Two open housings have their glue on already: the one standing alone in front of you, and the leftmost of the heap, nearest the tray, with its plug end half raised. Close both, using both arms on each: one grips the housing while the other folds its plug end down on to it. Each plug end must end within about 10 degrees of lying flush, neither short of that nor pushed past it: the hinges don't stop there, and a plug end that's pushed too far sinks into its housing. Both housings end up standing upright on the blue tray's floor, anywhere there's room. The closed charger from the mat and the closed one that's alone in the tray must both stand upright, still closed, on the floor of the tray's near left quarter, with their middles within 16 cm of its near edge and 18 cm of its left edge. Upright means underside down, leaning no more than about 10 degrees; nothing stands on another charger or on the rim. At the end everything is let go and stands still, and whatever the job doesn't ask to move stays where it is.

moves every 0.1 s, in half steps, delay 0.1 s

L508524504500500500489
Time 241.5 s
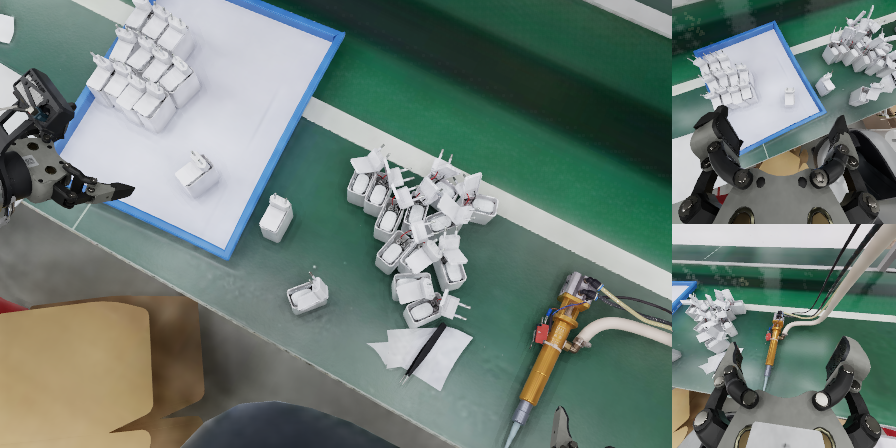C572 R579707257534527590594499465121e522684129 L426702338563558552565497424121e391688230

L516546505499498503489
L525558505498498501482e506502492
L525554507500500500487e491496492
L519564500495500504482
L521562502496500501488
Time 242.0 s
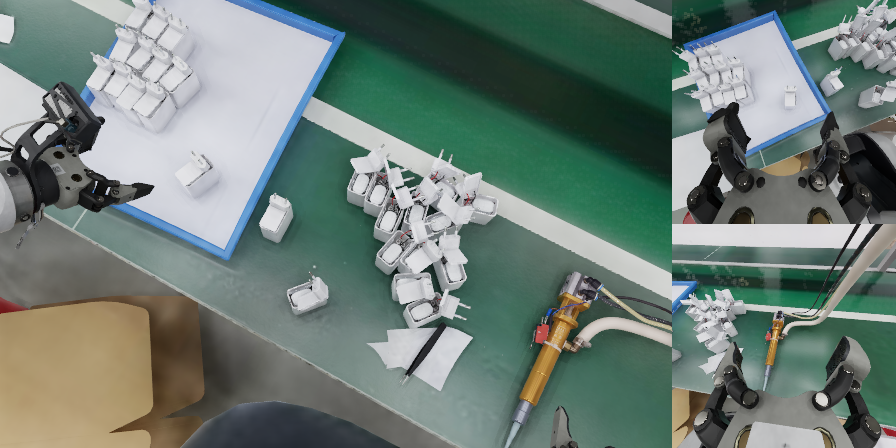C572 R579707257534527590594499465121e522684129 L430714340561559553566498425098e393689229

L525558505498500501482e497498499
L523556505498500501488e484492501
L519556500497500503482
L515550501497500503488
L516536503498500501493e478488505
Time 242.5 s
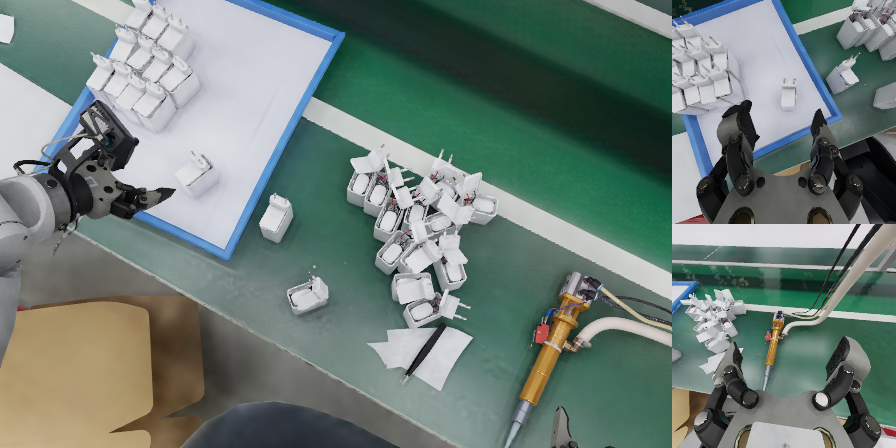C572 R579707257534527590594499465121e522684129 L434728341560561552567498426071e394690229

L511518501e464480505
L506520494499502503488
L506522498501500502488
L506522500498500501493e483490505
L507516502e478486509
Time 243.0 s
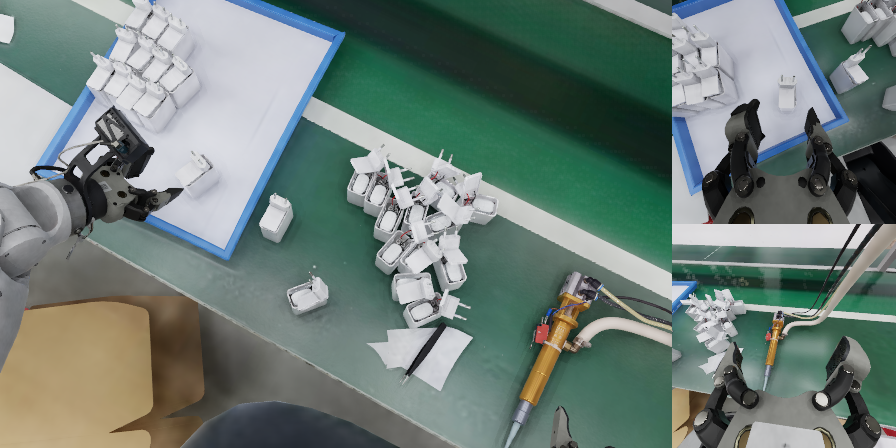C572 R579707257534527590594499465121e522684129 L437733342559561553567498426057e391688230

L504514499
L503514497
L504514499
L504514501e487492506
L504508501e483490505
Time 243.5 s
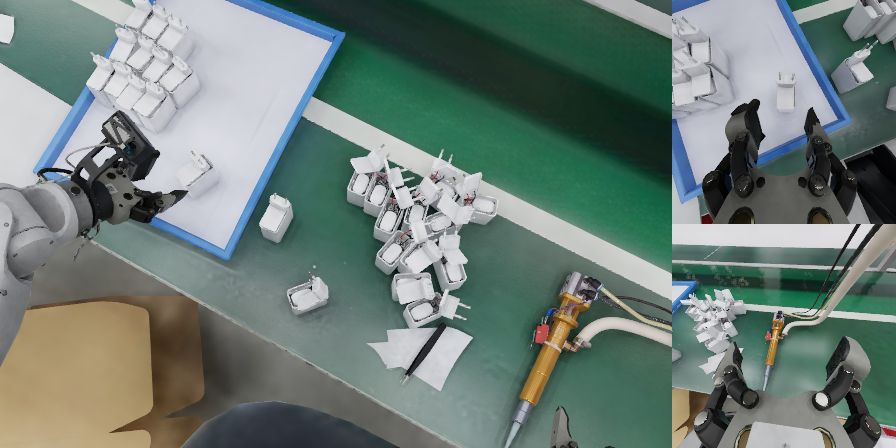C572 R579707257534527590594499465121e522684129 L438736342559561552567498426056e389687231

L501506497
hold
hold
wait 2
L505524503
L510546505501498502500
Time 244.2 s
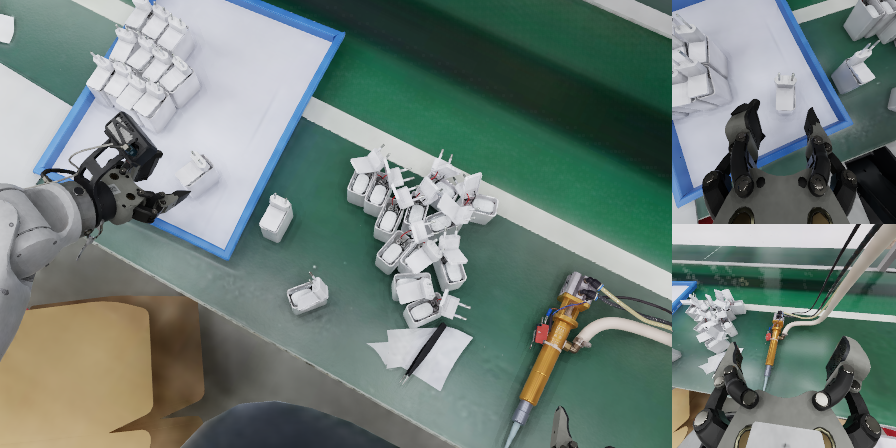C572 R579707257534527590594499465121e522684129 L438738343559562552567498426056e387686233

L518554509
L522548510
L515528508
L514518510
L518516515
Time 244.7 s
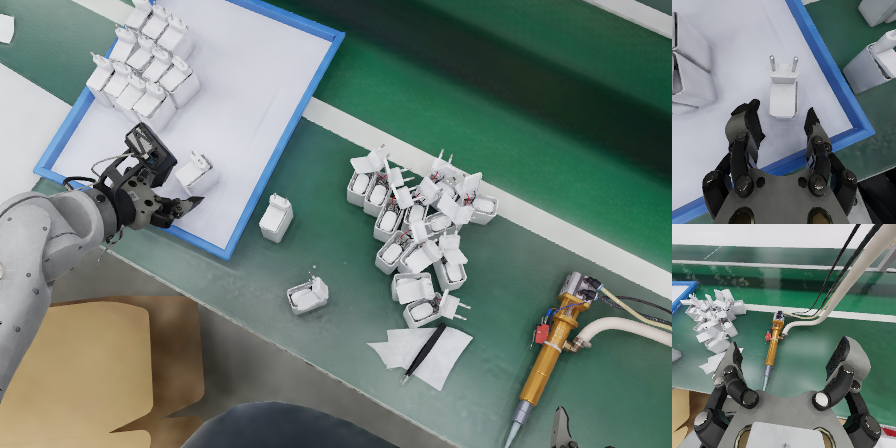C572 R579707257534527590594499465121e522684129 L441749345558562552568499426056e391688236

L514510510
L508502504499500498460
L503498501500500500460
L503498501500500500471
L503498501500500500483
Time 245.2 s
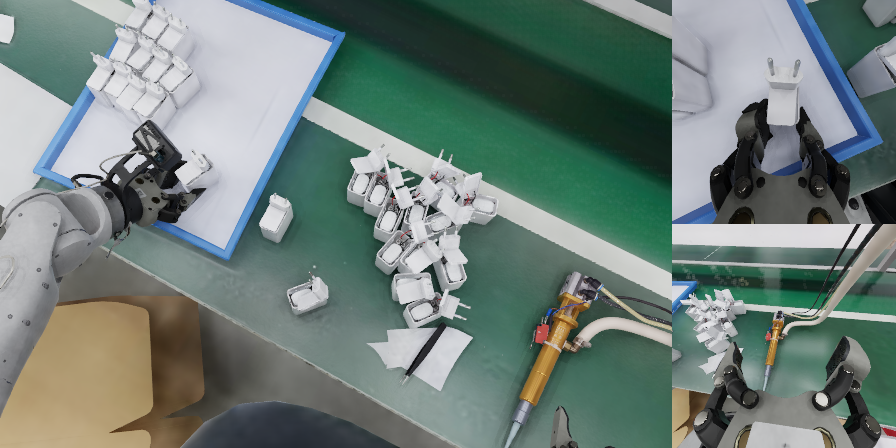C572 R579707257534527590594499465121e522684129 L443750346558562552568498427033e392689238

L503498501500500500483
L503498501500500500483
L503474501
L503448501
L497460503e484490495
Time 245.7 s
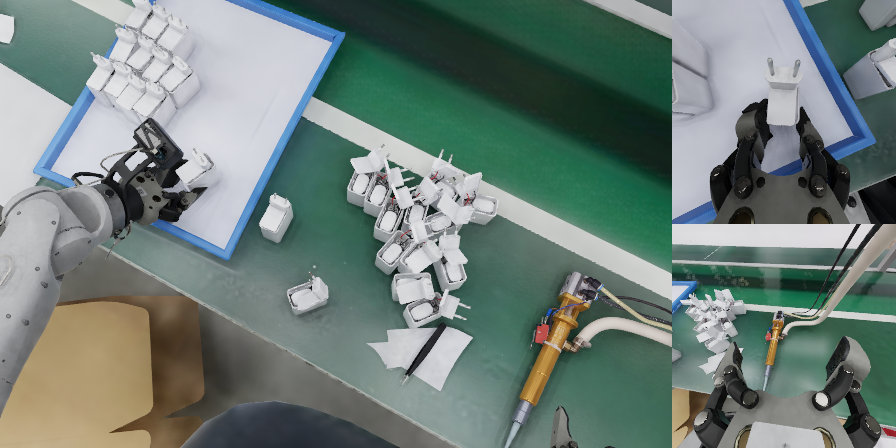C572 R579707257534527590594499465121e522684129 L444747346558563552568498426033e392689237

L494488502e487492498
L497504497
hold
hold
hold
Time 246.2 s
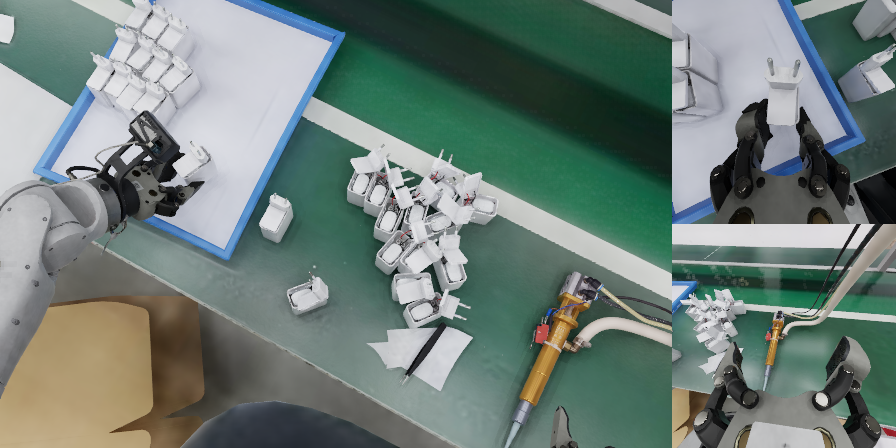C572 R579707257534527590594499465121e522684129 L443744346558562552568498427033e390688237

L497454499
L498408501
L473396515504492499490
L450418522504484499490
L436456523503480501490
L435478525503482501490
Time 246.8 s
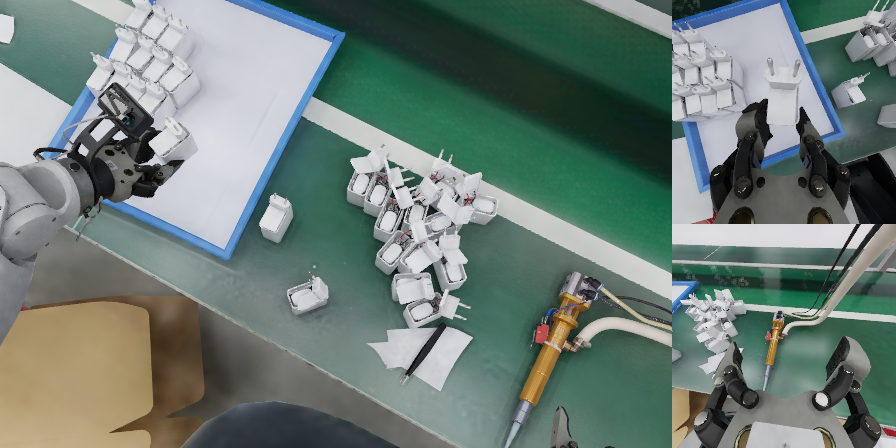C572 R579707257534527590594499465121e522684129 L437726349555562557573498432033e387686235

L431494522498480501490
L428496525498478501490
L430498524500480500490
L430500524500480500490
L430504524500480500490
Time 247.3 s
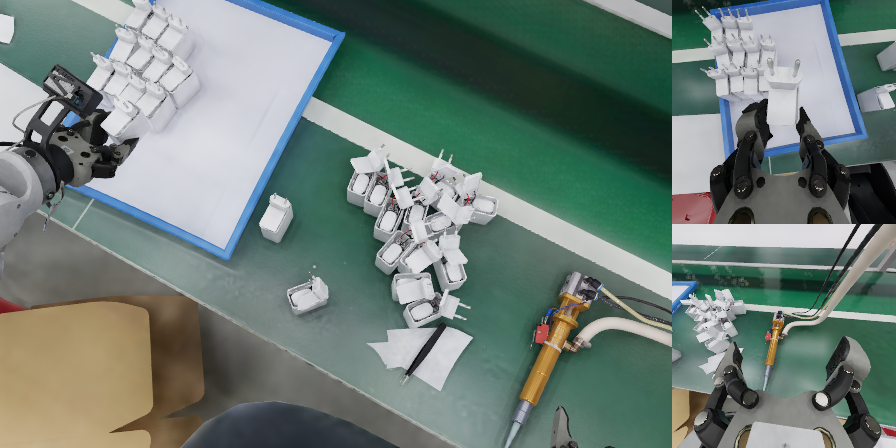C572 R579707257534527590594499465121e522684129 L421724355544562565584498445033e386685234

L433508526502480499490
L436520525502480499490
L442532523500482500490
L461550515499488498490
L474560510499492498490
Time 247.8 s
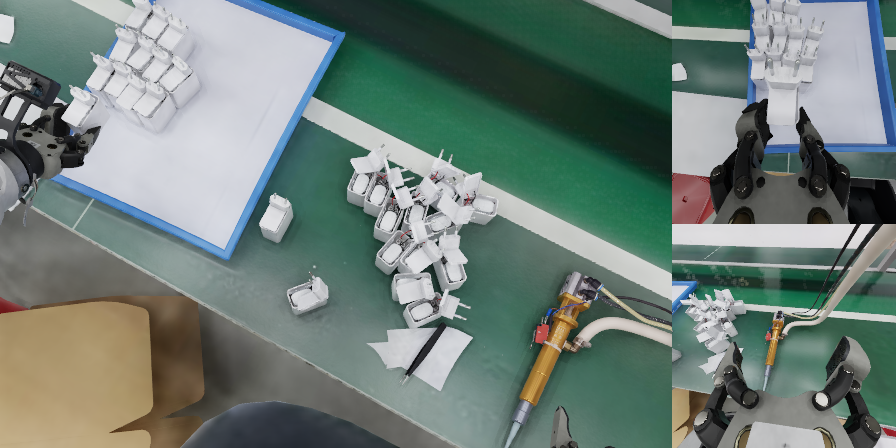C572 R579707257534527590594499465121e522684129 L405730361533561572592499460033e387685235

L490566501
L500554500
L504544499
L504526499
L502522499
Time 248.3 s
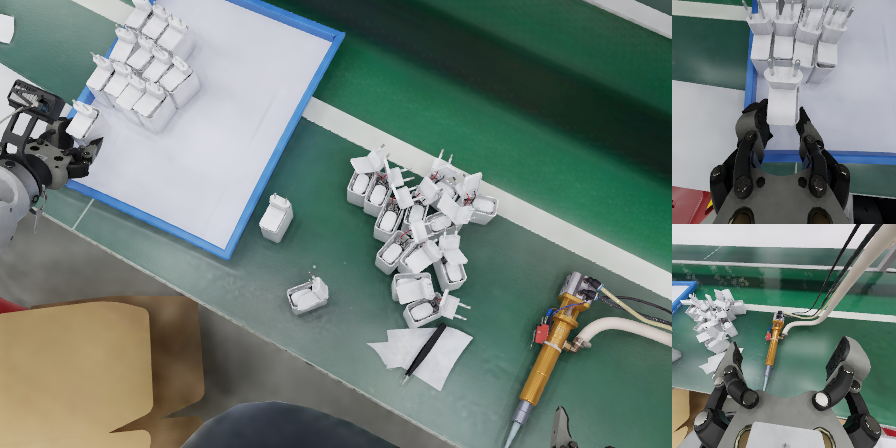C572 R579707257534527590594499465121e522684129 L402742361531562573593498462033e389687238

L503520501
L502522499
L504518501
L504516501
L504514499
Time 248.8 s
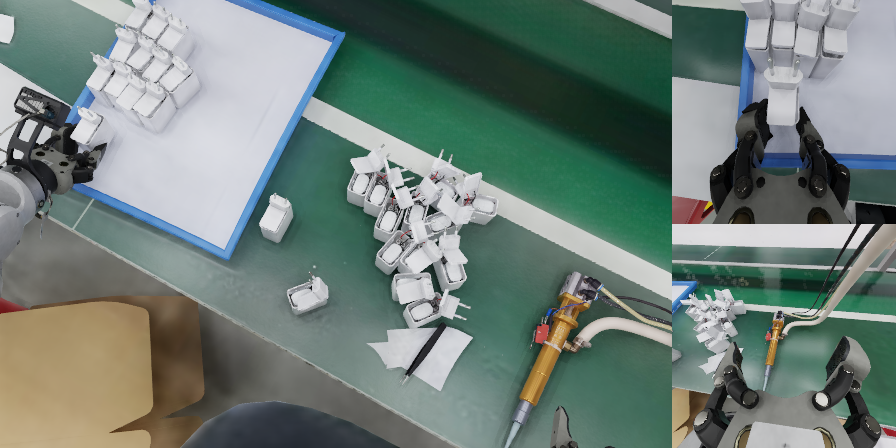C572 R579707257534527590594499465121e522684129 L402747361531562573593498462033e390687239

L502514499
L502514499
L503510501
L503506501500500500518
L503502501500500500518
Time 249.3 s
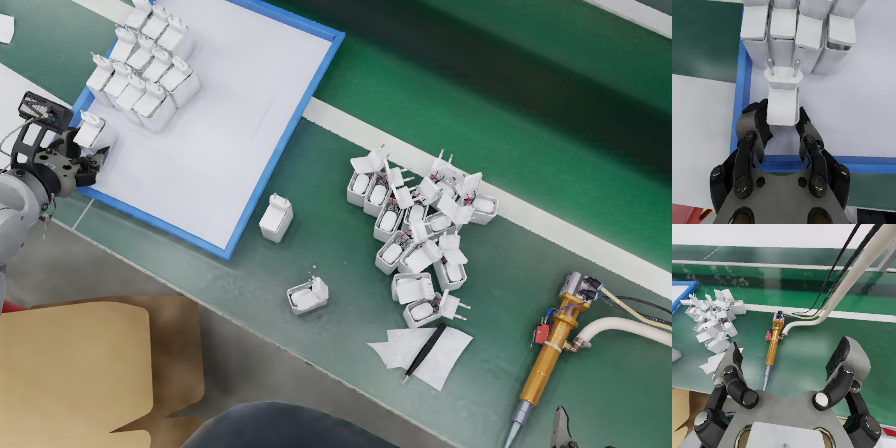C572 R579707257534527590594499465121e522684129 L402750361531562572593498462034e390687239

L502500499500500500514
hold
hold
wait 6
L490464476
L481426454
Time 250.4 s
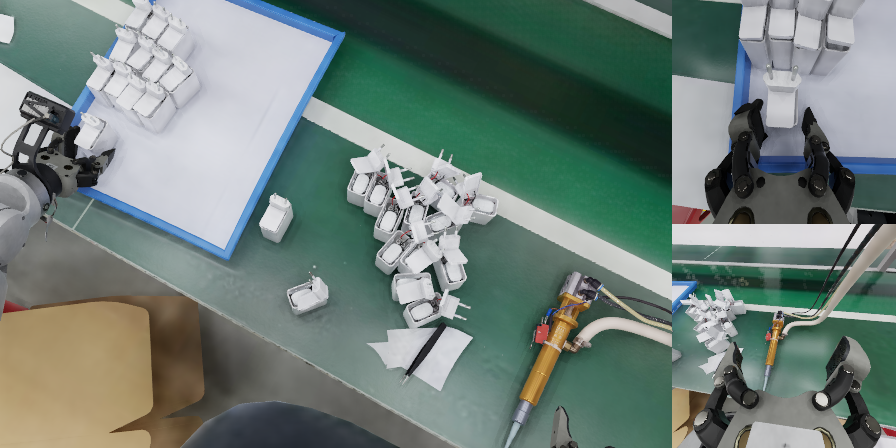C572 R579707257534527590594499465121e522684129 L403749360531562572593498462049e390687238

L491418446
L512430446499500503500
L538456454494502502500
L552472466496502501500
L562484470496502501500
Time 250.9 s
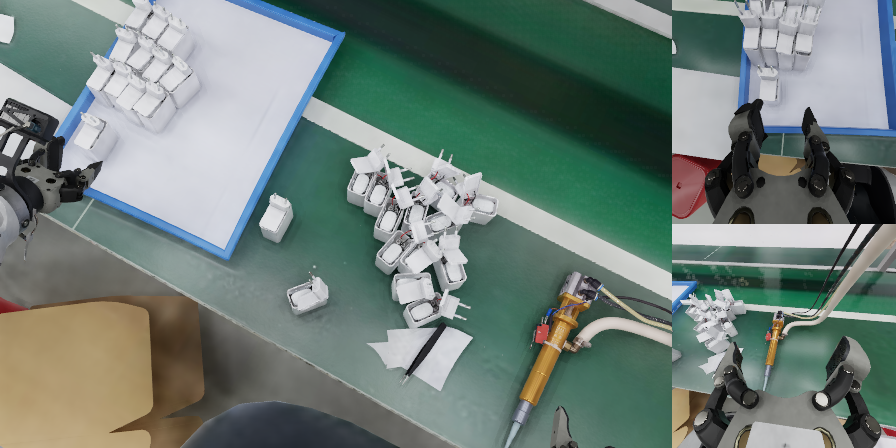C572 R579707257534527590594499465121e522684129 L405733349530564571593498462049e387685224

L566490470494504502500
L565490473494504502500
L565490473495502504500
L566492470494502502500
L569490472494504502500
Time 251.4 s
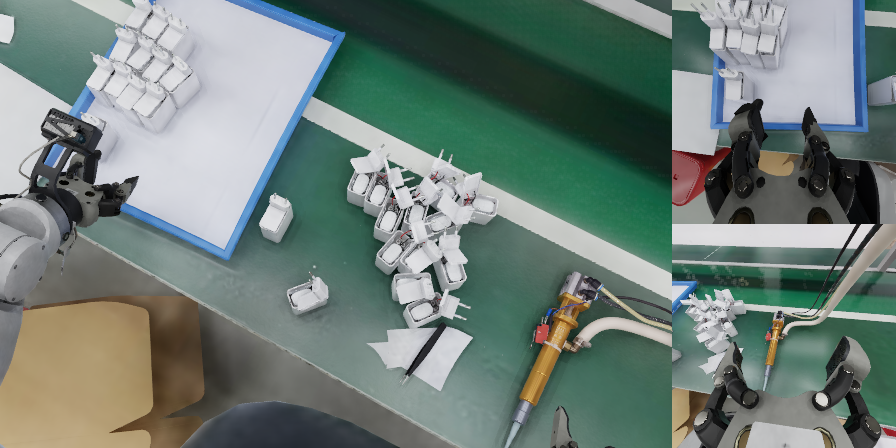C572 R579707257534527590594499465121e522684129 L421731341529568567592499462049e391687220

L565490473494504502500
L567488474496504501500
L567488474496504501500
L569488474494504502500
L567488474494502502500
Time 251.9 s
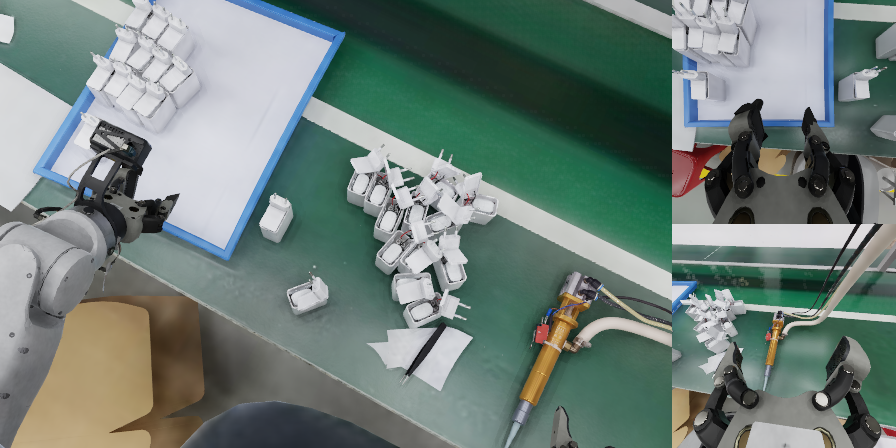C572 R579707257534527590594499465121e522684129 L436729334528573563592499460049e395688218

L569486474496504501500
L569488474496504499505
L569488474494502500505e532516507
L567486474494502502500
L570484476496504501500
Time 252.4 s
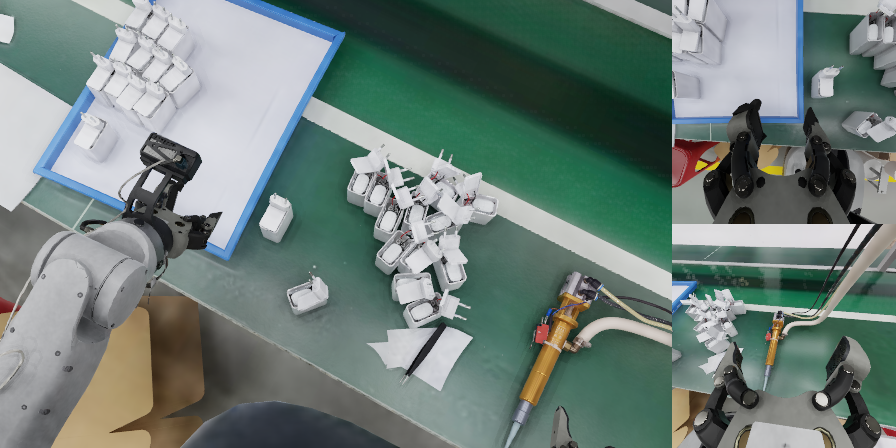C572 R579707257534527590594499465121e522684129 L452727327527577558591499459053e401691219

L570490477496504501500
L570494477496504499500
L546496487
L535510497498502501500
L530524503
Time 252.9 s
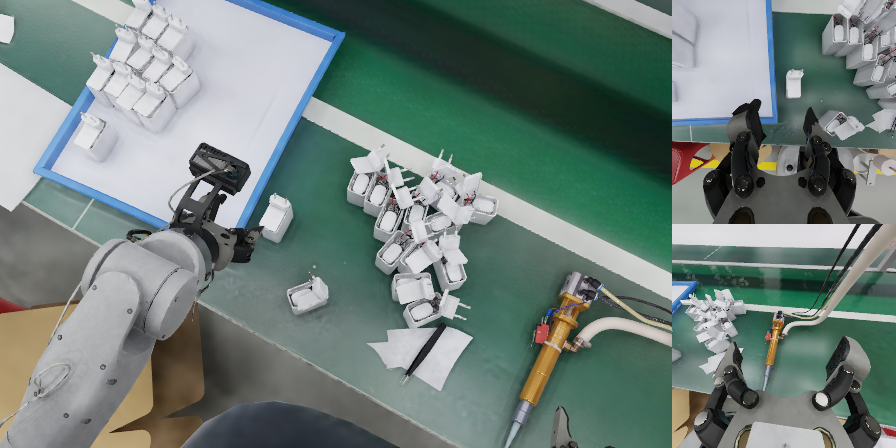C572 R579707257534527590594499465121e522684129 L465726322527579555591499458054e407694222

L534526502
L521522508
L514520510
L507518510
L506516506
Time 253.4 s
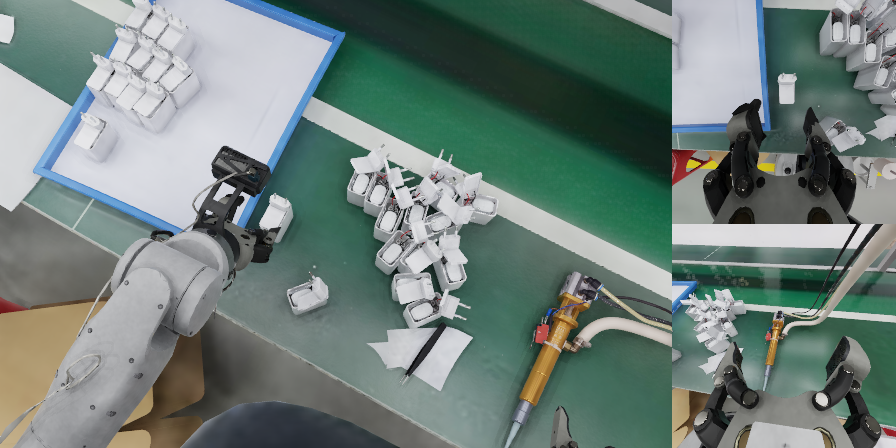C572 R579707257534527590594499465121e522684129 L470731324526580554591499458054e410695224

L506512506
L506512504
L506510506
L506512506
L506508504
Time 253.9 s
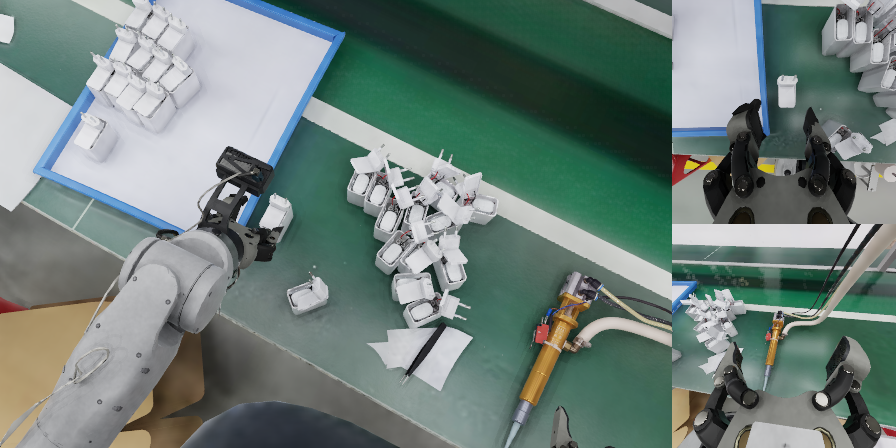C572 R579707257534527590594499465121e522684129 L471735325526580554591499458054e411696225

L503504503
hold
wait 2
L506524504
L509548508
L511560507
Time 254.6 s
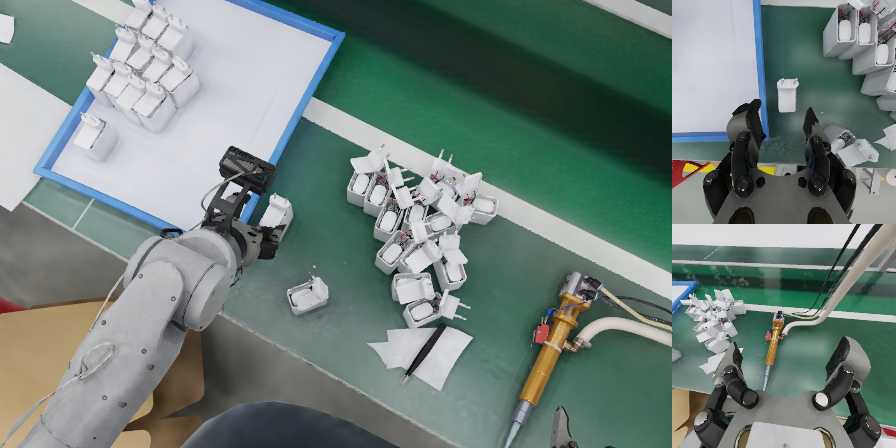C572 R579707257534527590594499465121e522684129 L472738326527579555591499458054e411696226

L512556511496500501500
L511542513
L512528517
L507514510502500499461
L505504503500500500461
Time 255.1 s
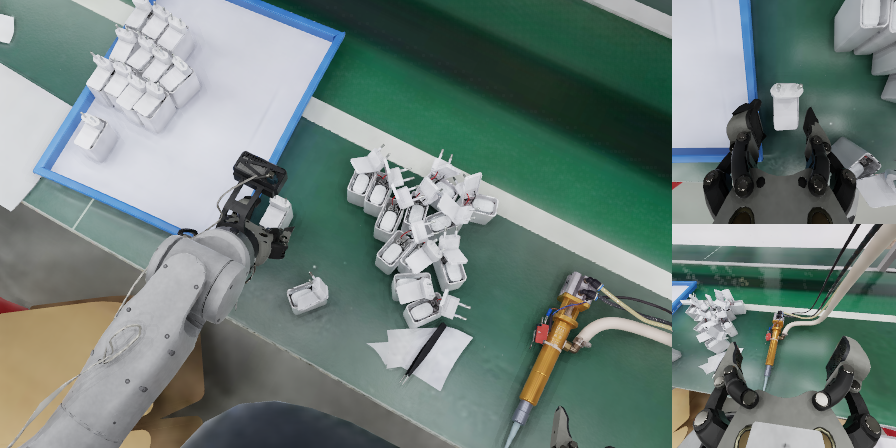C572 R579707257534527590594499465121e522684129 L474749329526580554591499458048e414697228

L502502499500500500473
L499502498500500500483
L499502498500500500483
L499502498498500501483
L499456498
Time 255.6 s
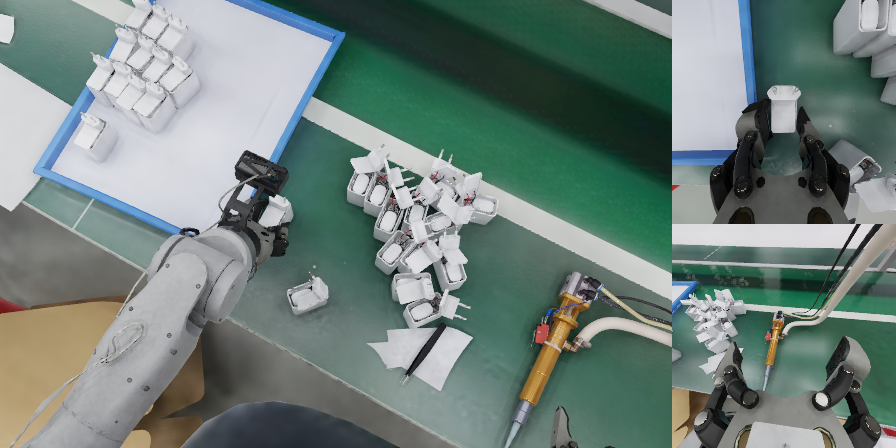C572 R579707257534527590594499465121e522684129 L474749330526580554591499458033e414697229

L499410498
L501426508
L499470511
L497496503
L497496503
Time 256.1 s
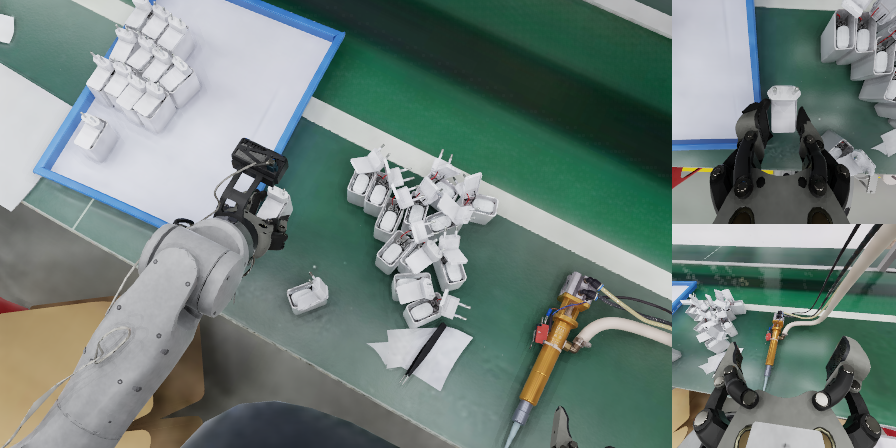C572 R579707257534527590594499465121e522684129 L475738329526580553591498458033e414697230

L497496505
L497496505
L497498503
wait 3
L475500512
L447502525
L433504532
L432508530500498500490
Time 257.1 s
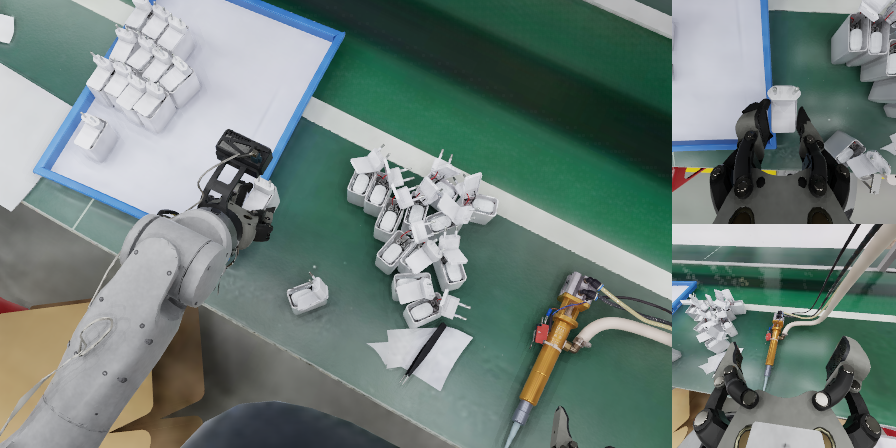C572 R579707257534527590594499465121e522684129 L468738333527580554591498458033e411696231

L433508528
L431508528501496502490
L434506530
L435506527
L432506530
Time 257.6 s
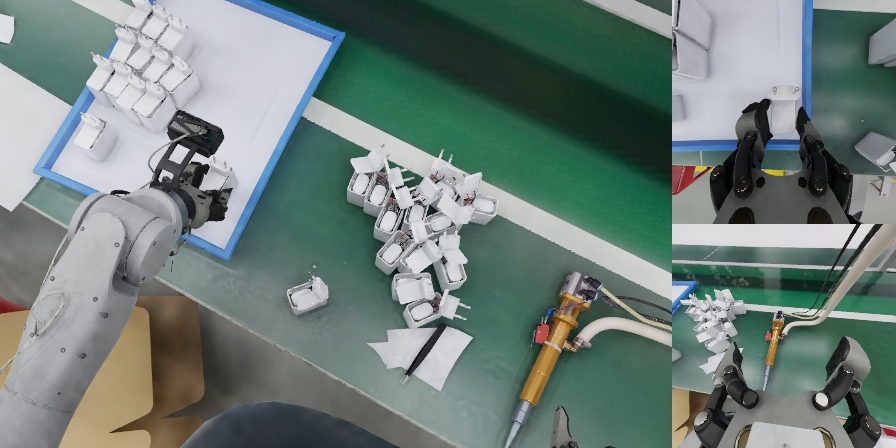C572 R579707257534527590594499465121e522684129 L452739340526580554591499459033e405694233

L432506530
L434506530500496500490
L434506530
L434506530
L434504530
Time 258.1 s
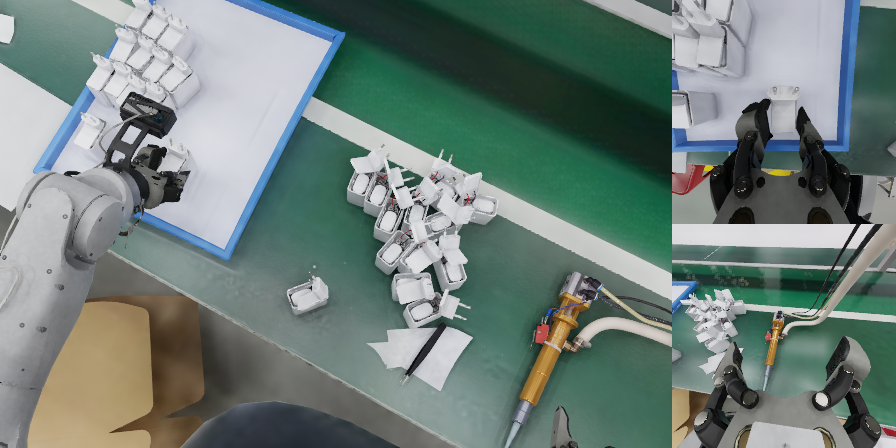C572 R579707257534527590594499465121e522684129 L435740348525580555592499460033e399692236

L462502519
L468502517
L468502517499498498490
L460502519
L476502512
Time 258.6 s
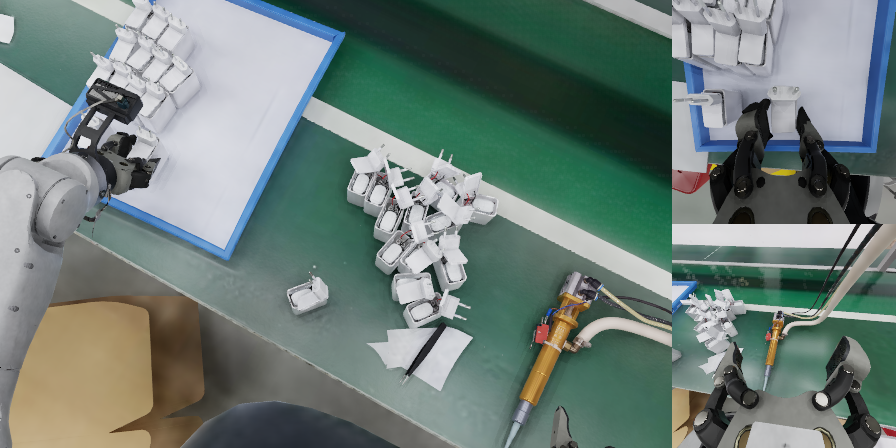C572 R579707257534527590594499465121e522684129 L424741353524580555592499461033e396691239

L486510509
L492516507
L493518504
L494514502
L496514501
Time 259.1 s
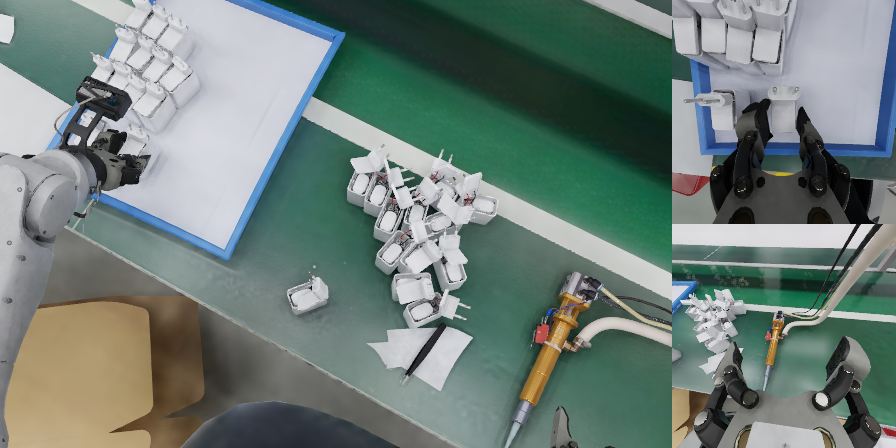C572 R579707257534527590594499465121e522684129 L421743354524580555592498462033e395690241

L496514501
L498514501
L499512503
L501508502
L500504500500500500518
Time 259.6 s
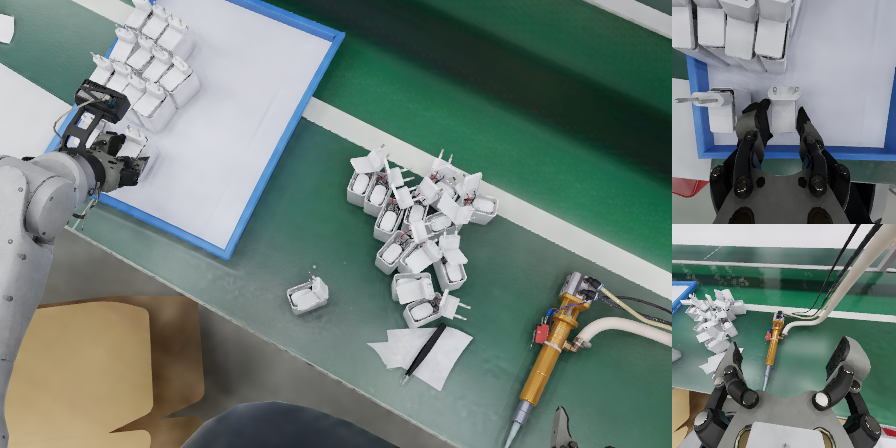C572 R579707257534527590594499465121e522684129 L419746355524580555592498462033e395690241

L502502499500500500518
L504502499500502500514
L504502499
hold
hold
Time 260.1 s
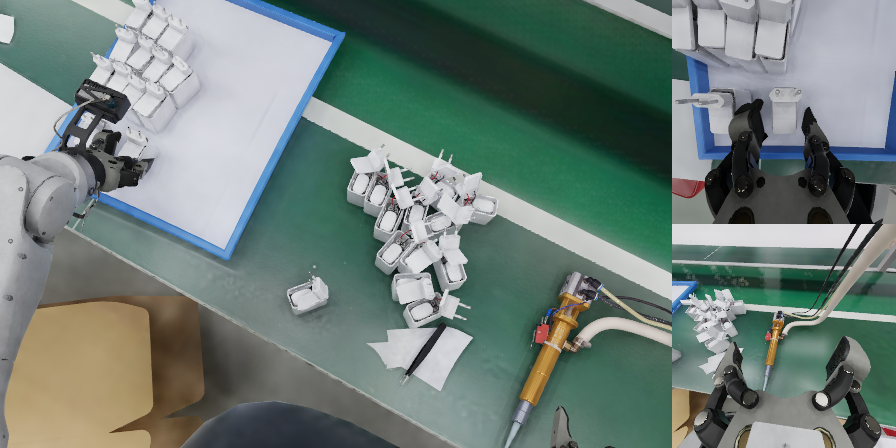C572 R579707257534527590594499465121e522683129 L419746355524580555592499461049e395690241

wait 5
R483500507500494500490 L494474489
R466498513500490500490 L491446478
R457498516500488500494 L484430476
R451498518500486500489 L493436466502502499500
R447498519498484501490 L505442456504506499500
R459498515498486501494 L507460462504506499500
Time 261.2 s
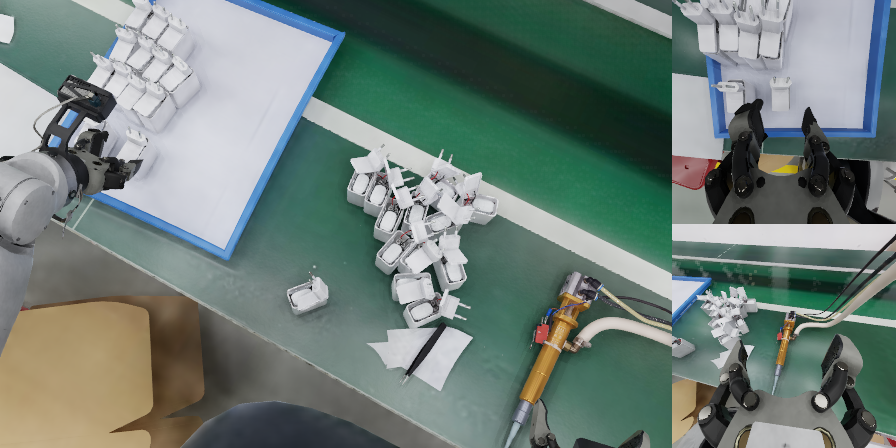C572 R569707261525528593596500474106e523683129 L419733349526579555591498459049e392688235

R456496518499486498490 L522484464503510497500
R444496522499482498490 L539500458504514494500
R435494525500480500484 L550508453506516492500
R436494525500482500489 L552514452504518492500
R435496525500480500485 L551516454504518494500
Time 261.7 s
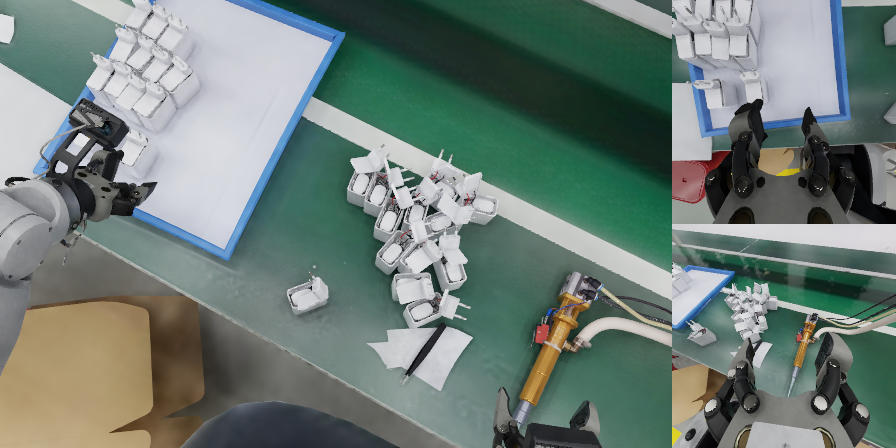C572 R556706266512529595599499488087e525684129 L428730339536575555586496448049e391687226

R436496525500480500489 L551514454506518494500
R438496524499480498485 L551514454504518494500
R436498525499480498489 L551516454504516494500
R436498525500482500485 L551514454506518492500
R436498525500482500489 L552514452504518492500
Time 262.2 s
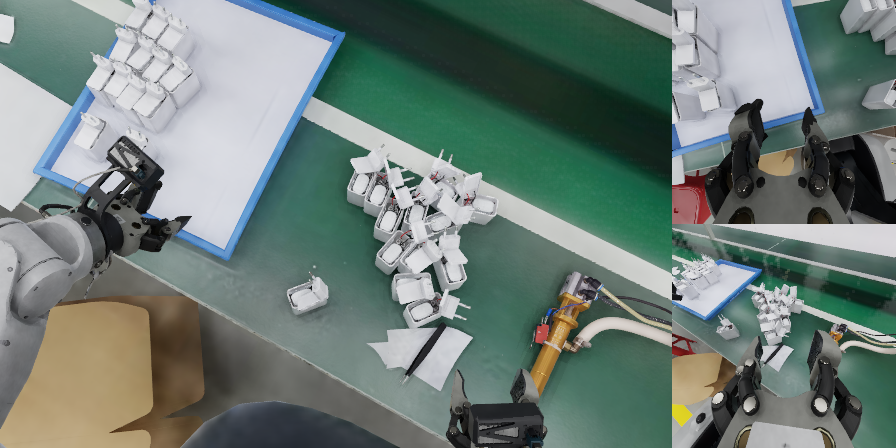C572 R540705271495529596600499505064e528688133 L441733328550569552576496435049e391686218

R436498525500480500485 L549514455504516494500
R437498526500480500489 L552514454504518494500
R439498526499482498484 L551514454504518494500
R438496524499482498489 L551512454506518492500
R436496525500480500485 L551514454506518492505
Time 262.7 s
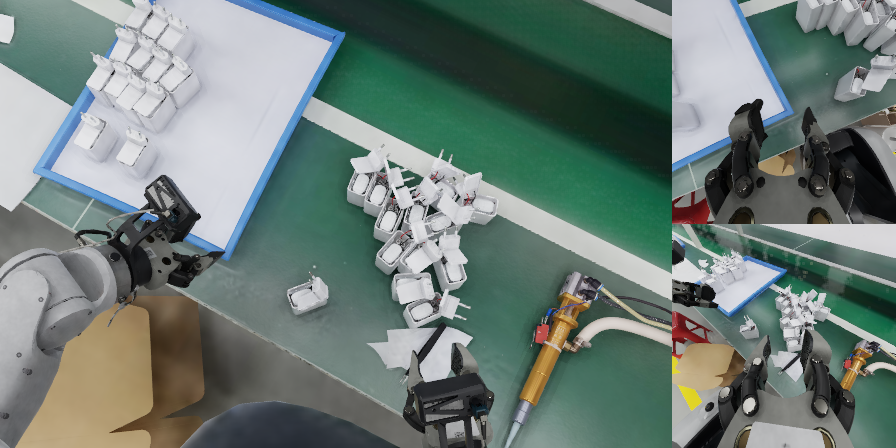C572 R523705277480530593598499522041e530692139 L455736317562563547563496423049e391685212

R437496526500480500490 L551516454504518494505
R437496526500482500485 L551516454504518494500
R437494526501482502489 L551514454504518492500
R463498516500488500493 L529512472501510496500
R469498514500490500489 L526510475501508497500
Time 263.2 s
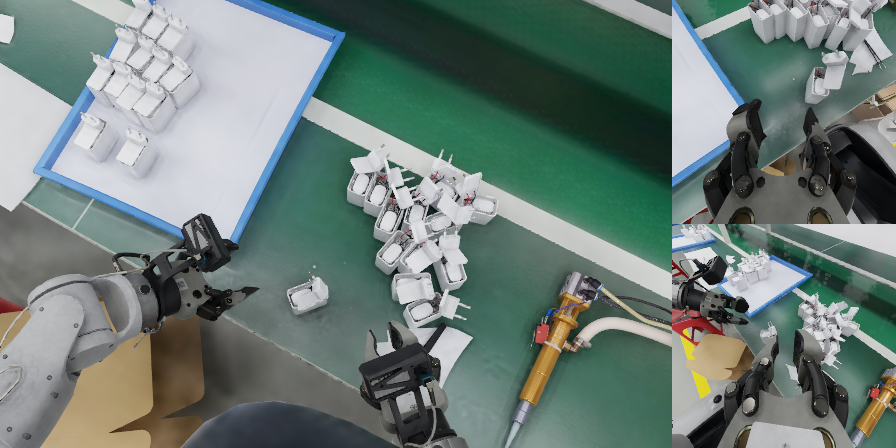C572 R508705283465530589593499537020e531697148 L467739307572557539550496413054e391684210

R461498515498490501491 L529508474503510497500
R459496515501488502495 L531508471503510497500e485494507
R476496510501492502500 L516506484e484492509
R484500509500496500490 L512508484500506500500
R480498509500494500490 L514506485501506497500
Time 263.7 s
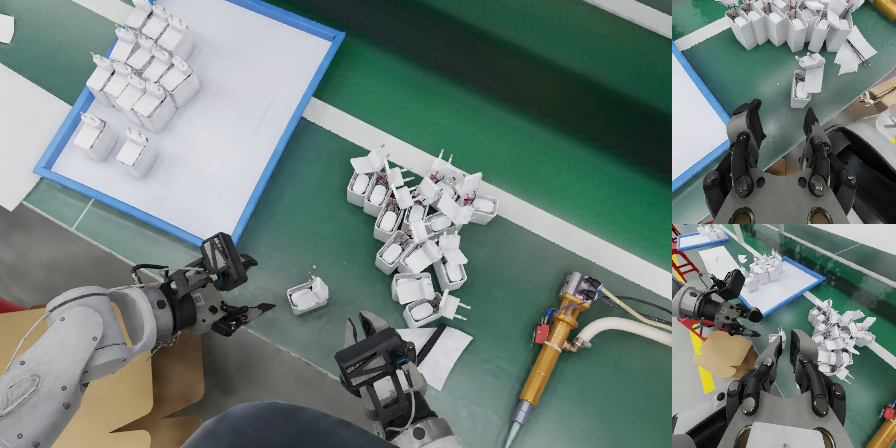C572 R501704285458531585590499544007e531699153 L473740301576554536544497410054e390683211

R480500509500494500500 L515506487501506497500
R483498507 L513504489
R485500505500496500500 L510502493502504499500
R487500504 L510500493e492498507
R487500506500496500500 L510502493502504499500
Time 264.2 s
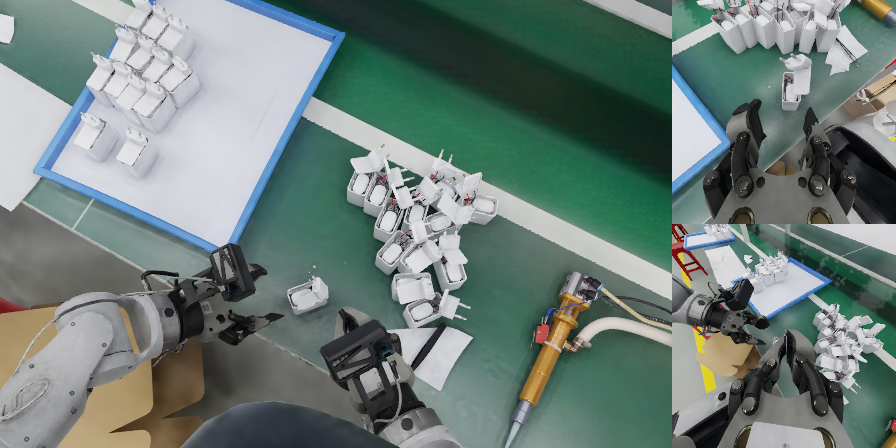C572 R497704287455531584588499548000e531700156 L476741298578553533540498408054e389683212

R487500506498496501500 L510502491
R491500505 L506502494
R494498502 L504500499
hold
hold
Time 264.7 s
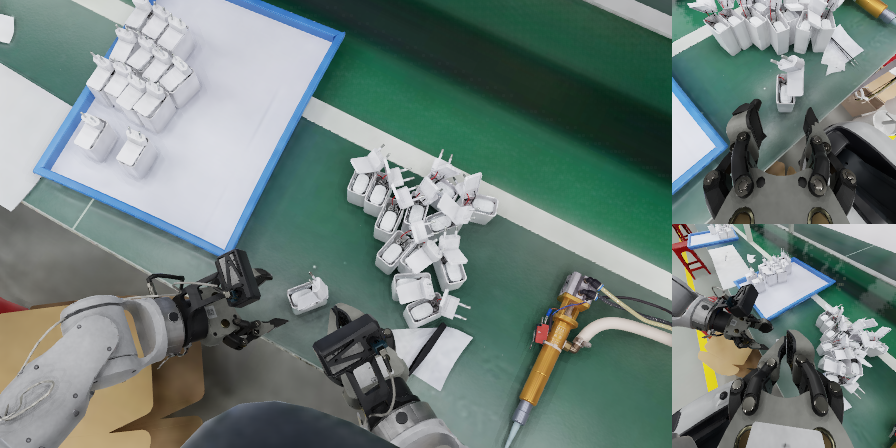C572 R495704288453531583587500550000e530700158 L478741297579552532538498408054e389683213

hold
L512520505501502497500
L522540510
L528548510
L531542511
L530530509
L526520510
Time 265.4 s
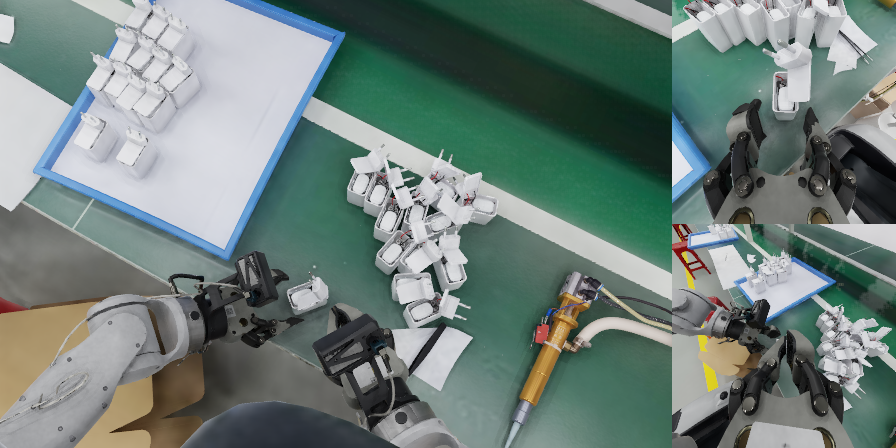C572 R495704288453531583587500550000e530700158 L484750299580551531537498407054e393687217

L515508508500502500461
L505502503500500500461
L500500500500500500473
L498502501500500500483
L498502501500500500483
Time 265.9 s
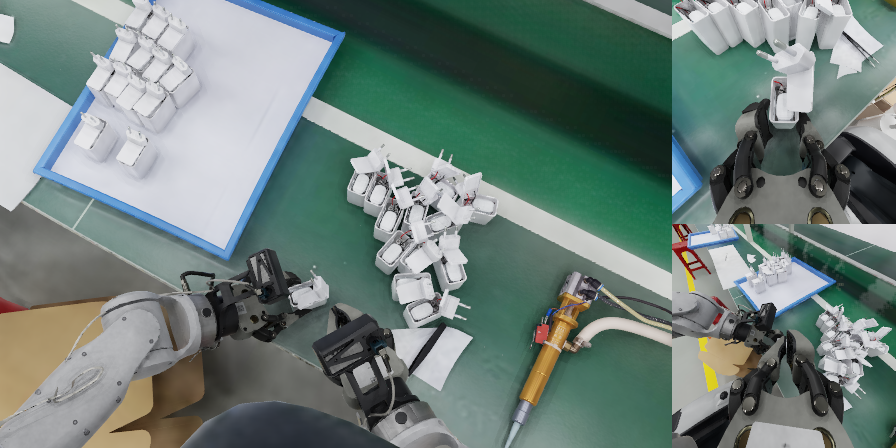C572 R495704288453531583587500550000e530700158 L487752300580551531537498407033e395689219

L498502501498500501483
R490512507 L485478513498498501490
R480526515 L473454528501496502490
R480526515500498500500 L474450531
R478528517 L471462533502492499490
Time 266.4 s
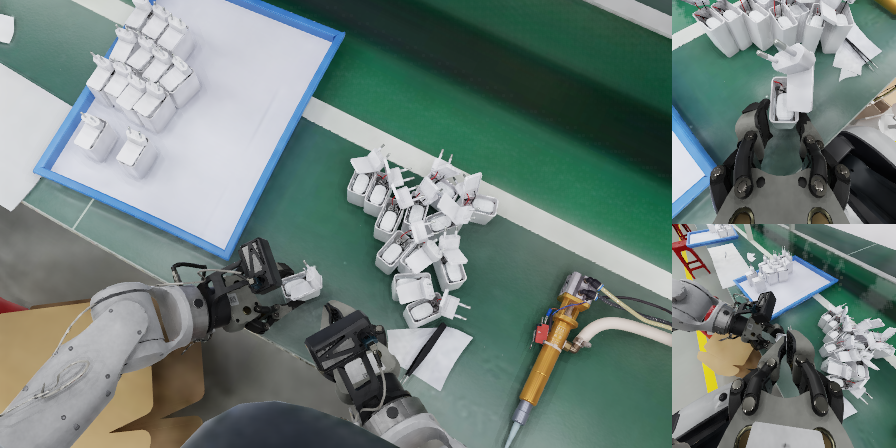C572 R492707289453531582587500550000e529700159 L484747303579552532538498408033e394688219

R476532522 L464472539500488500490
R483522514 L473482528500492500490
R485518511 L477484526502494499490
R486520515 L475484527500492500490
R483522514 L473482528500492500490
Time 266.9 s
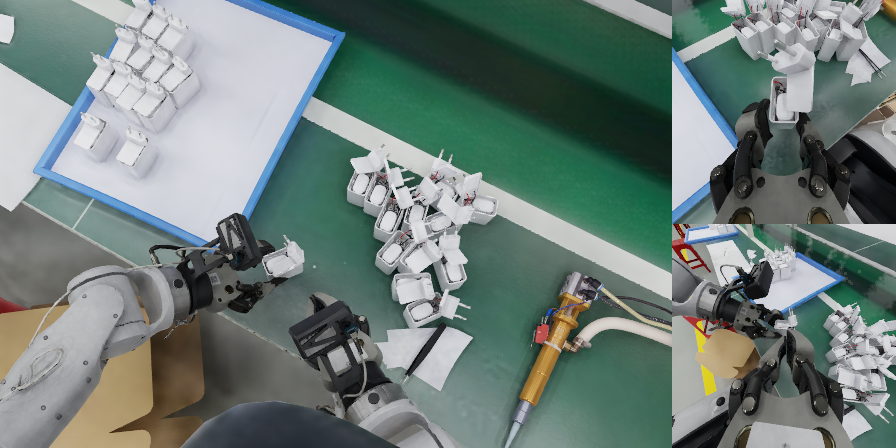C572 R487714293452531582586500551000e528701162 L477742310577552537544498410033e393687219

R488514510 L483486520
R490512507 L490494509
R492512509 L497496503
R492512509 L499496503
R494508508
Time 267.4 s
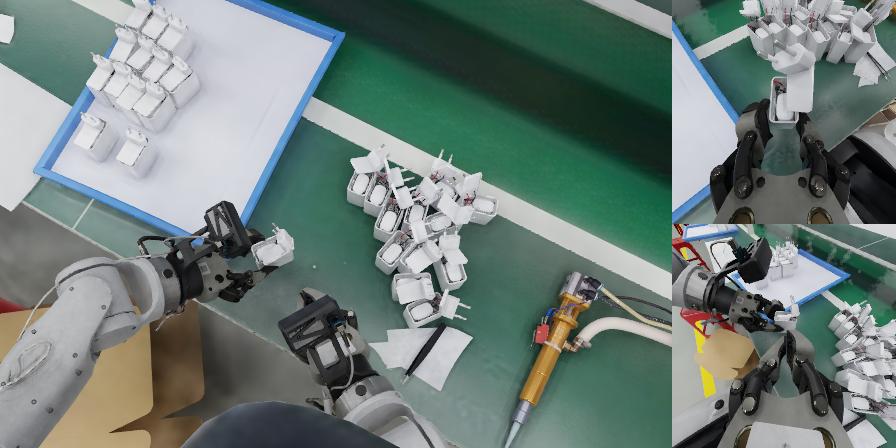C572 R484718295452531582586500551000e527701165 L474740313576552539547498412033e392687219

R494508506
R494506506 L499496503
R494508506
R496506506
R499502503
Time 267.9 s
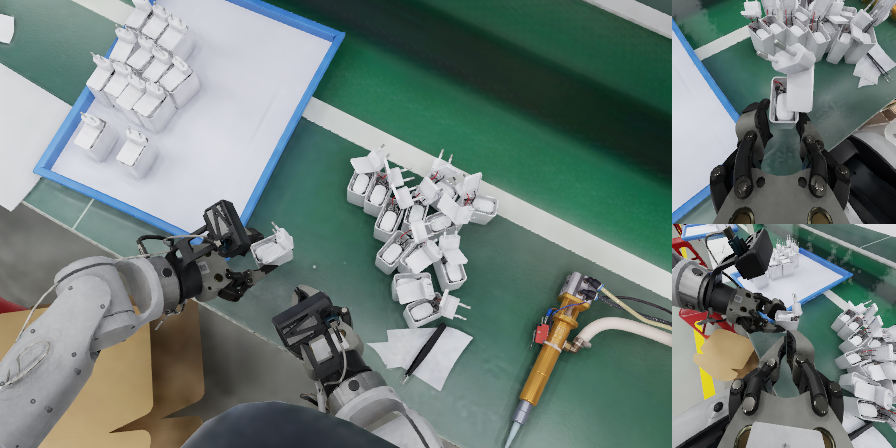C572 R482720296452531582586500551000e526701166 L474739313576552539547498412033e392687219

Le491496505
Le491496505
L501502497
hold
hold
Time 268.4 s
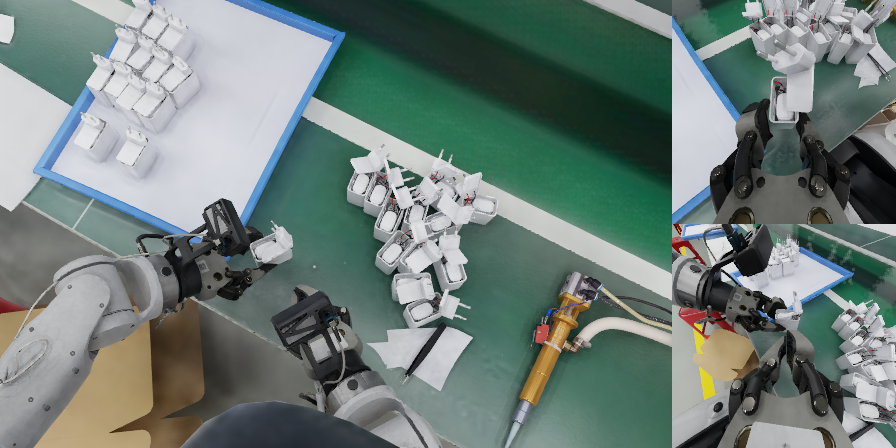C572 R482721297452532582586500551000e526701167 L474739314576552539547498412033e391687220

hold
hold
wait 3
R487498525
R472494549502502499500
R462492558501504502500
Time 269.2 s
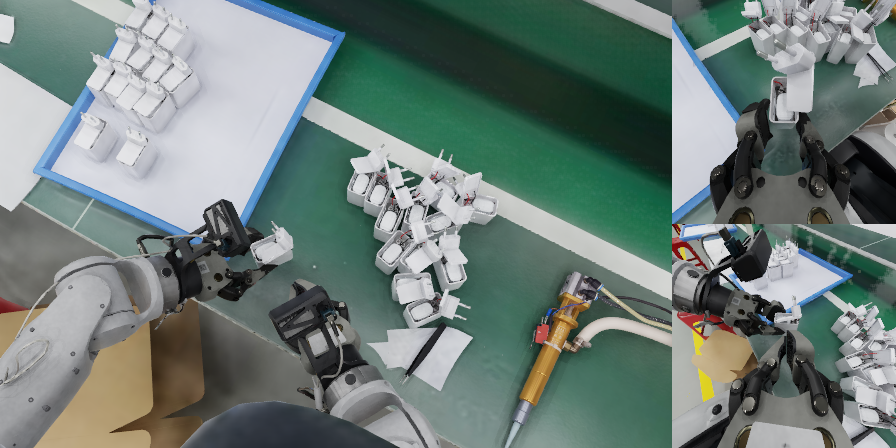C572 R481720300453531582587499550000e525702169 L474739314576552539547498412033e391687220

R463494554
R476496535
R485508526
R488520523
R492518513
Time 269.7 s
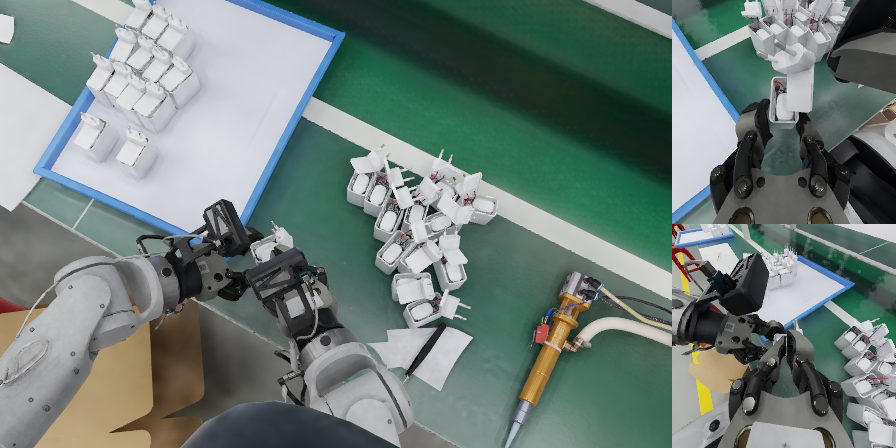C572 R475720310454530583587500549000e521701179 L474739314576552539547498412033e391687220

R496518508
R496522506
R497522503
R495518504
R496516506e512502511
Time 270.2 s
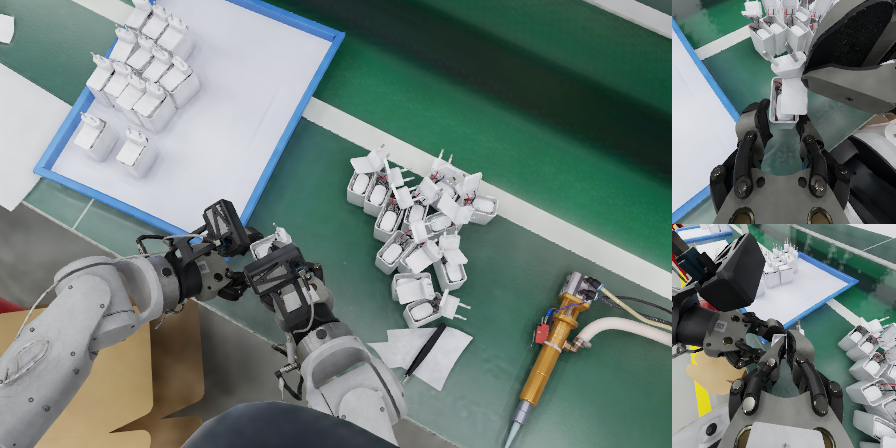C572 R473724312454530583587500549000e521701182 L474739314576552539547498412033e391687220

R494516506e514502510
R496516506
R495516504
R493512504
R494506502
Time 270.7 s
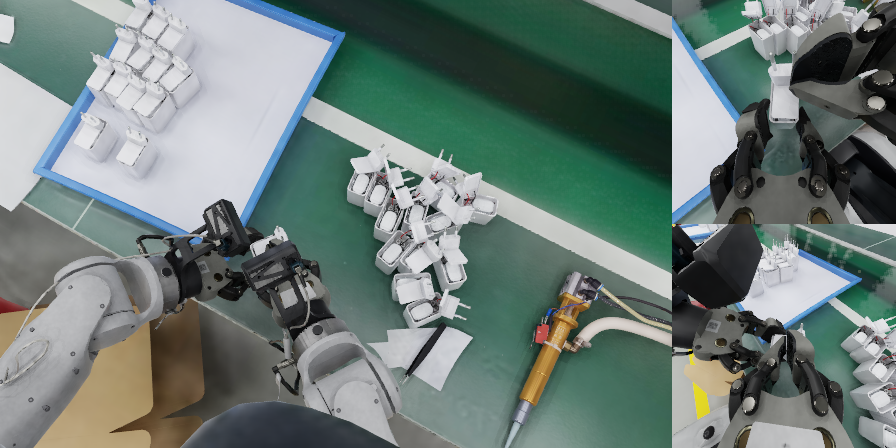C572 R472727314454530583587500549000e522701184 L474739314576552539547498412033e391687220

R498504501
hold
hold
hold
hold
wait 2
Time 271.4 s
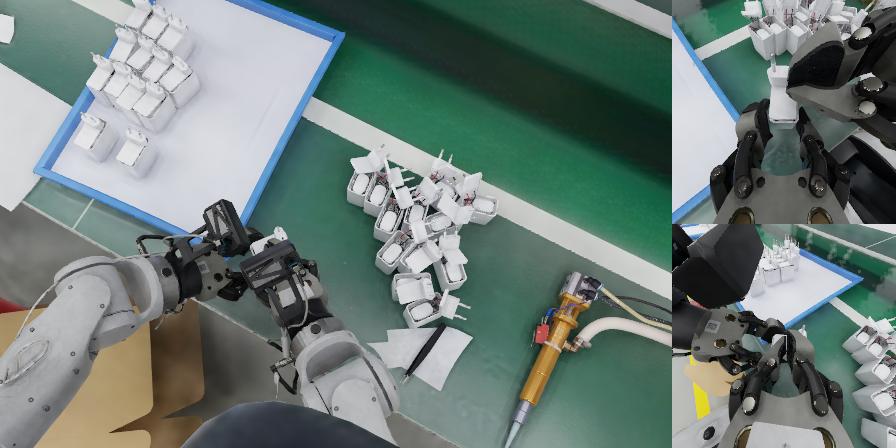C572 R472727314454531583587500549000e522701184 L474739314576552539547498412033e391687220

hold
R513480483500502500514
R527458466498502501506
R531456461
R544474482493502504508 L481502519500488500490
R558488498488502508511 L462504537500478500490
R569488512488502508520 L448506546500472500490
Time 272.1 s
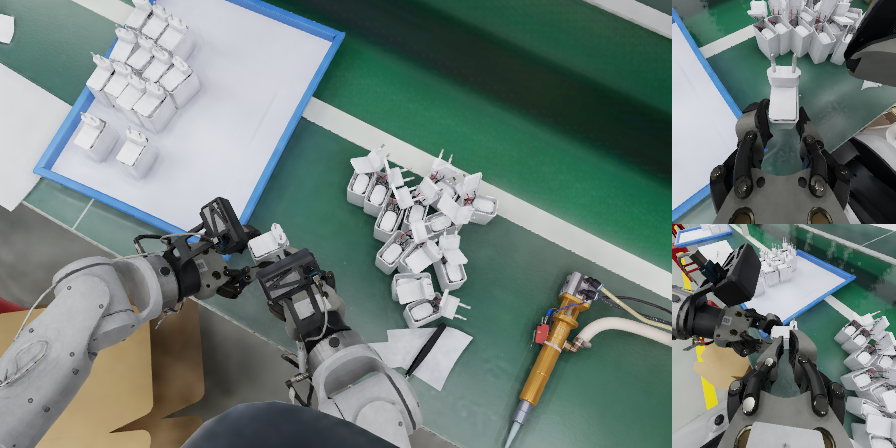C572 R479720308453533582588504548010e523702179 L472739316574551543551498414033e391687219

R569490518487504506514 L446508547500472500490
R569490520485504507521 L448510546500472500490
R567488519486502509514 L448508546500472500490
R567486520488504508521 L450506547500474500490
R567490520488504508515 L448506548500474500490
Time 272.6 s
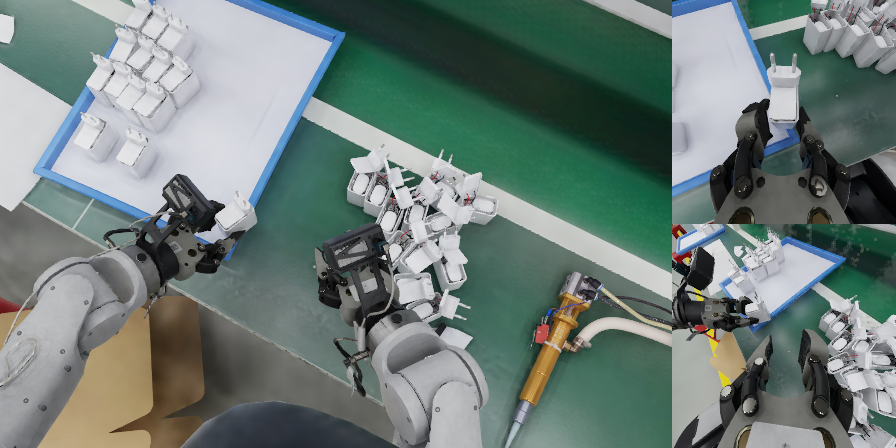C572 R495718312452540578588517545041e527702184 L459741327562551559570498429033e395688217

R565492519486504509521 L448506548500472500490
R567492519485504507514 L448506548500472500490
R540492512493502504508 L450504547500474500490
R515494508 L450504547500474500490
L469502529502484499490
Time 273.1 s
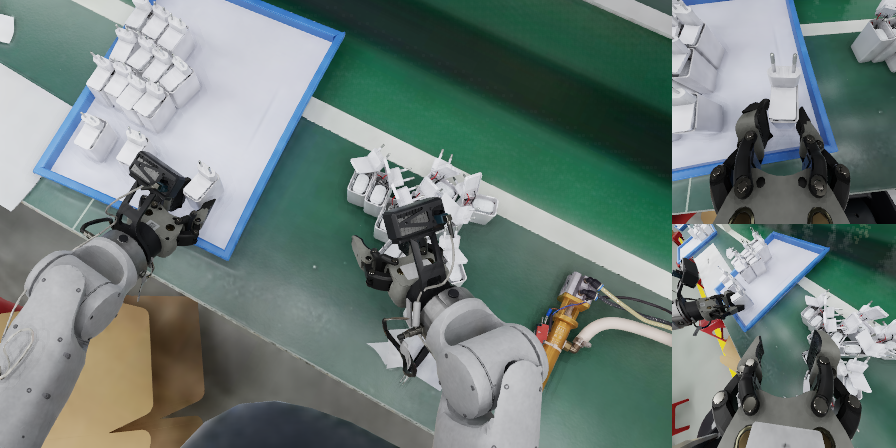C572 R508716316452545575588526540064e530701191 L446743339546551572585498447033e399690218

L474504525502486499490
L469506527500484500490
L467504529500484500490
L479502519500488500490
L487510512500492500490
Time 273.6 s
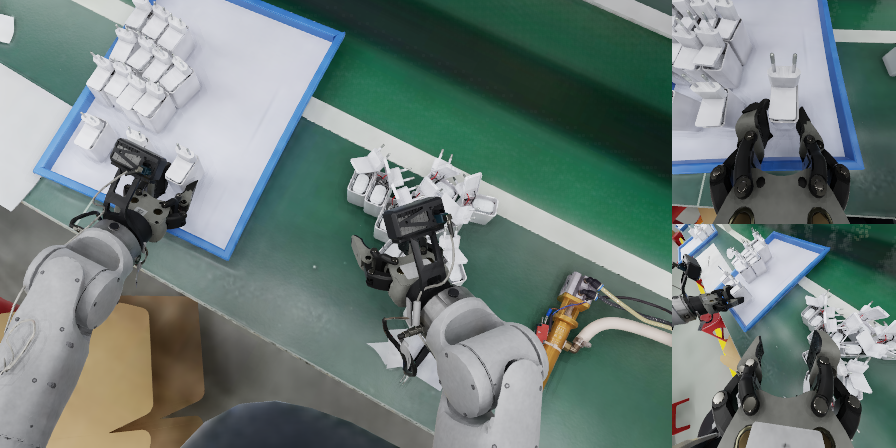C572 R508716316452545575587527541064e530701191 L439744346537551578591498458033e402692220

L490518509
L492518507
L494512506500496500490
L496510506
L496510506
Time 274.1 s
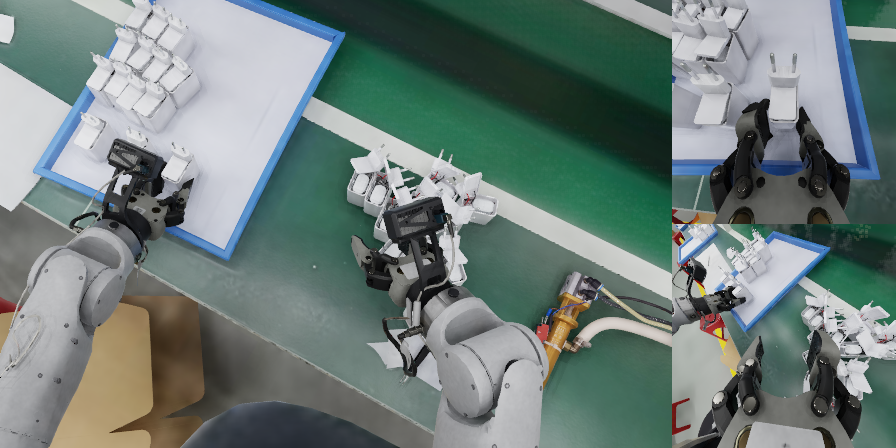C572 R508716316451545575587527541064e530701191 L437747347534551579592498461033e403693221

L496512506
L497512505500498500490
L499506504500498500518
L499502503500498500518
L498502501500498500514
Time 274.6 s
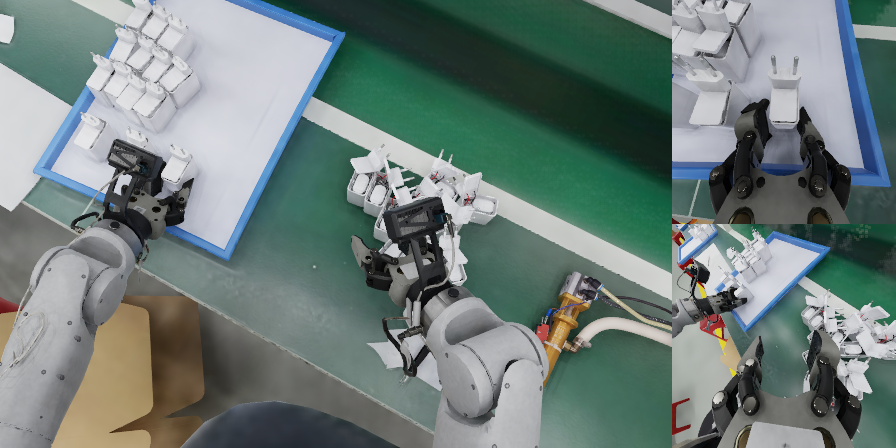C572 R508716316451545575587527541064e530701191 L437749348534550580593498462041e404693222

hold
hold
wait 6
L489464472
L479428446
L501430443499506503500
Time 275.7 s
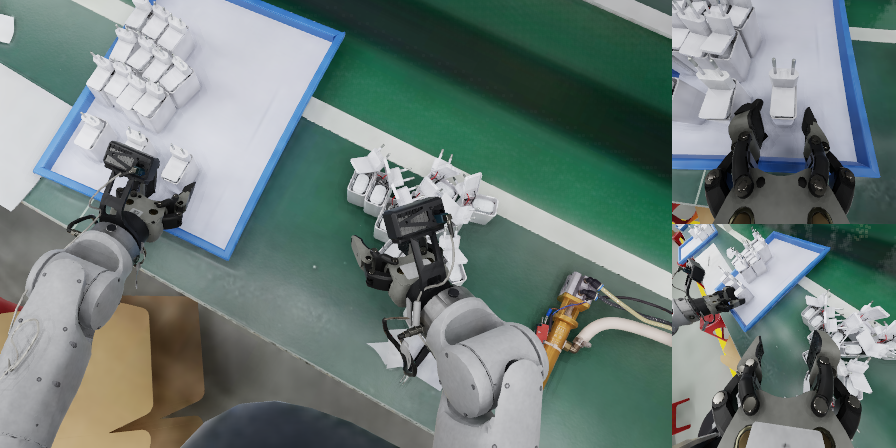C572 R508716316451545575587527541064e530701191 L435745345533550580593498463049e403692219

L531450452497510503500
L557476475496512501500
L570498490494512502500
L575504499495514504500
L576502501496514501500
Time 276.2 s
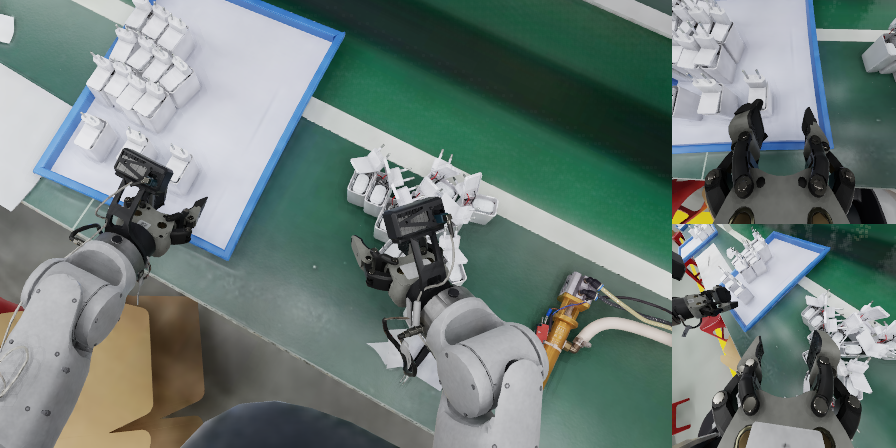C572 R508716316451545575587527541064e530701191 L445737337538555575590499456049e402690213

L572504502496514501500
L572508502497514503500
L572506502497514503500
L574506502497512503500
L572506502497512503500
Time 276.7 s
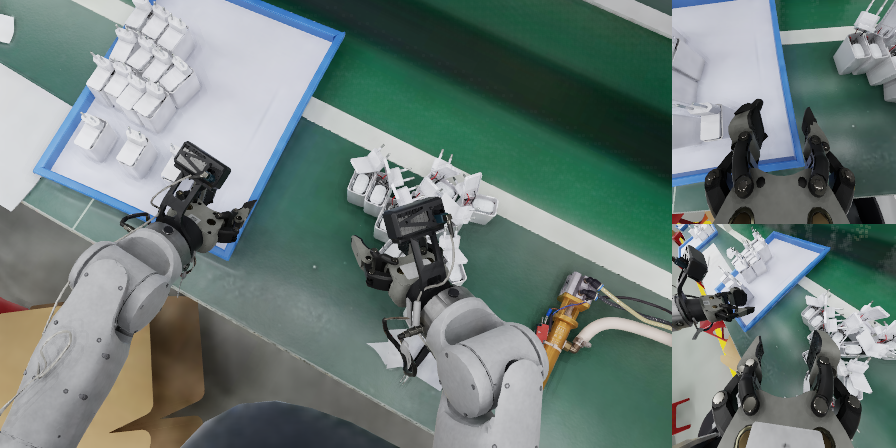C572 R508716316451545575587527541064e530701191 L463739338545558568584499446049e406693220

L573506500496514501500
L573506500496514501496
L573508500494514502500
L575508499494514502500
L572506502497512503500
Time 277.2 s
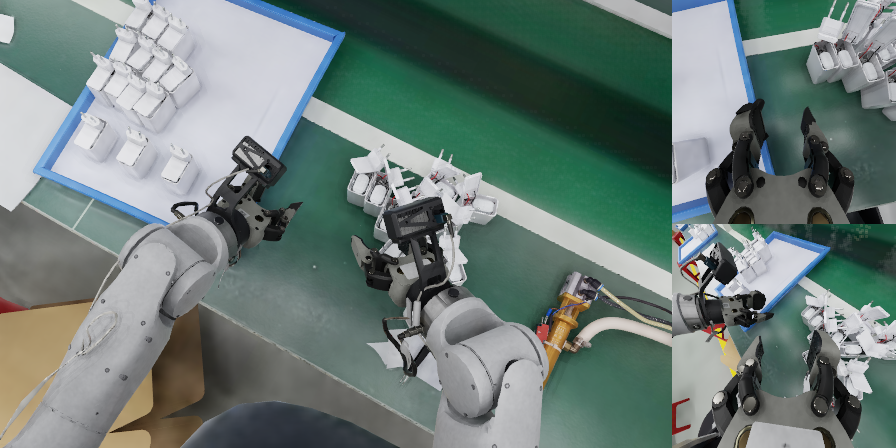C572 R508716316451545575587527541064e530701191 L481741338550562561578499437046e412696229

L546502500498508501500
L539504498498508501500
L539510498497508503500
L544508499498508501500
L529504499
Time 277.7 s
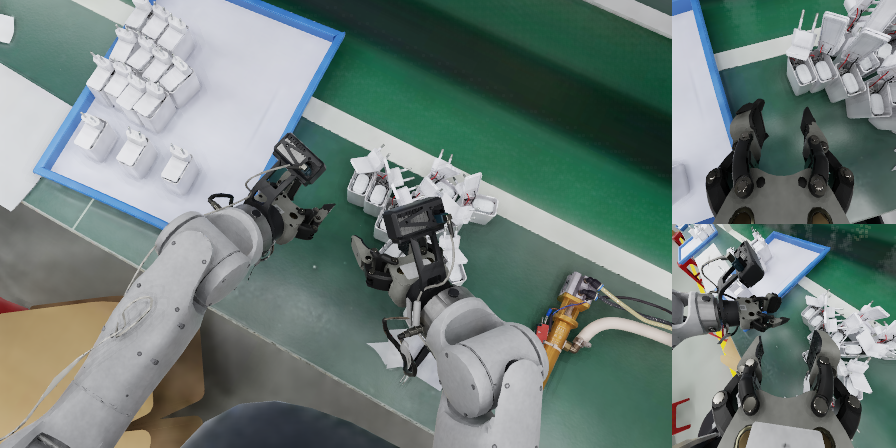C572 R508716316451545575587527541064e530701191 L493743338553564556573499432046e417697235

L518512498498504501500
L514518498
L512516498
L510514497
L508512498
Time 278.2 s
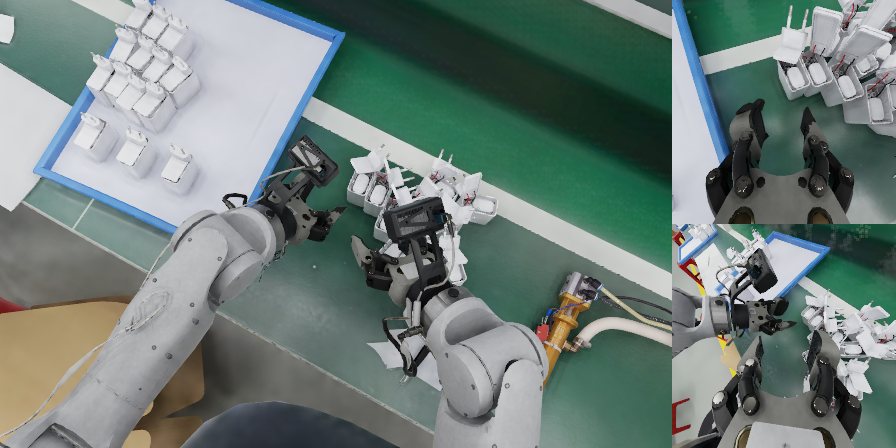C572 R508716316451545575587527541064e530701191 L496746338554564554572498430046e419698237

L508512498500502500500
L508510498
L508510499
L506508498
L504504499
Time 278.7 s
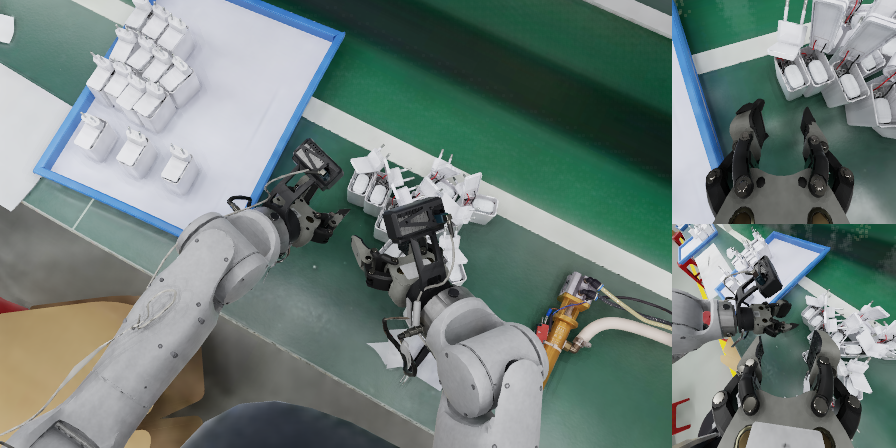C572 R508716316451545575587527541064e530701191 L498749338554564554571498430046e420698238

hold
L503500497
L503498497
L503498497
hold
hold
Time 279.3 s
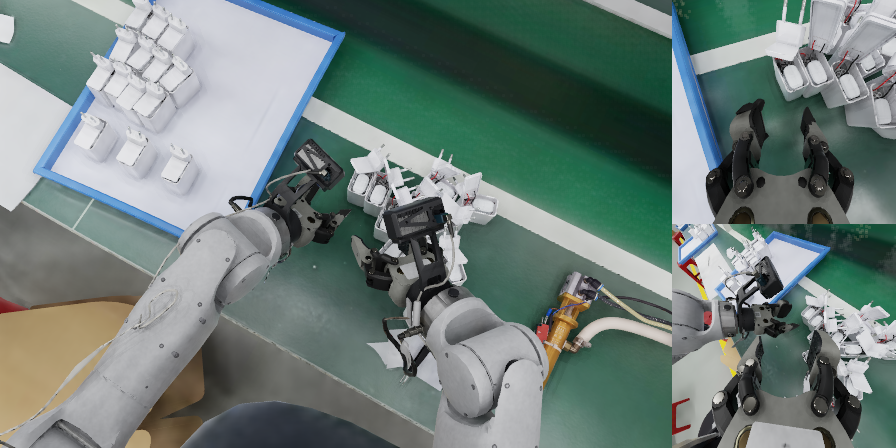C572 R508716316451545575587527541064e530701191 L498749338555564554571498430046e421698238

hold
L505508509
L509514520
L512516525
L513514527
L507510527
L500502532
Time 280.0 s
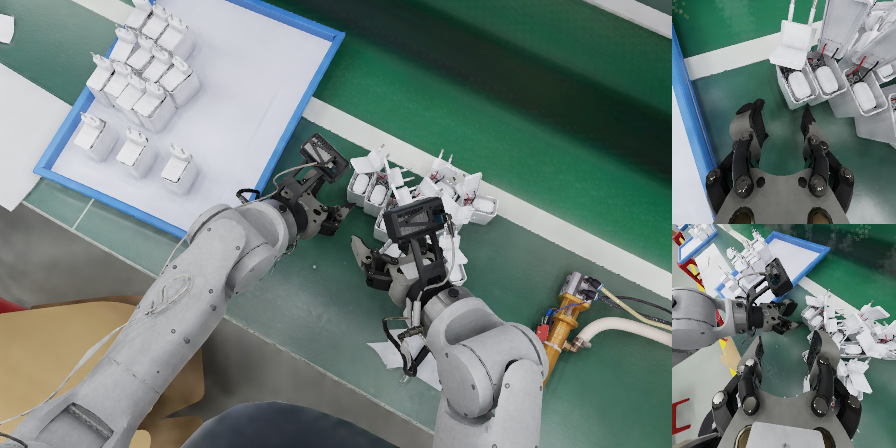C572 R508716316451545575587527541064e530701191 L500753343555565553571498430046e423697242

L493498532
L491498530
L493498525
L495498516
L495498516
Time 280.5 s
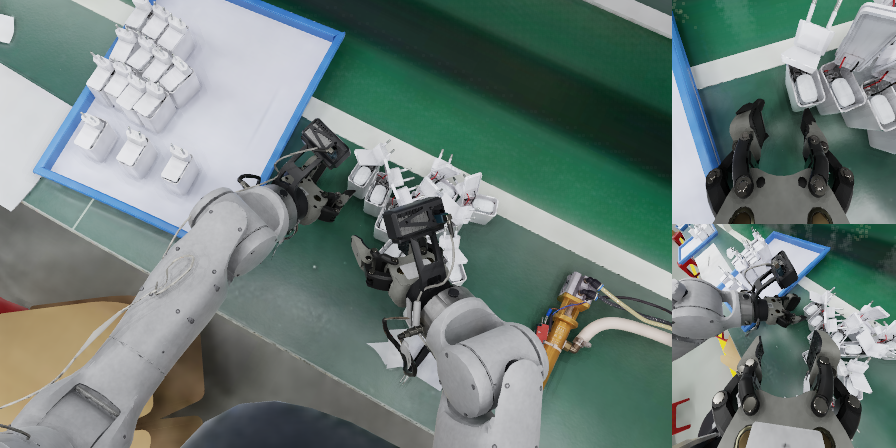C572 R508716316451545575587527541064e530701191 L500753348555565553571498429046e425697247

L495498516
L493496519
L493498519
L493498517
L495498512
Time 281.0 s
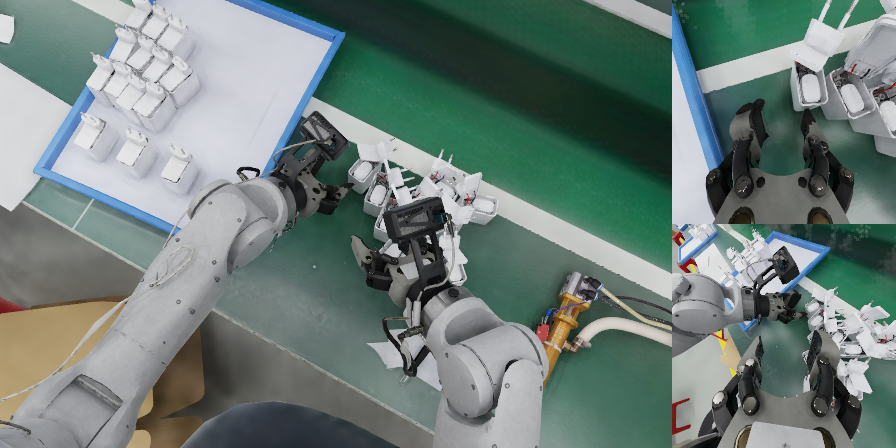C572 R508716316451545575587527541064e530701191 L499753351555565553571498429046e425696250

L496498508
L496498506
L496498506
L496498506
L499498503
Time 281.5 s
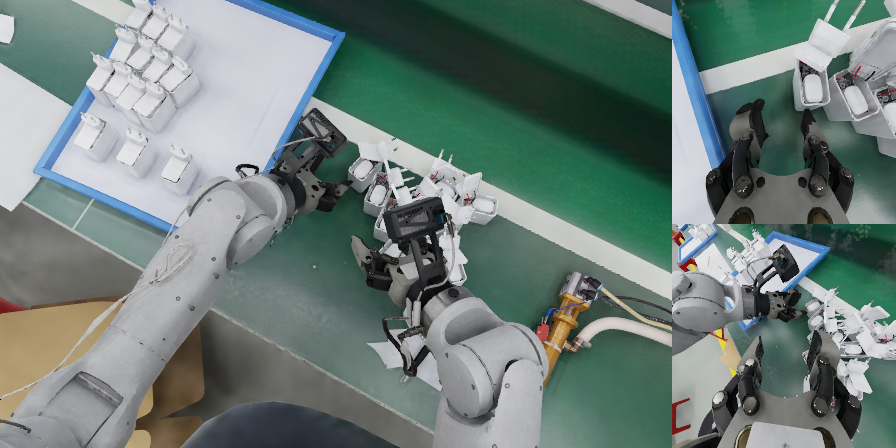C572 R508716316451545575587527541064e530701191 L499753352555564553571498429046e425696250

L499500503
hold
L505500490
L510500478
L517508467498494501500
L522514464498488501500
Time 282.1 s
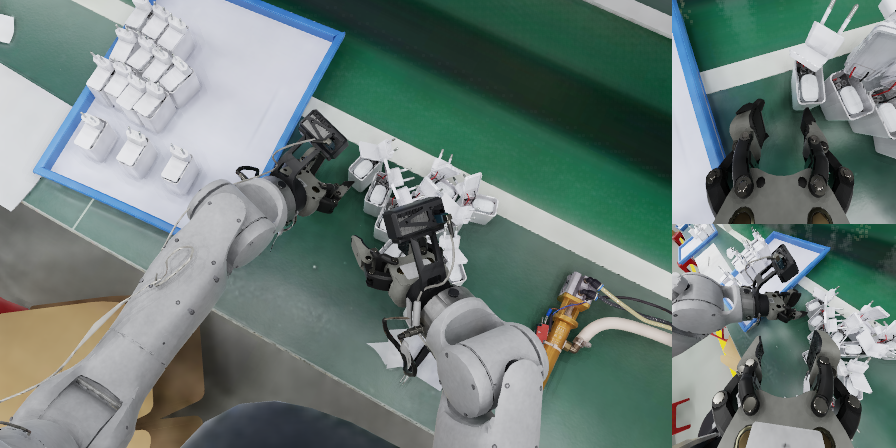C572 R508716316451545575587527541064e530701191 L500752351554564555572498431046e425697249

L527510472498492501500
L527506485
L522502503
L521502512
L516500512
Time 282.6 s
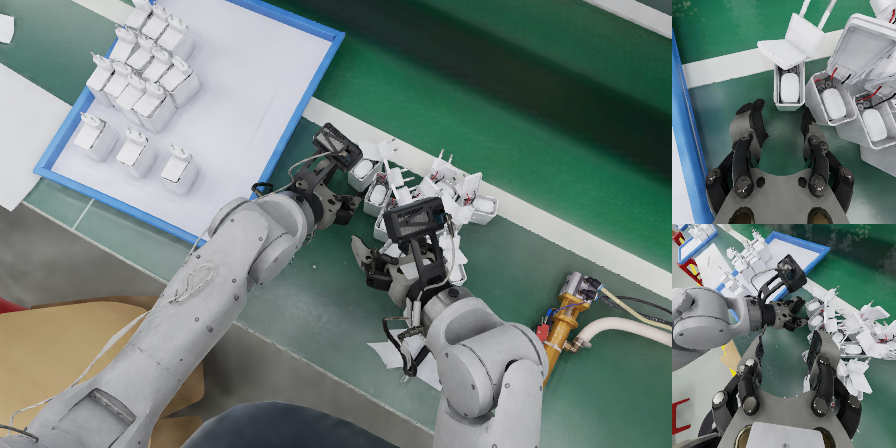C572 R508716316451545575587527541064e530701191 L504754348551565556575498434046e429697246

L513500506
L509500501500502500469
L506500498500502500469
L503500497500500500480
L501502497500500500483
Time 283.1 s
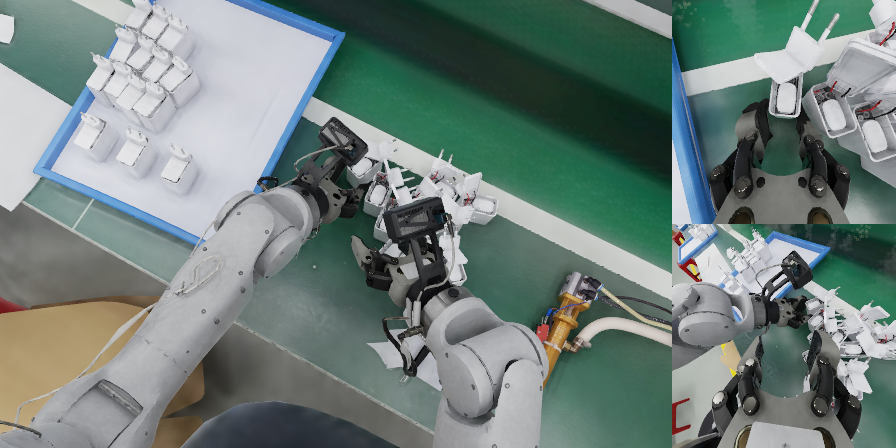C572 R508716316451545575587527541064e530701191 L506754349551565556575498434032e430697248

L503502497500500500483
L503502497500500500483
R488504523 L481484506
R477506545 L457464518
R481502533 L462472519
R481500533 L462478506503506501490
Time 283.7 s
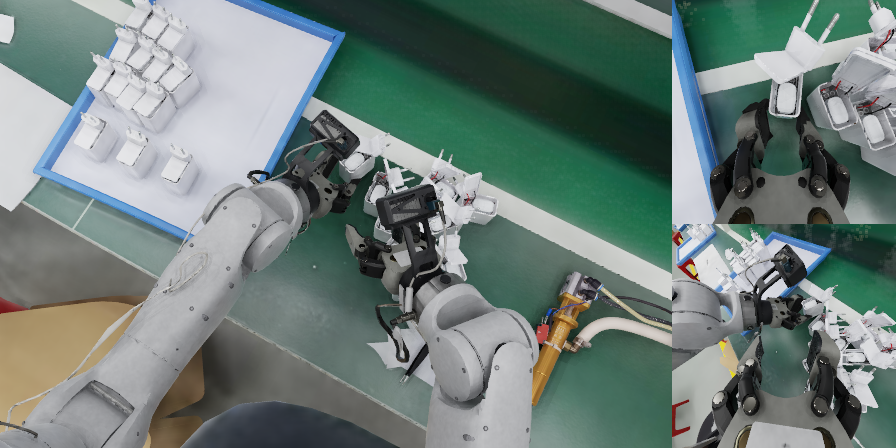C572 R506717321451545575587527541064e530700196 L502750351552565556575498434032e427697248

R477506547e511488541 L455480491500516500490
R470504556e515482552 L437476495500518500490
R470506556 L435480494501522502490
R481502533 L459490496501514502490
R484502530 L462492500501510502490
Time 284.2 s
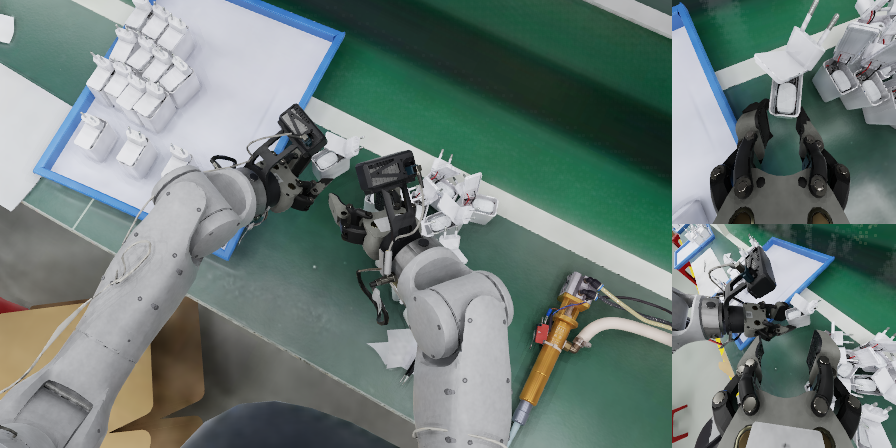C572 R500719332451545575587527541064e531696206 L491745349560565547564498423032e417696248

R484504535 L466488492500516500490
R482502535e515482535 L457488497501514502490
R488500521e522488522 L473494500501508502490
R497504516 L479496500500506500490
R497506516 L480494496500508500490
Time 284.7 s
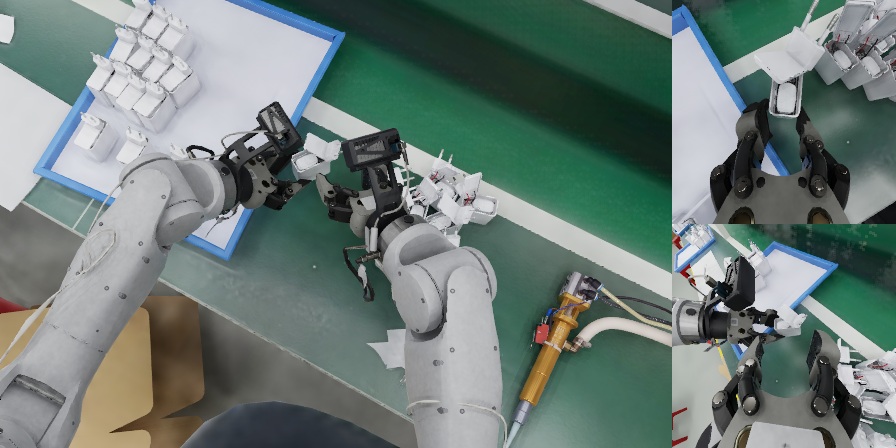C572 R496719339451545575587527541064e533693212 L485743347565565540554498416032e410694250

R493502517 L477494499500506500490
R490500516 L483494499500504500490
R494502513e516490516 L485494500500504500490
R494500513e518490515 L485496499500506500490
R499504511 L484496501
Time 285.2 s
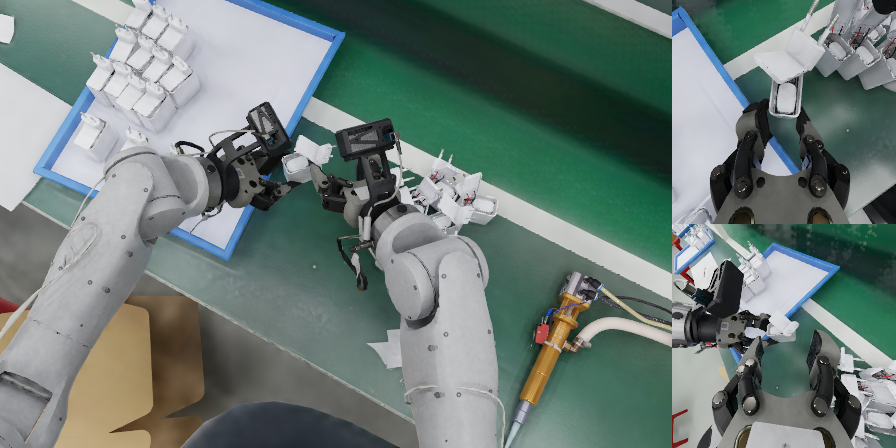C572 R494720342451545575587528541064e534691216 L481742346567565536549498413032e407693250

R499504511 L485496500500504500490
R498502507 L489496499e476488510
R497498505 L492498502e480490509
L497504499
hold
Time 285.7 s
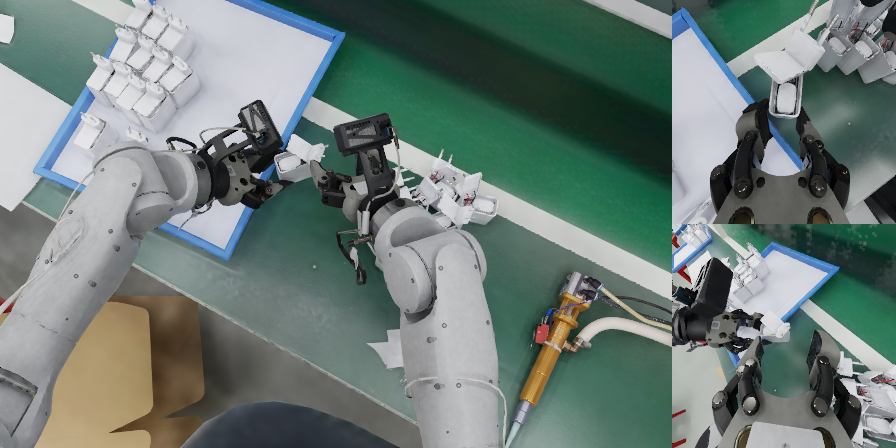C572 R494721344451545575587527541064e534689218 L479741346568565535547498412032e403691252

hold
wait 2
R486504523500506500500
R473508548498514501500
R464512551498514501500
R466514545500512500500
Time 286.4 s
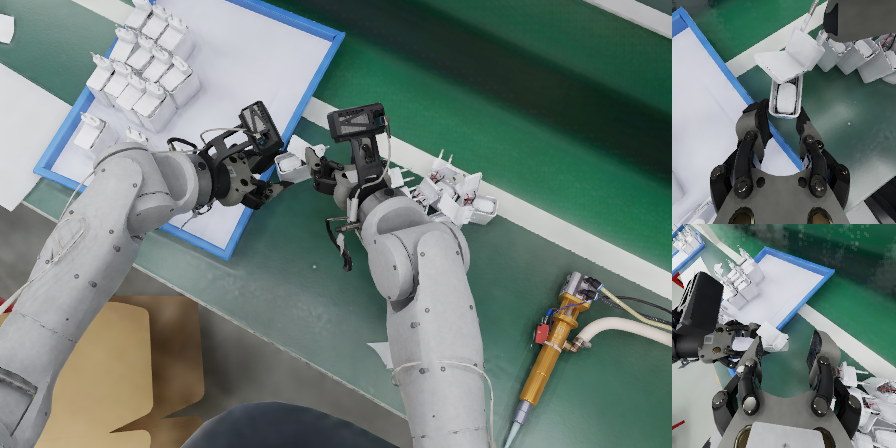C572 R491722350457545578590527534064e532686222 L479741346568565535547498412032e403691252

R480512523499506498500
R487514504e507486515
R491520499e513494508
R493530492
R493526490
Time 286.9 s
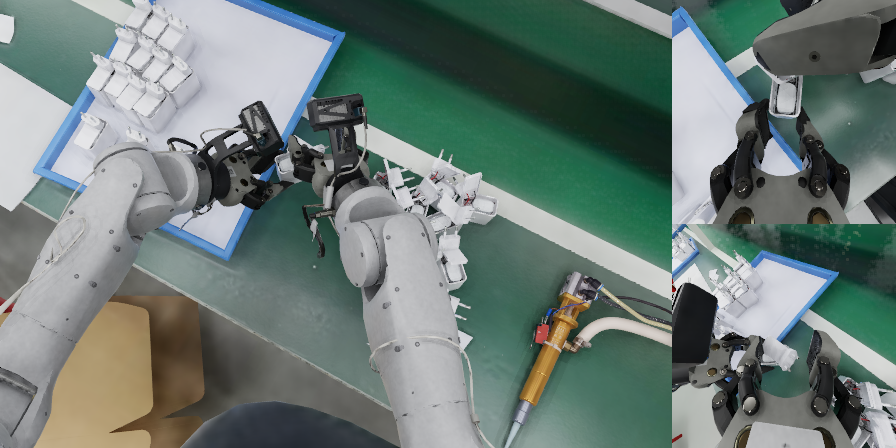C572 R486725354460545580591527531064e529681228 L479741346568565535547498412032e403691252

R493516492
R493514492
R493512492
R493514490
R493514490e512504498
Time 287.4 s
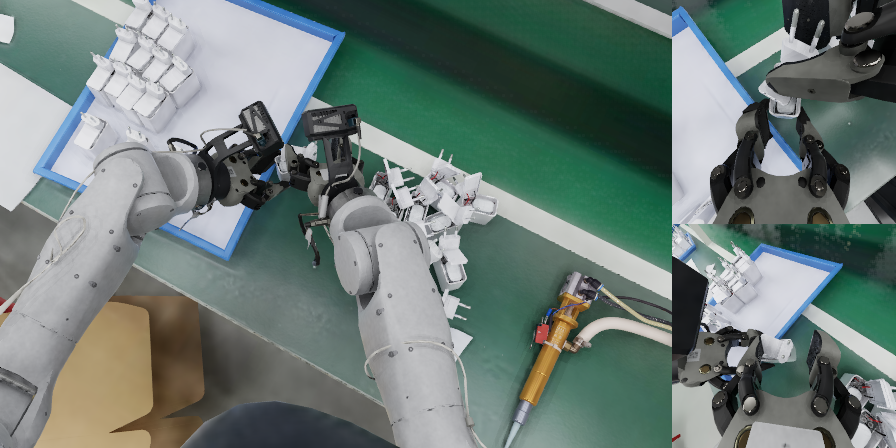C572 R485729352460546580591527531064e529681227 L479741346568565535547498412032e403691252

R496510493e516502499
R503508495
R505506496
R503504495
R501504497
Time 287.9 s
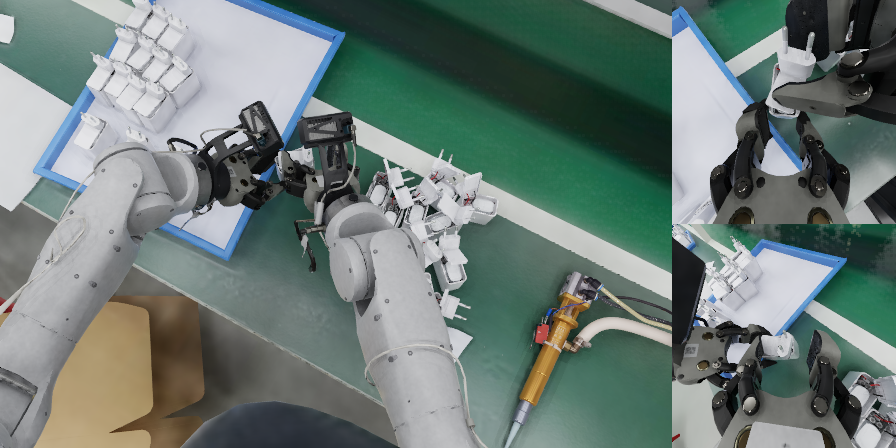C572 R484731351460546580591526531064e530682226 L479741346568565535547498412032e403691252

R502504499
hold
hold
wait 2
R509476482
R516454465
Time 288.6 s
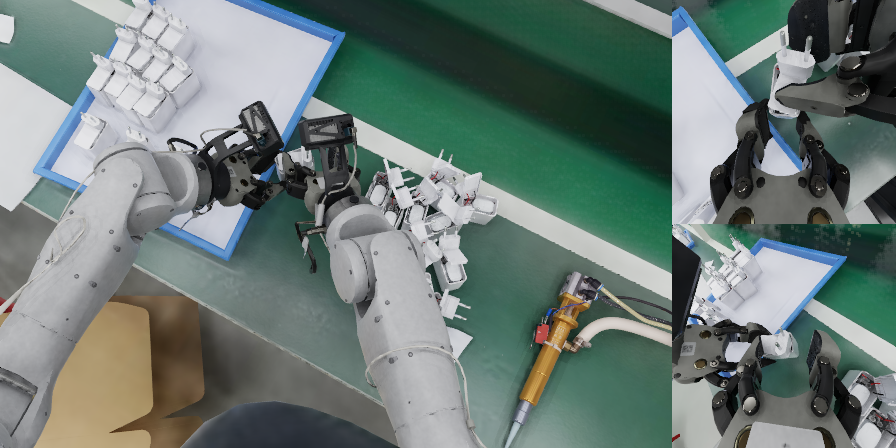C572 R484731350460546579591526531064e531683225 L479741346568565535547498412032e403691252

R520454464
R523460459 L484502497500488500490
R525456452 L471504495500476500490
R524460457 L469510489501476502490
R514480477 L466510486500472500490
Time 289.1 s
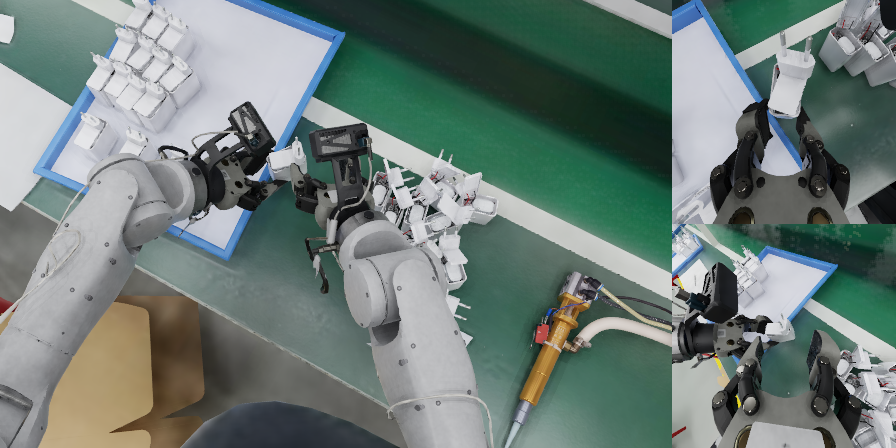C572 R488718341460546579591526531064e538691215 L475741346564564542556498417032e402692247

R508498493 L458510486500464500490
R504504499 L453514484498462501490
R504504499 L455512483497462499490
R504504499 L455512483497462499490
R504504499e511498501 L455512483498462501490
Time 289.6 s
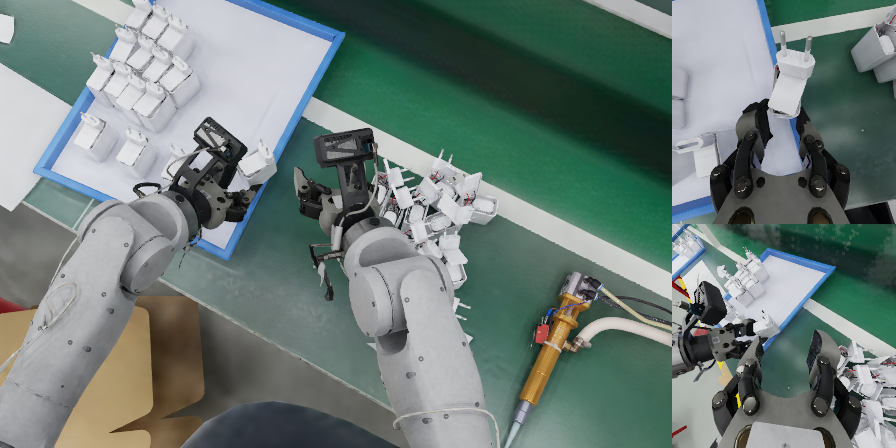C572 R489717339460545580591526531064e539692213 L464743344546564561580498441032e404694232

R501502497e511498503 L457512484498464501490
L463512484499468498490
L473510488499478498490
L483516493498486501490e505500488
L489518497500492500490
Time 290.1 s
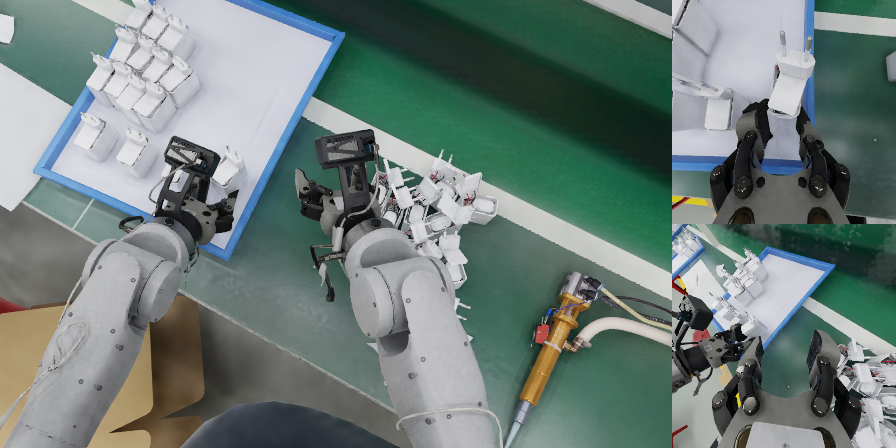C572 R490717339460546579591527531064e540692213 L454746342529564571593498465032e409695222

L496522495498496501490
L494520494498496501490
L496516495498496501490
L496516495498496501490
L496516495500496500490
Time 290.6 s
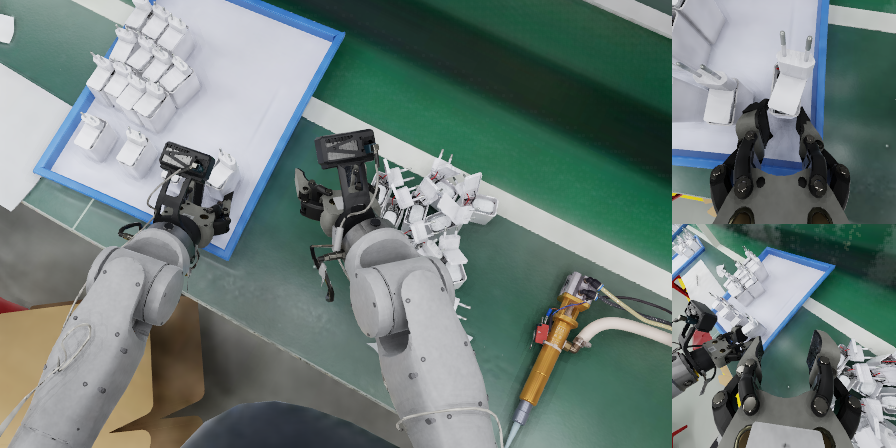C572 R490717339460546579591527531064e541692213 L452749341525564572595498469032e410695221

L499516496500496500490
L500512494498498501518
L501506496498500501518
L501502497500500500514
L501504497
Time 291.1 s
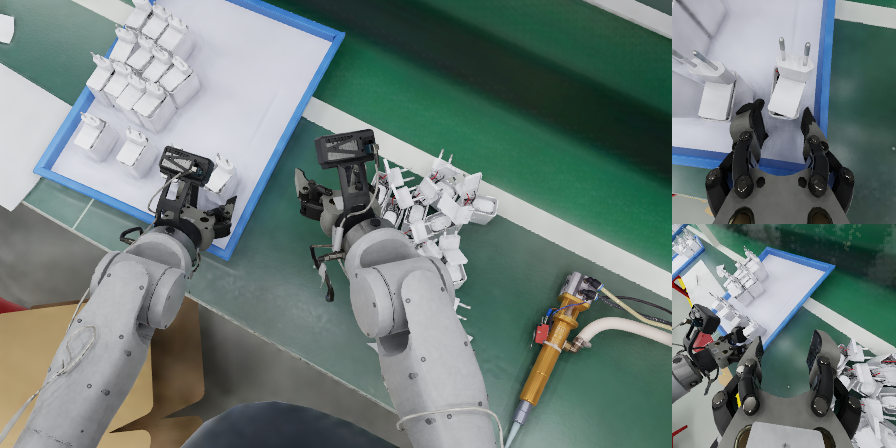C572 R490717339460546580591527531064e541692213 L452751341523564573596498471048e410695221

L501504497
L501506496
L501504496
L501504497
hold
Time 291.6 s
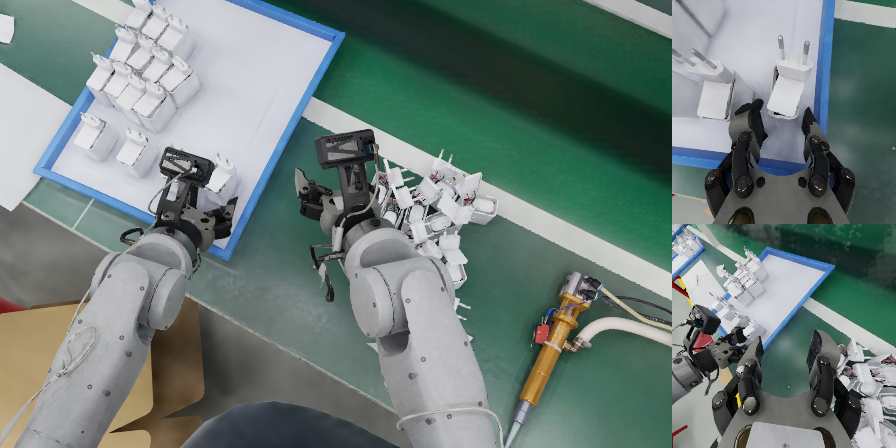C572 R490717339460546580591527531064e541692213 L452751341523564573596498471049e410695220

hold
hold
hold
L491462473
L483426447
L475410435
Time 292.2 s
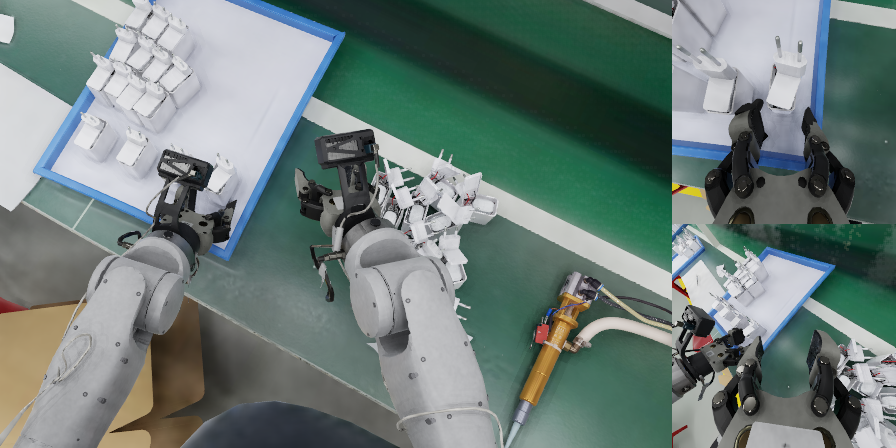C572 R490717339460546580591527531064e541692213 L451746337523564573596498471049e409694217

L474410433
L483446459
L491484486
L495500497
hold
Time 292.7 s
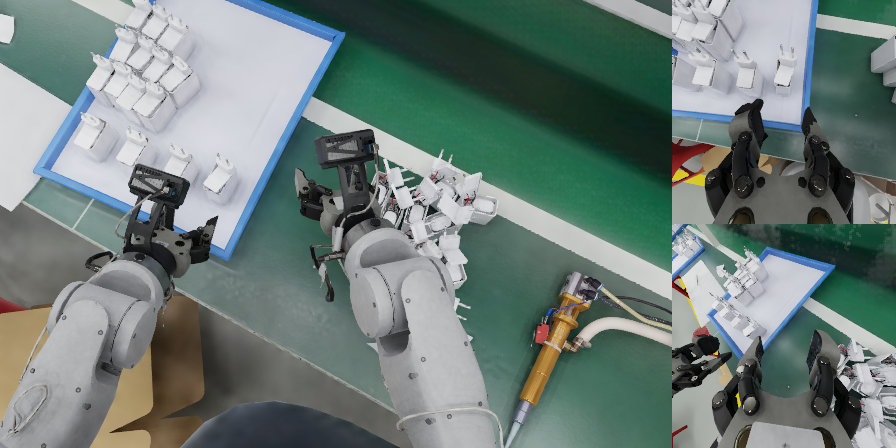C572 R490717339460546580591527531064e541692213 L448733327523564573596498471049e405689206

hold
hold
hold
hold
hold
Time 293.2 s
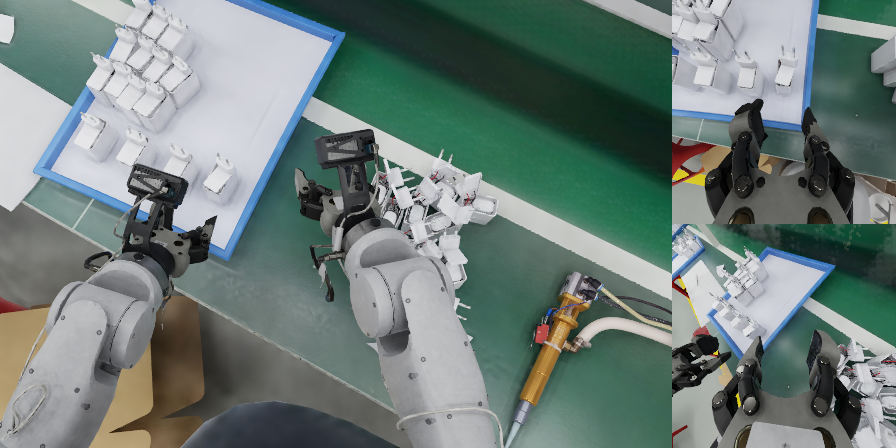C572 R490717339460546580591527531064e541692213 L448733327523564573596498471049e405688206

hold
hold
hold
hold
hold
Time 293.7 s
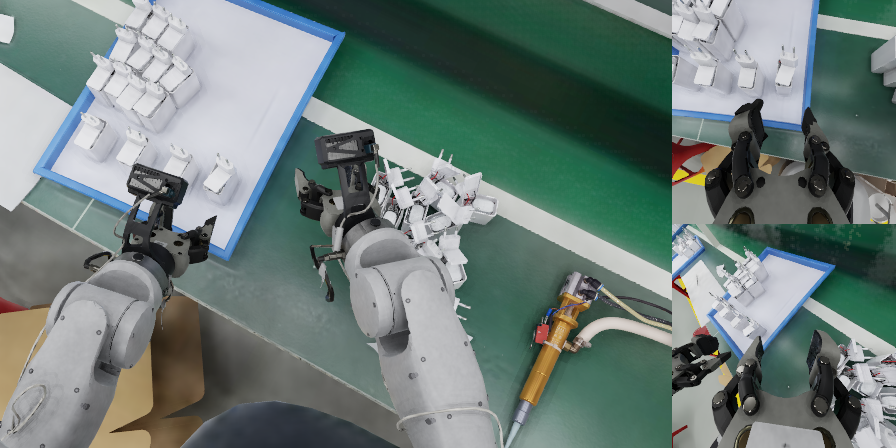C572 R490717339460546580591527531064e541692213 L447733327523564573596498471049e405688206

hold
hold
hold
hold
hold
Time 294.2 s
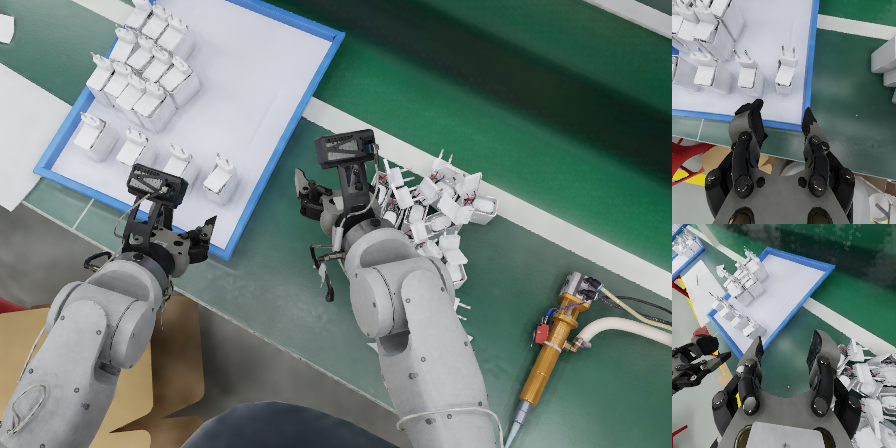C572 R490717339460546580591527531064e541692213 L447733327523564573596498471049e405688206

done
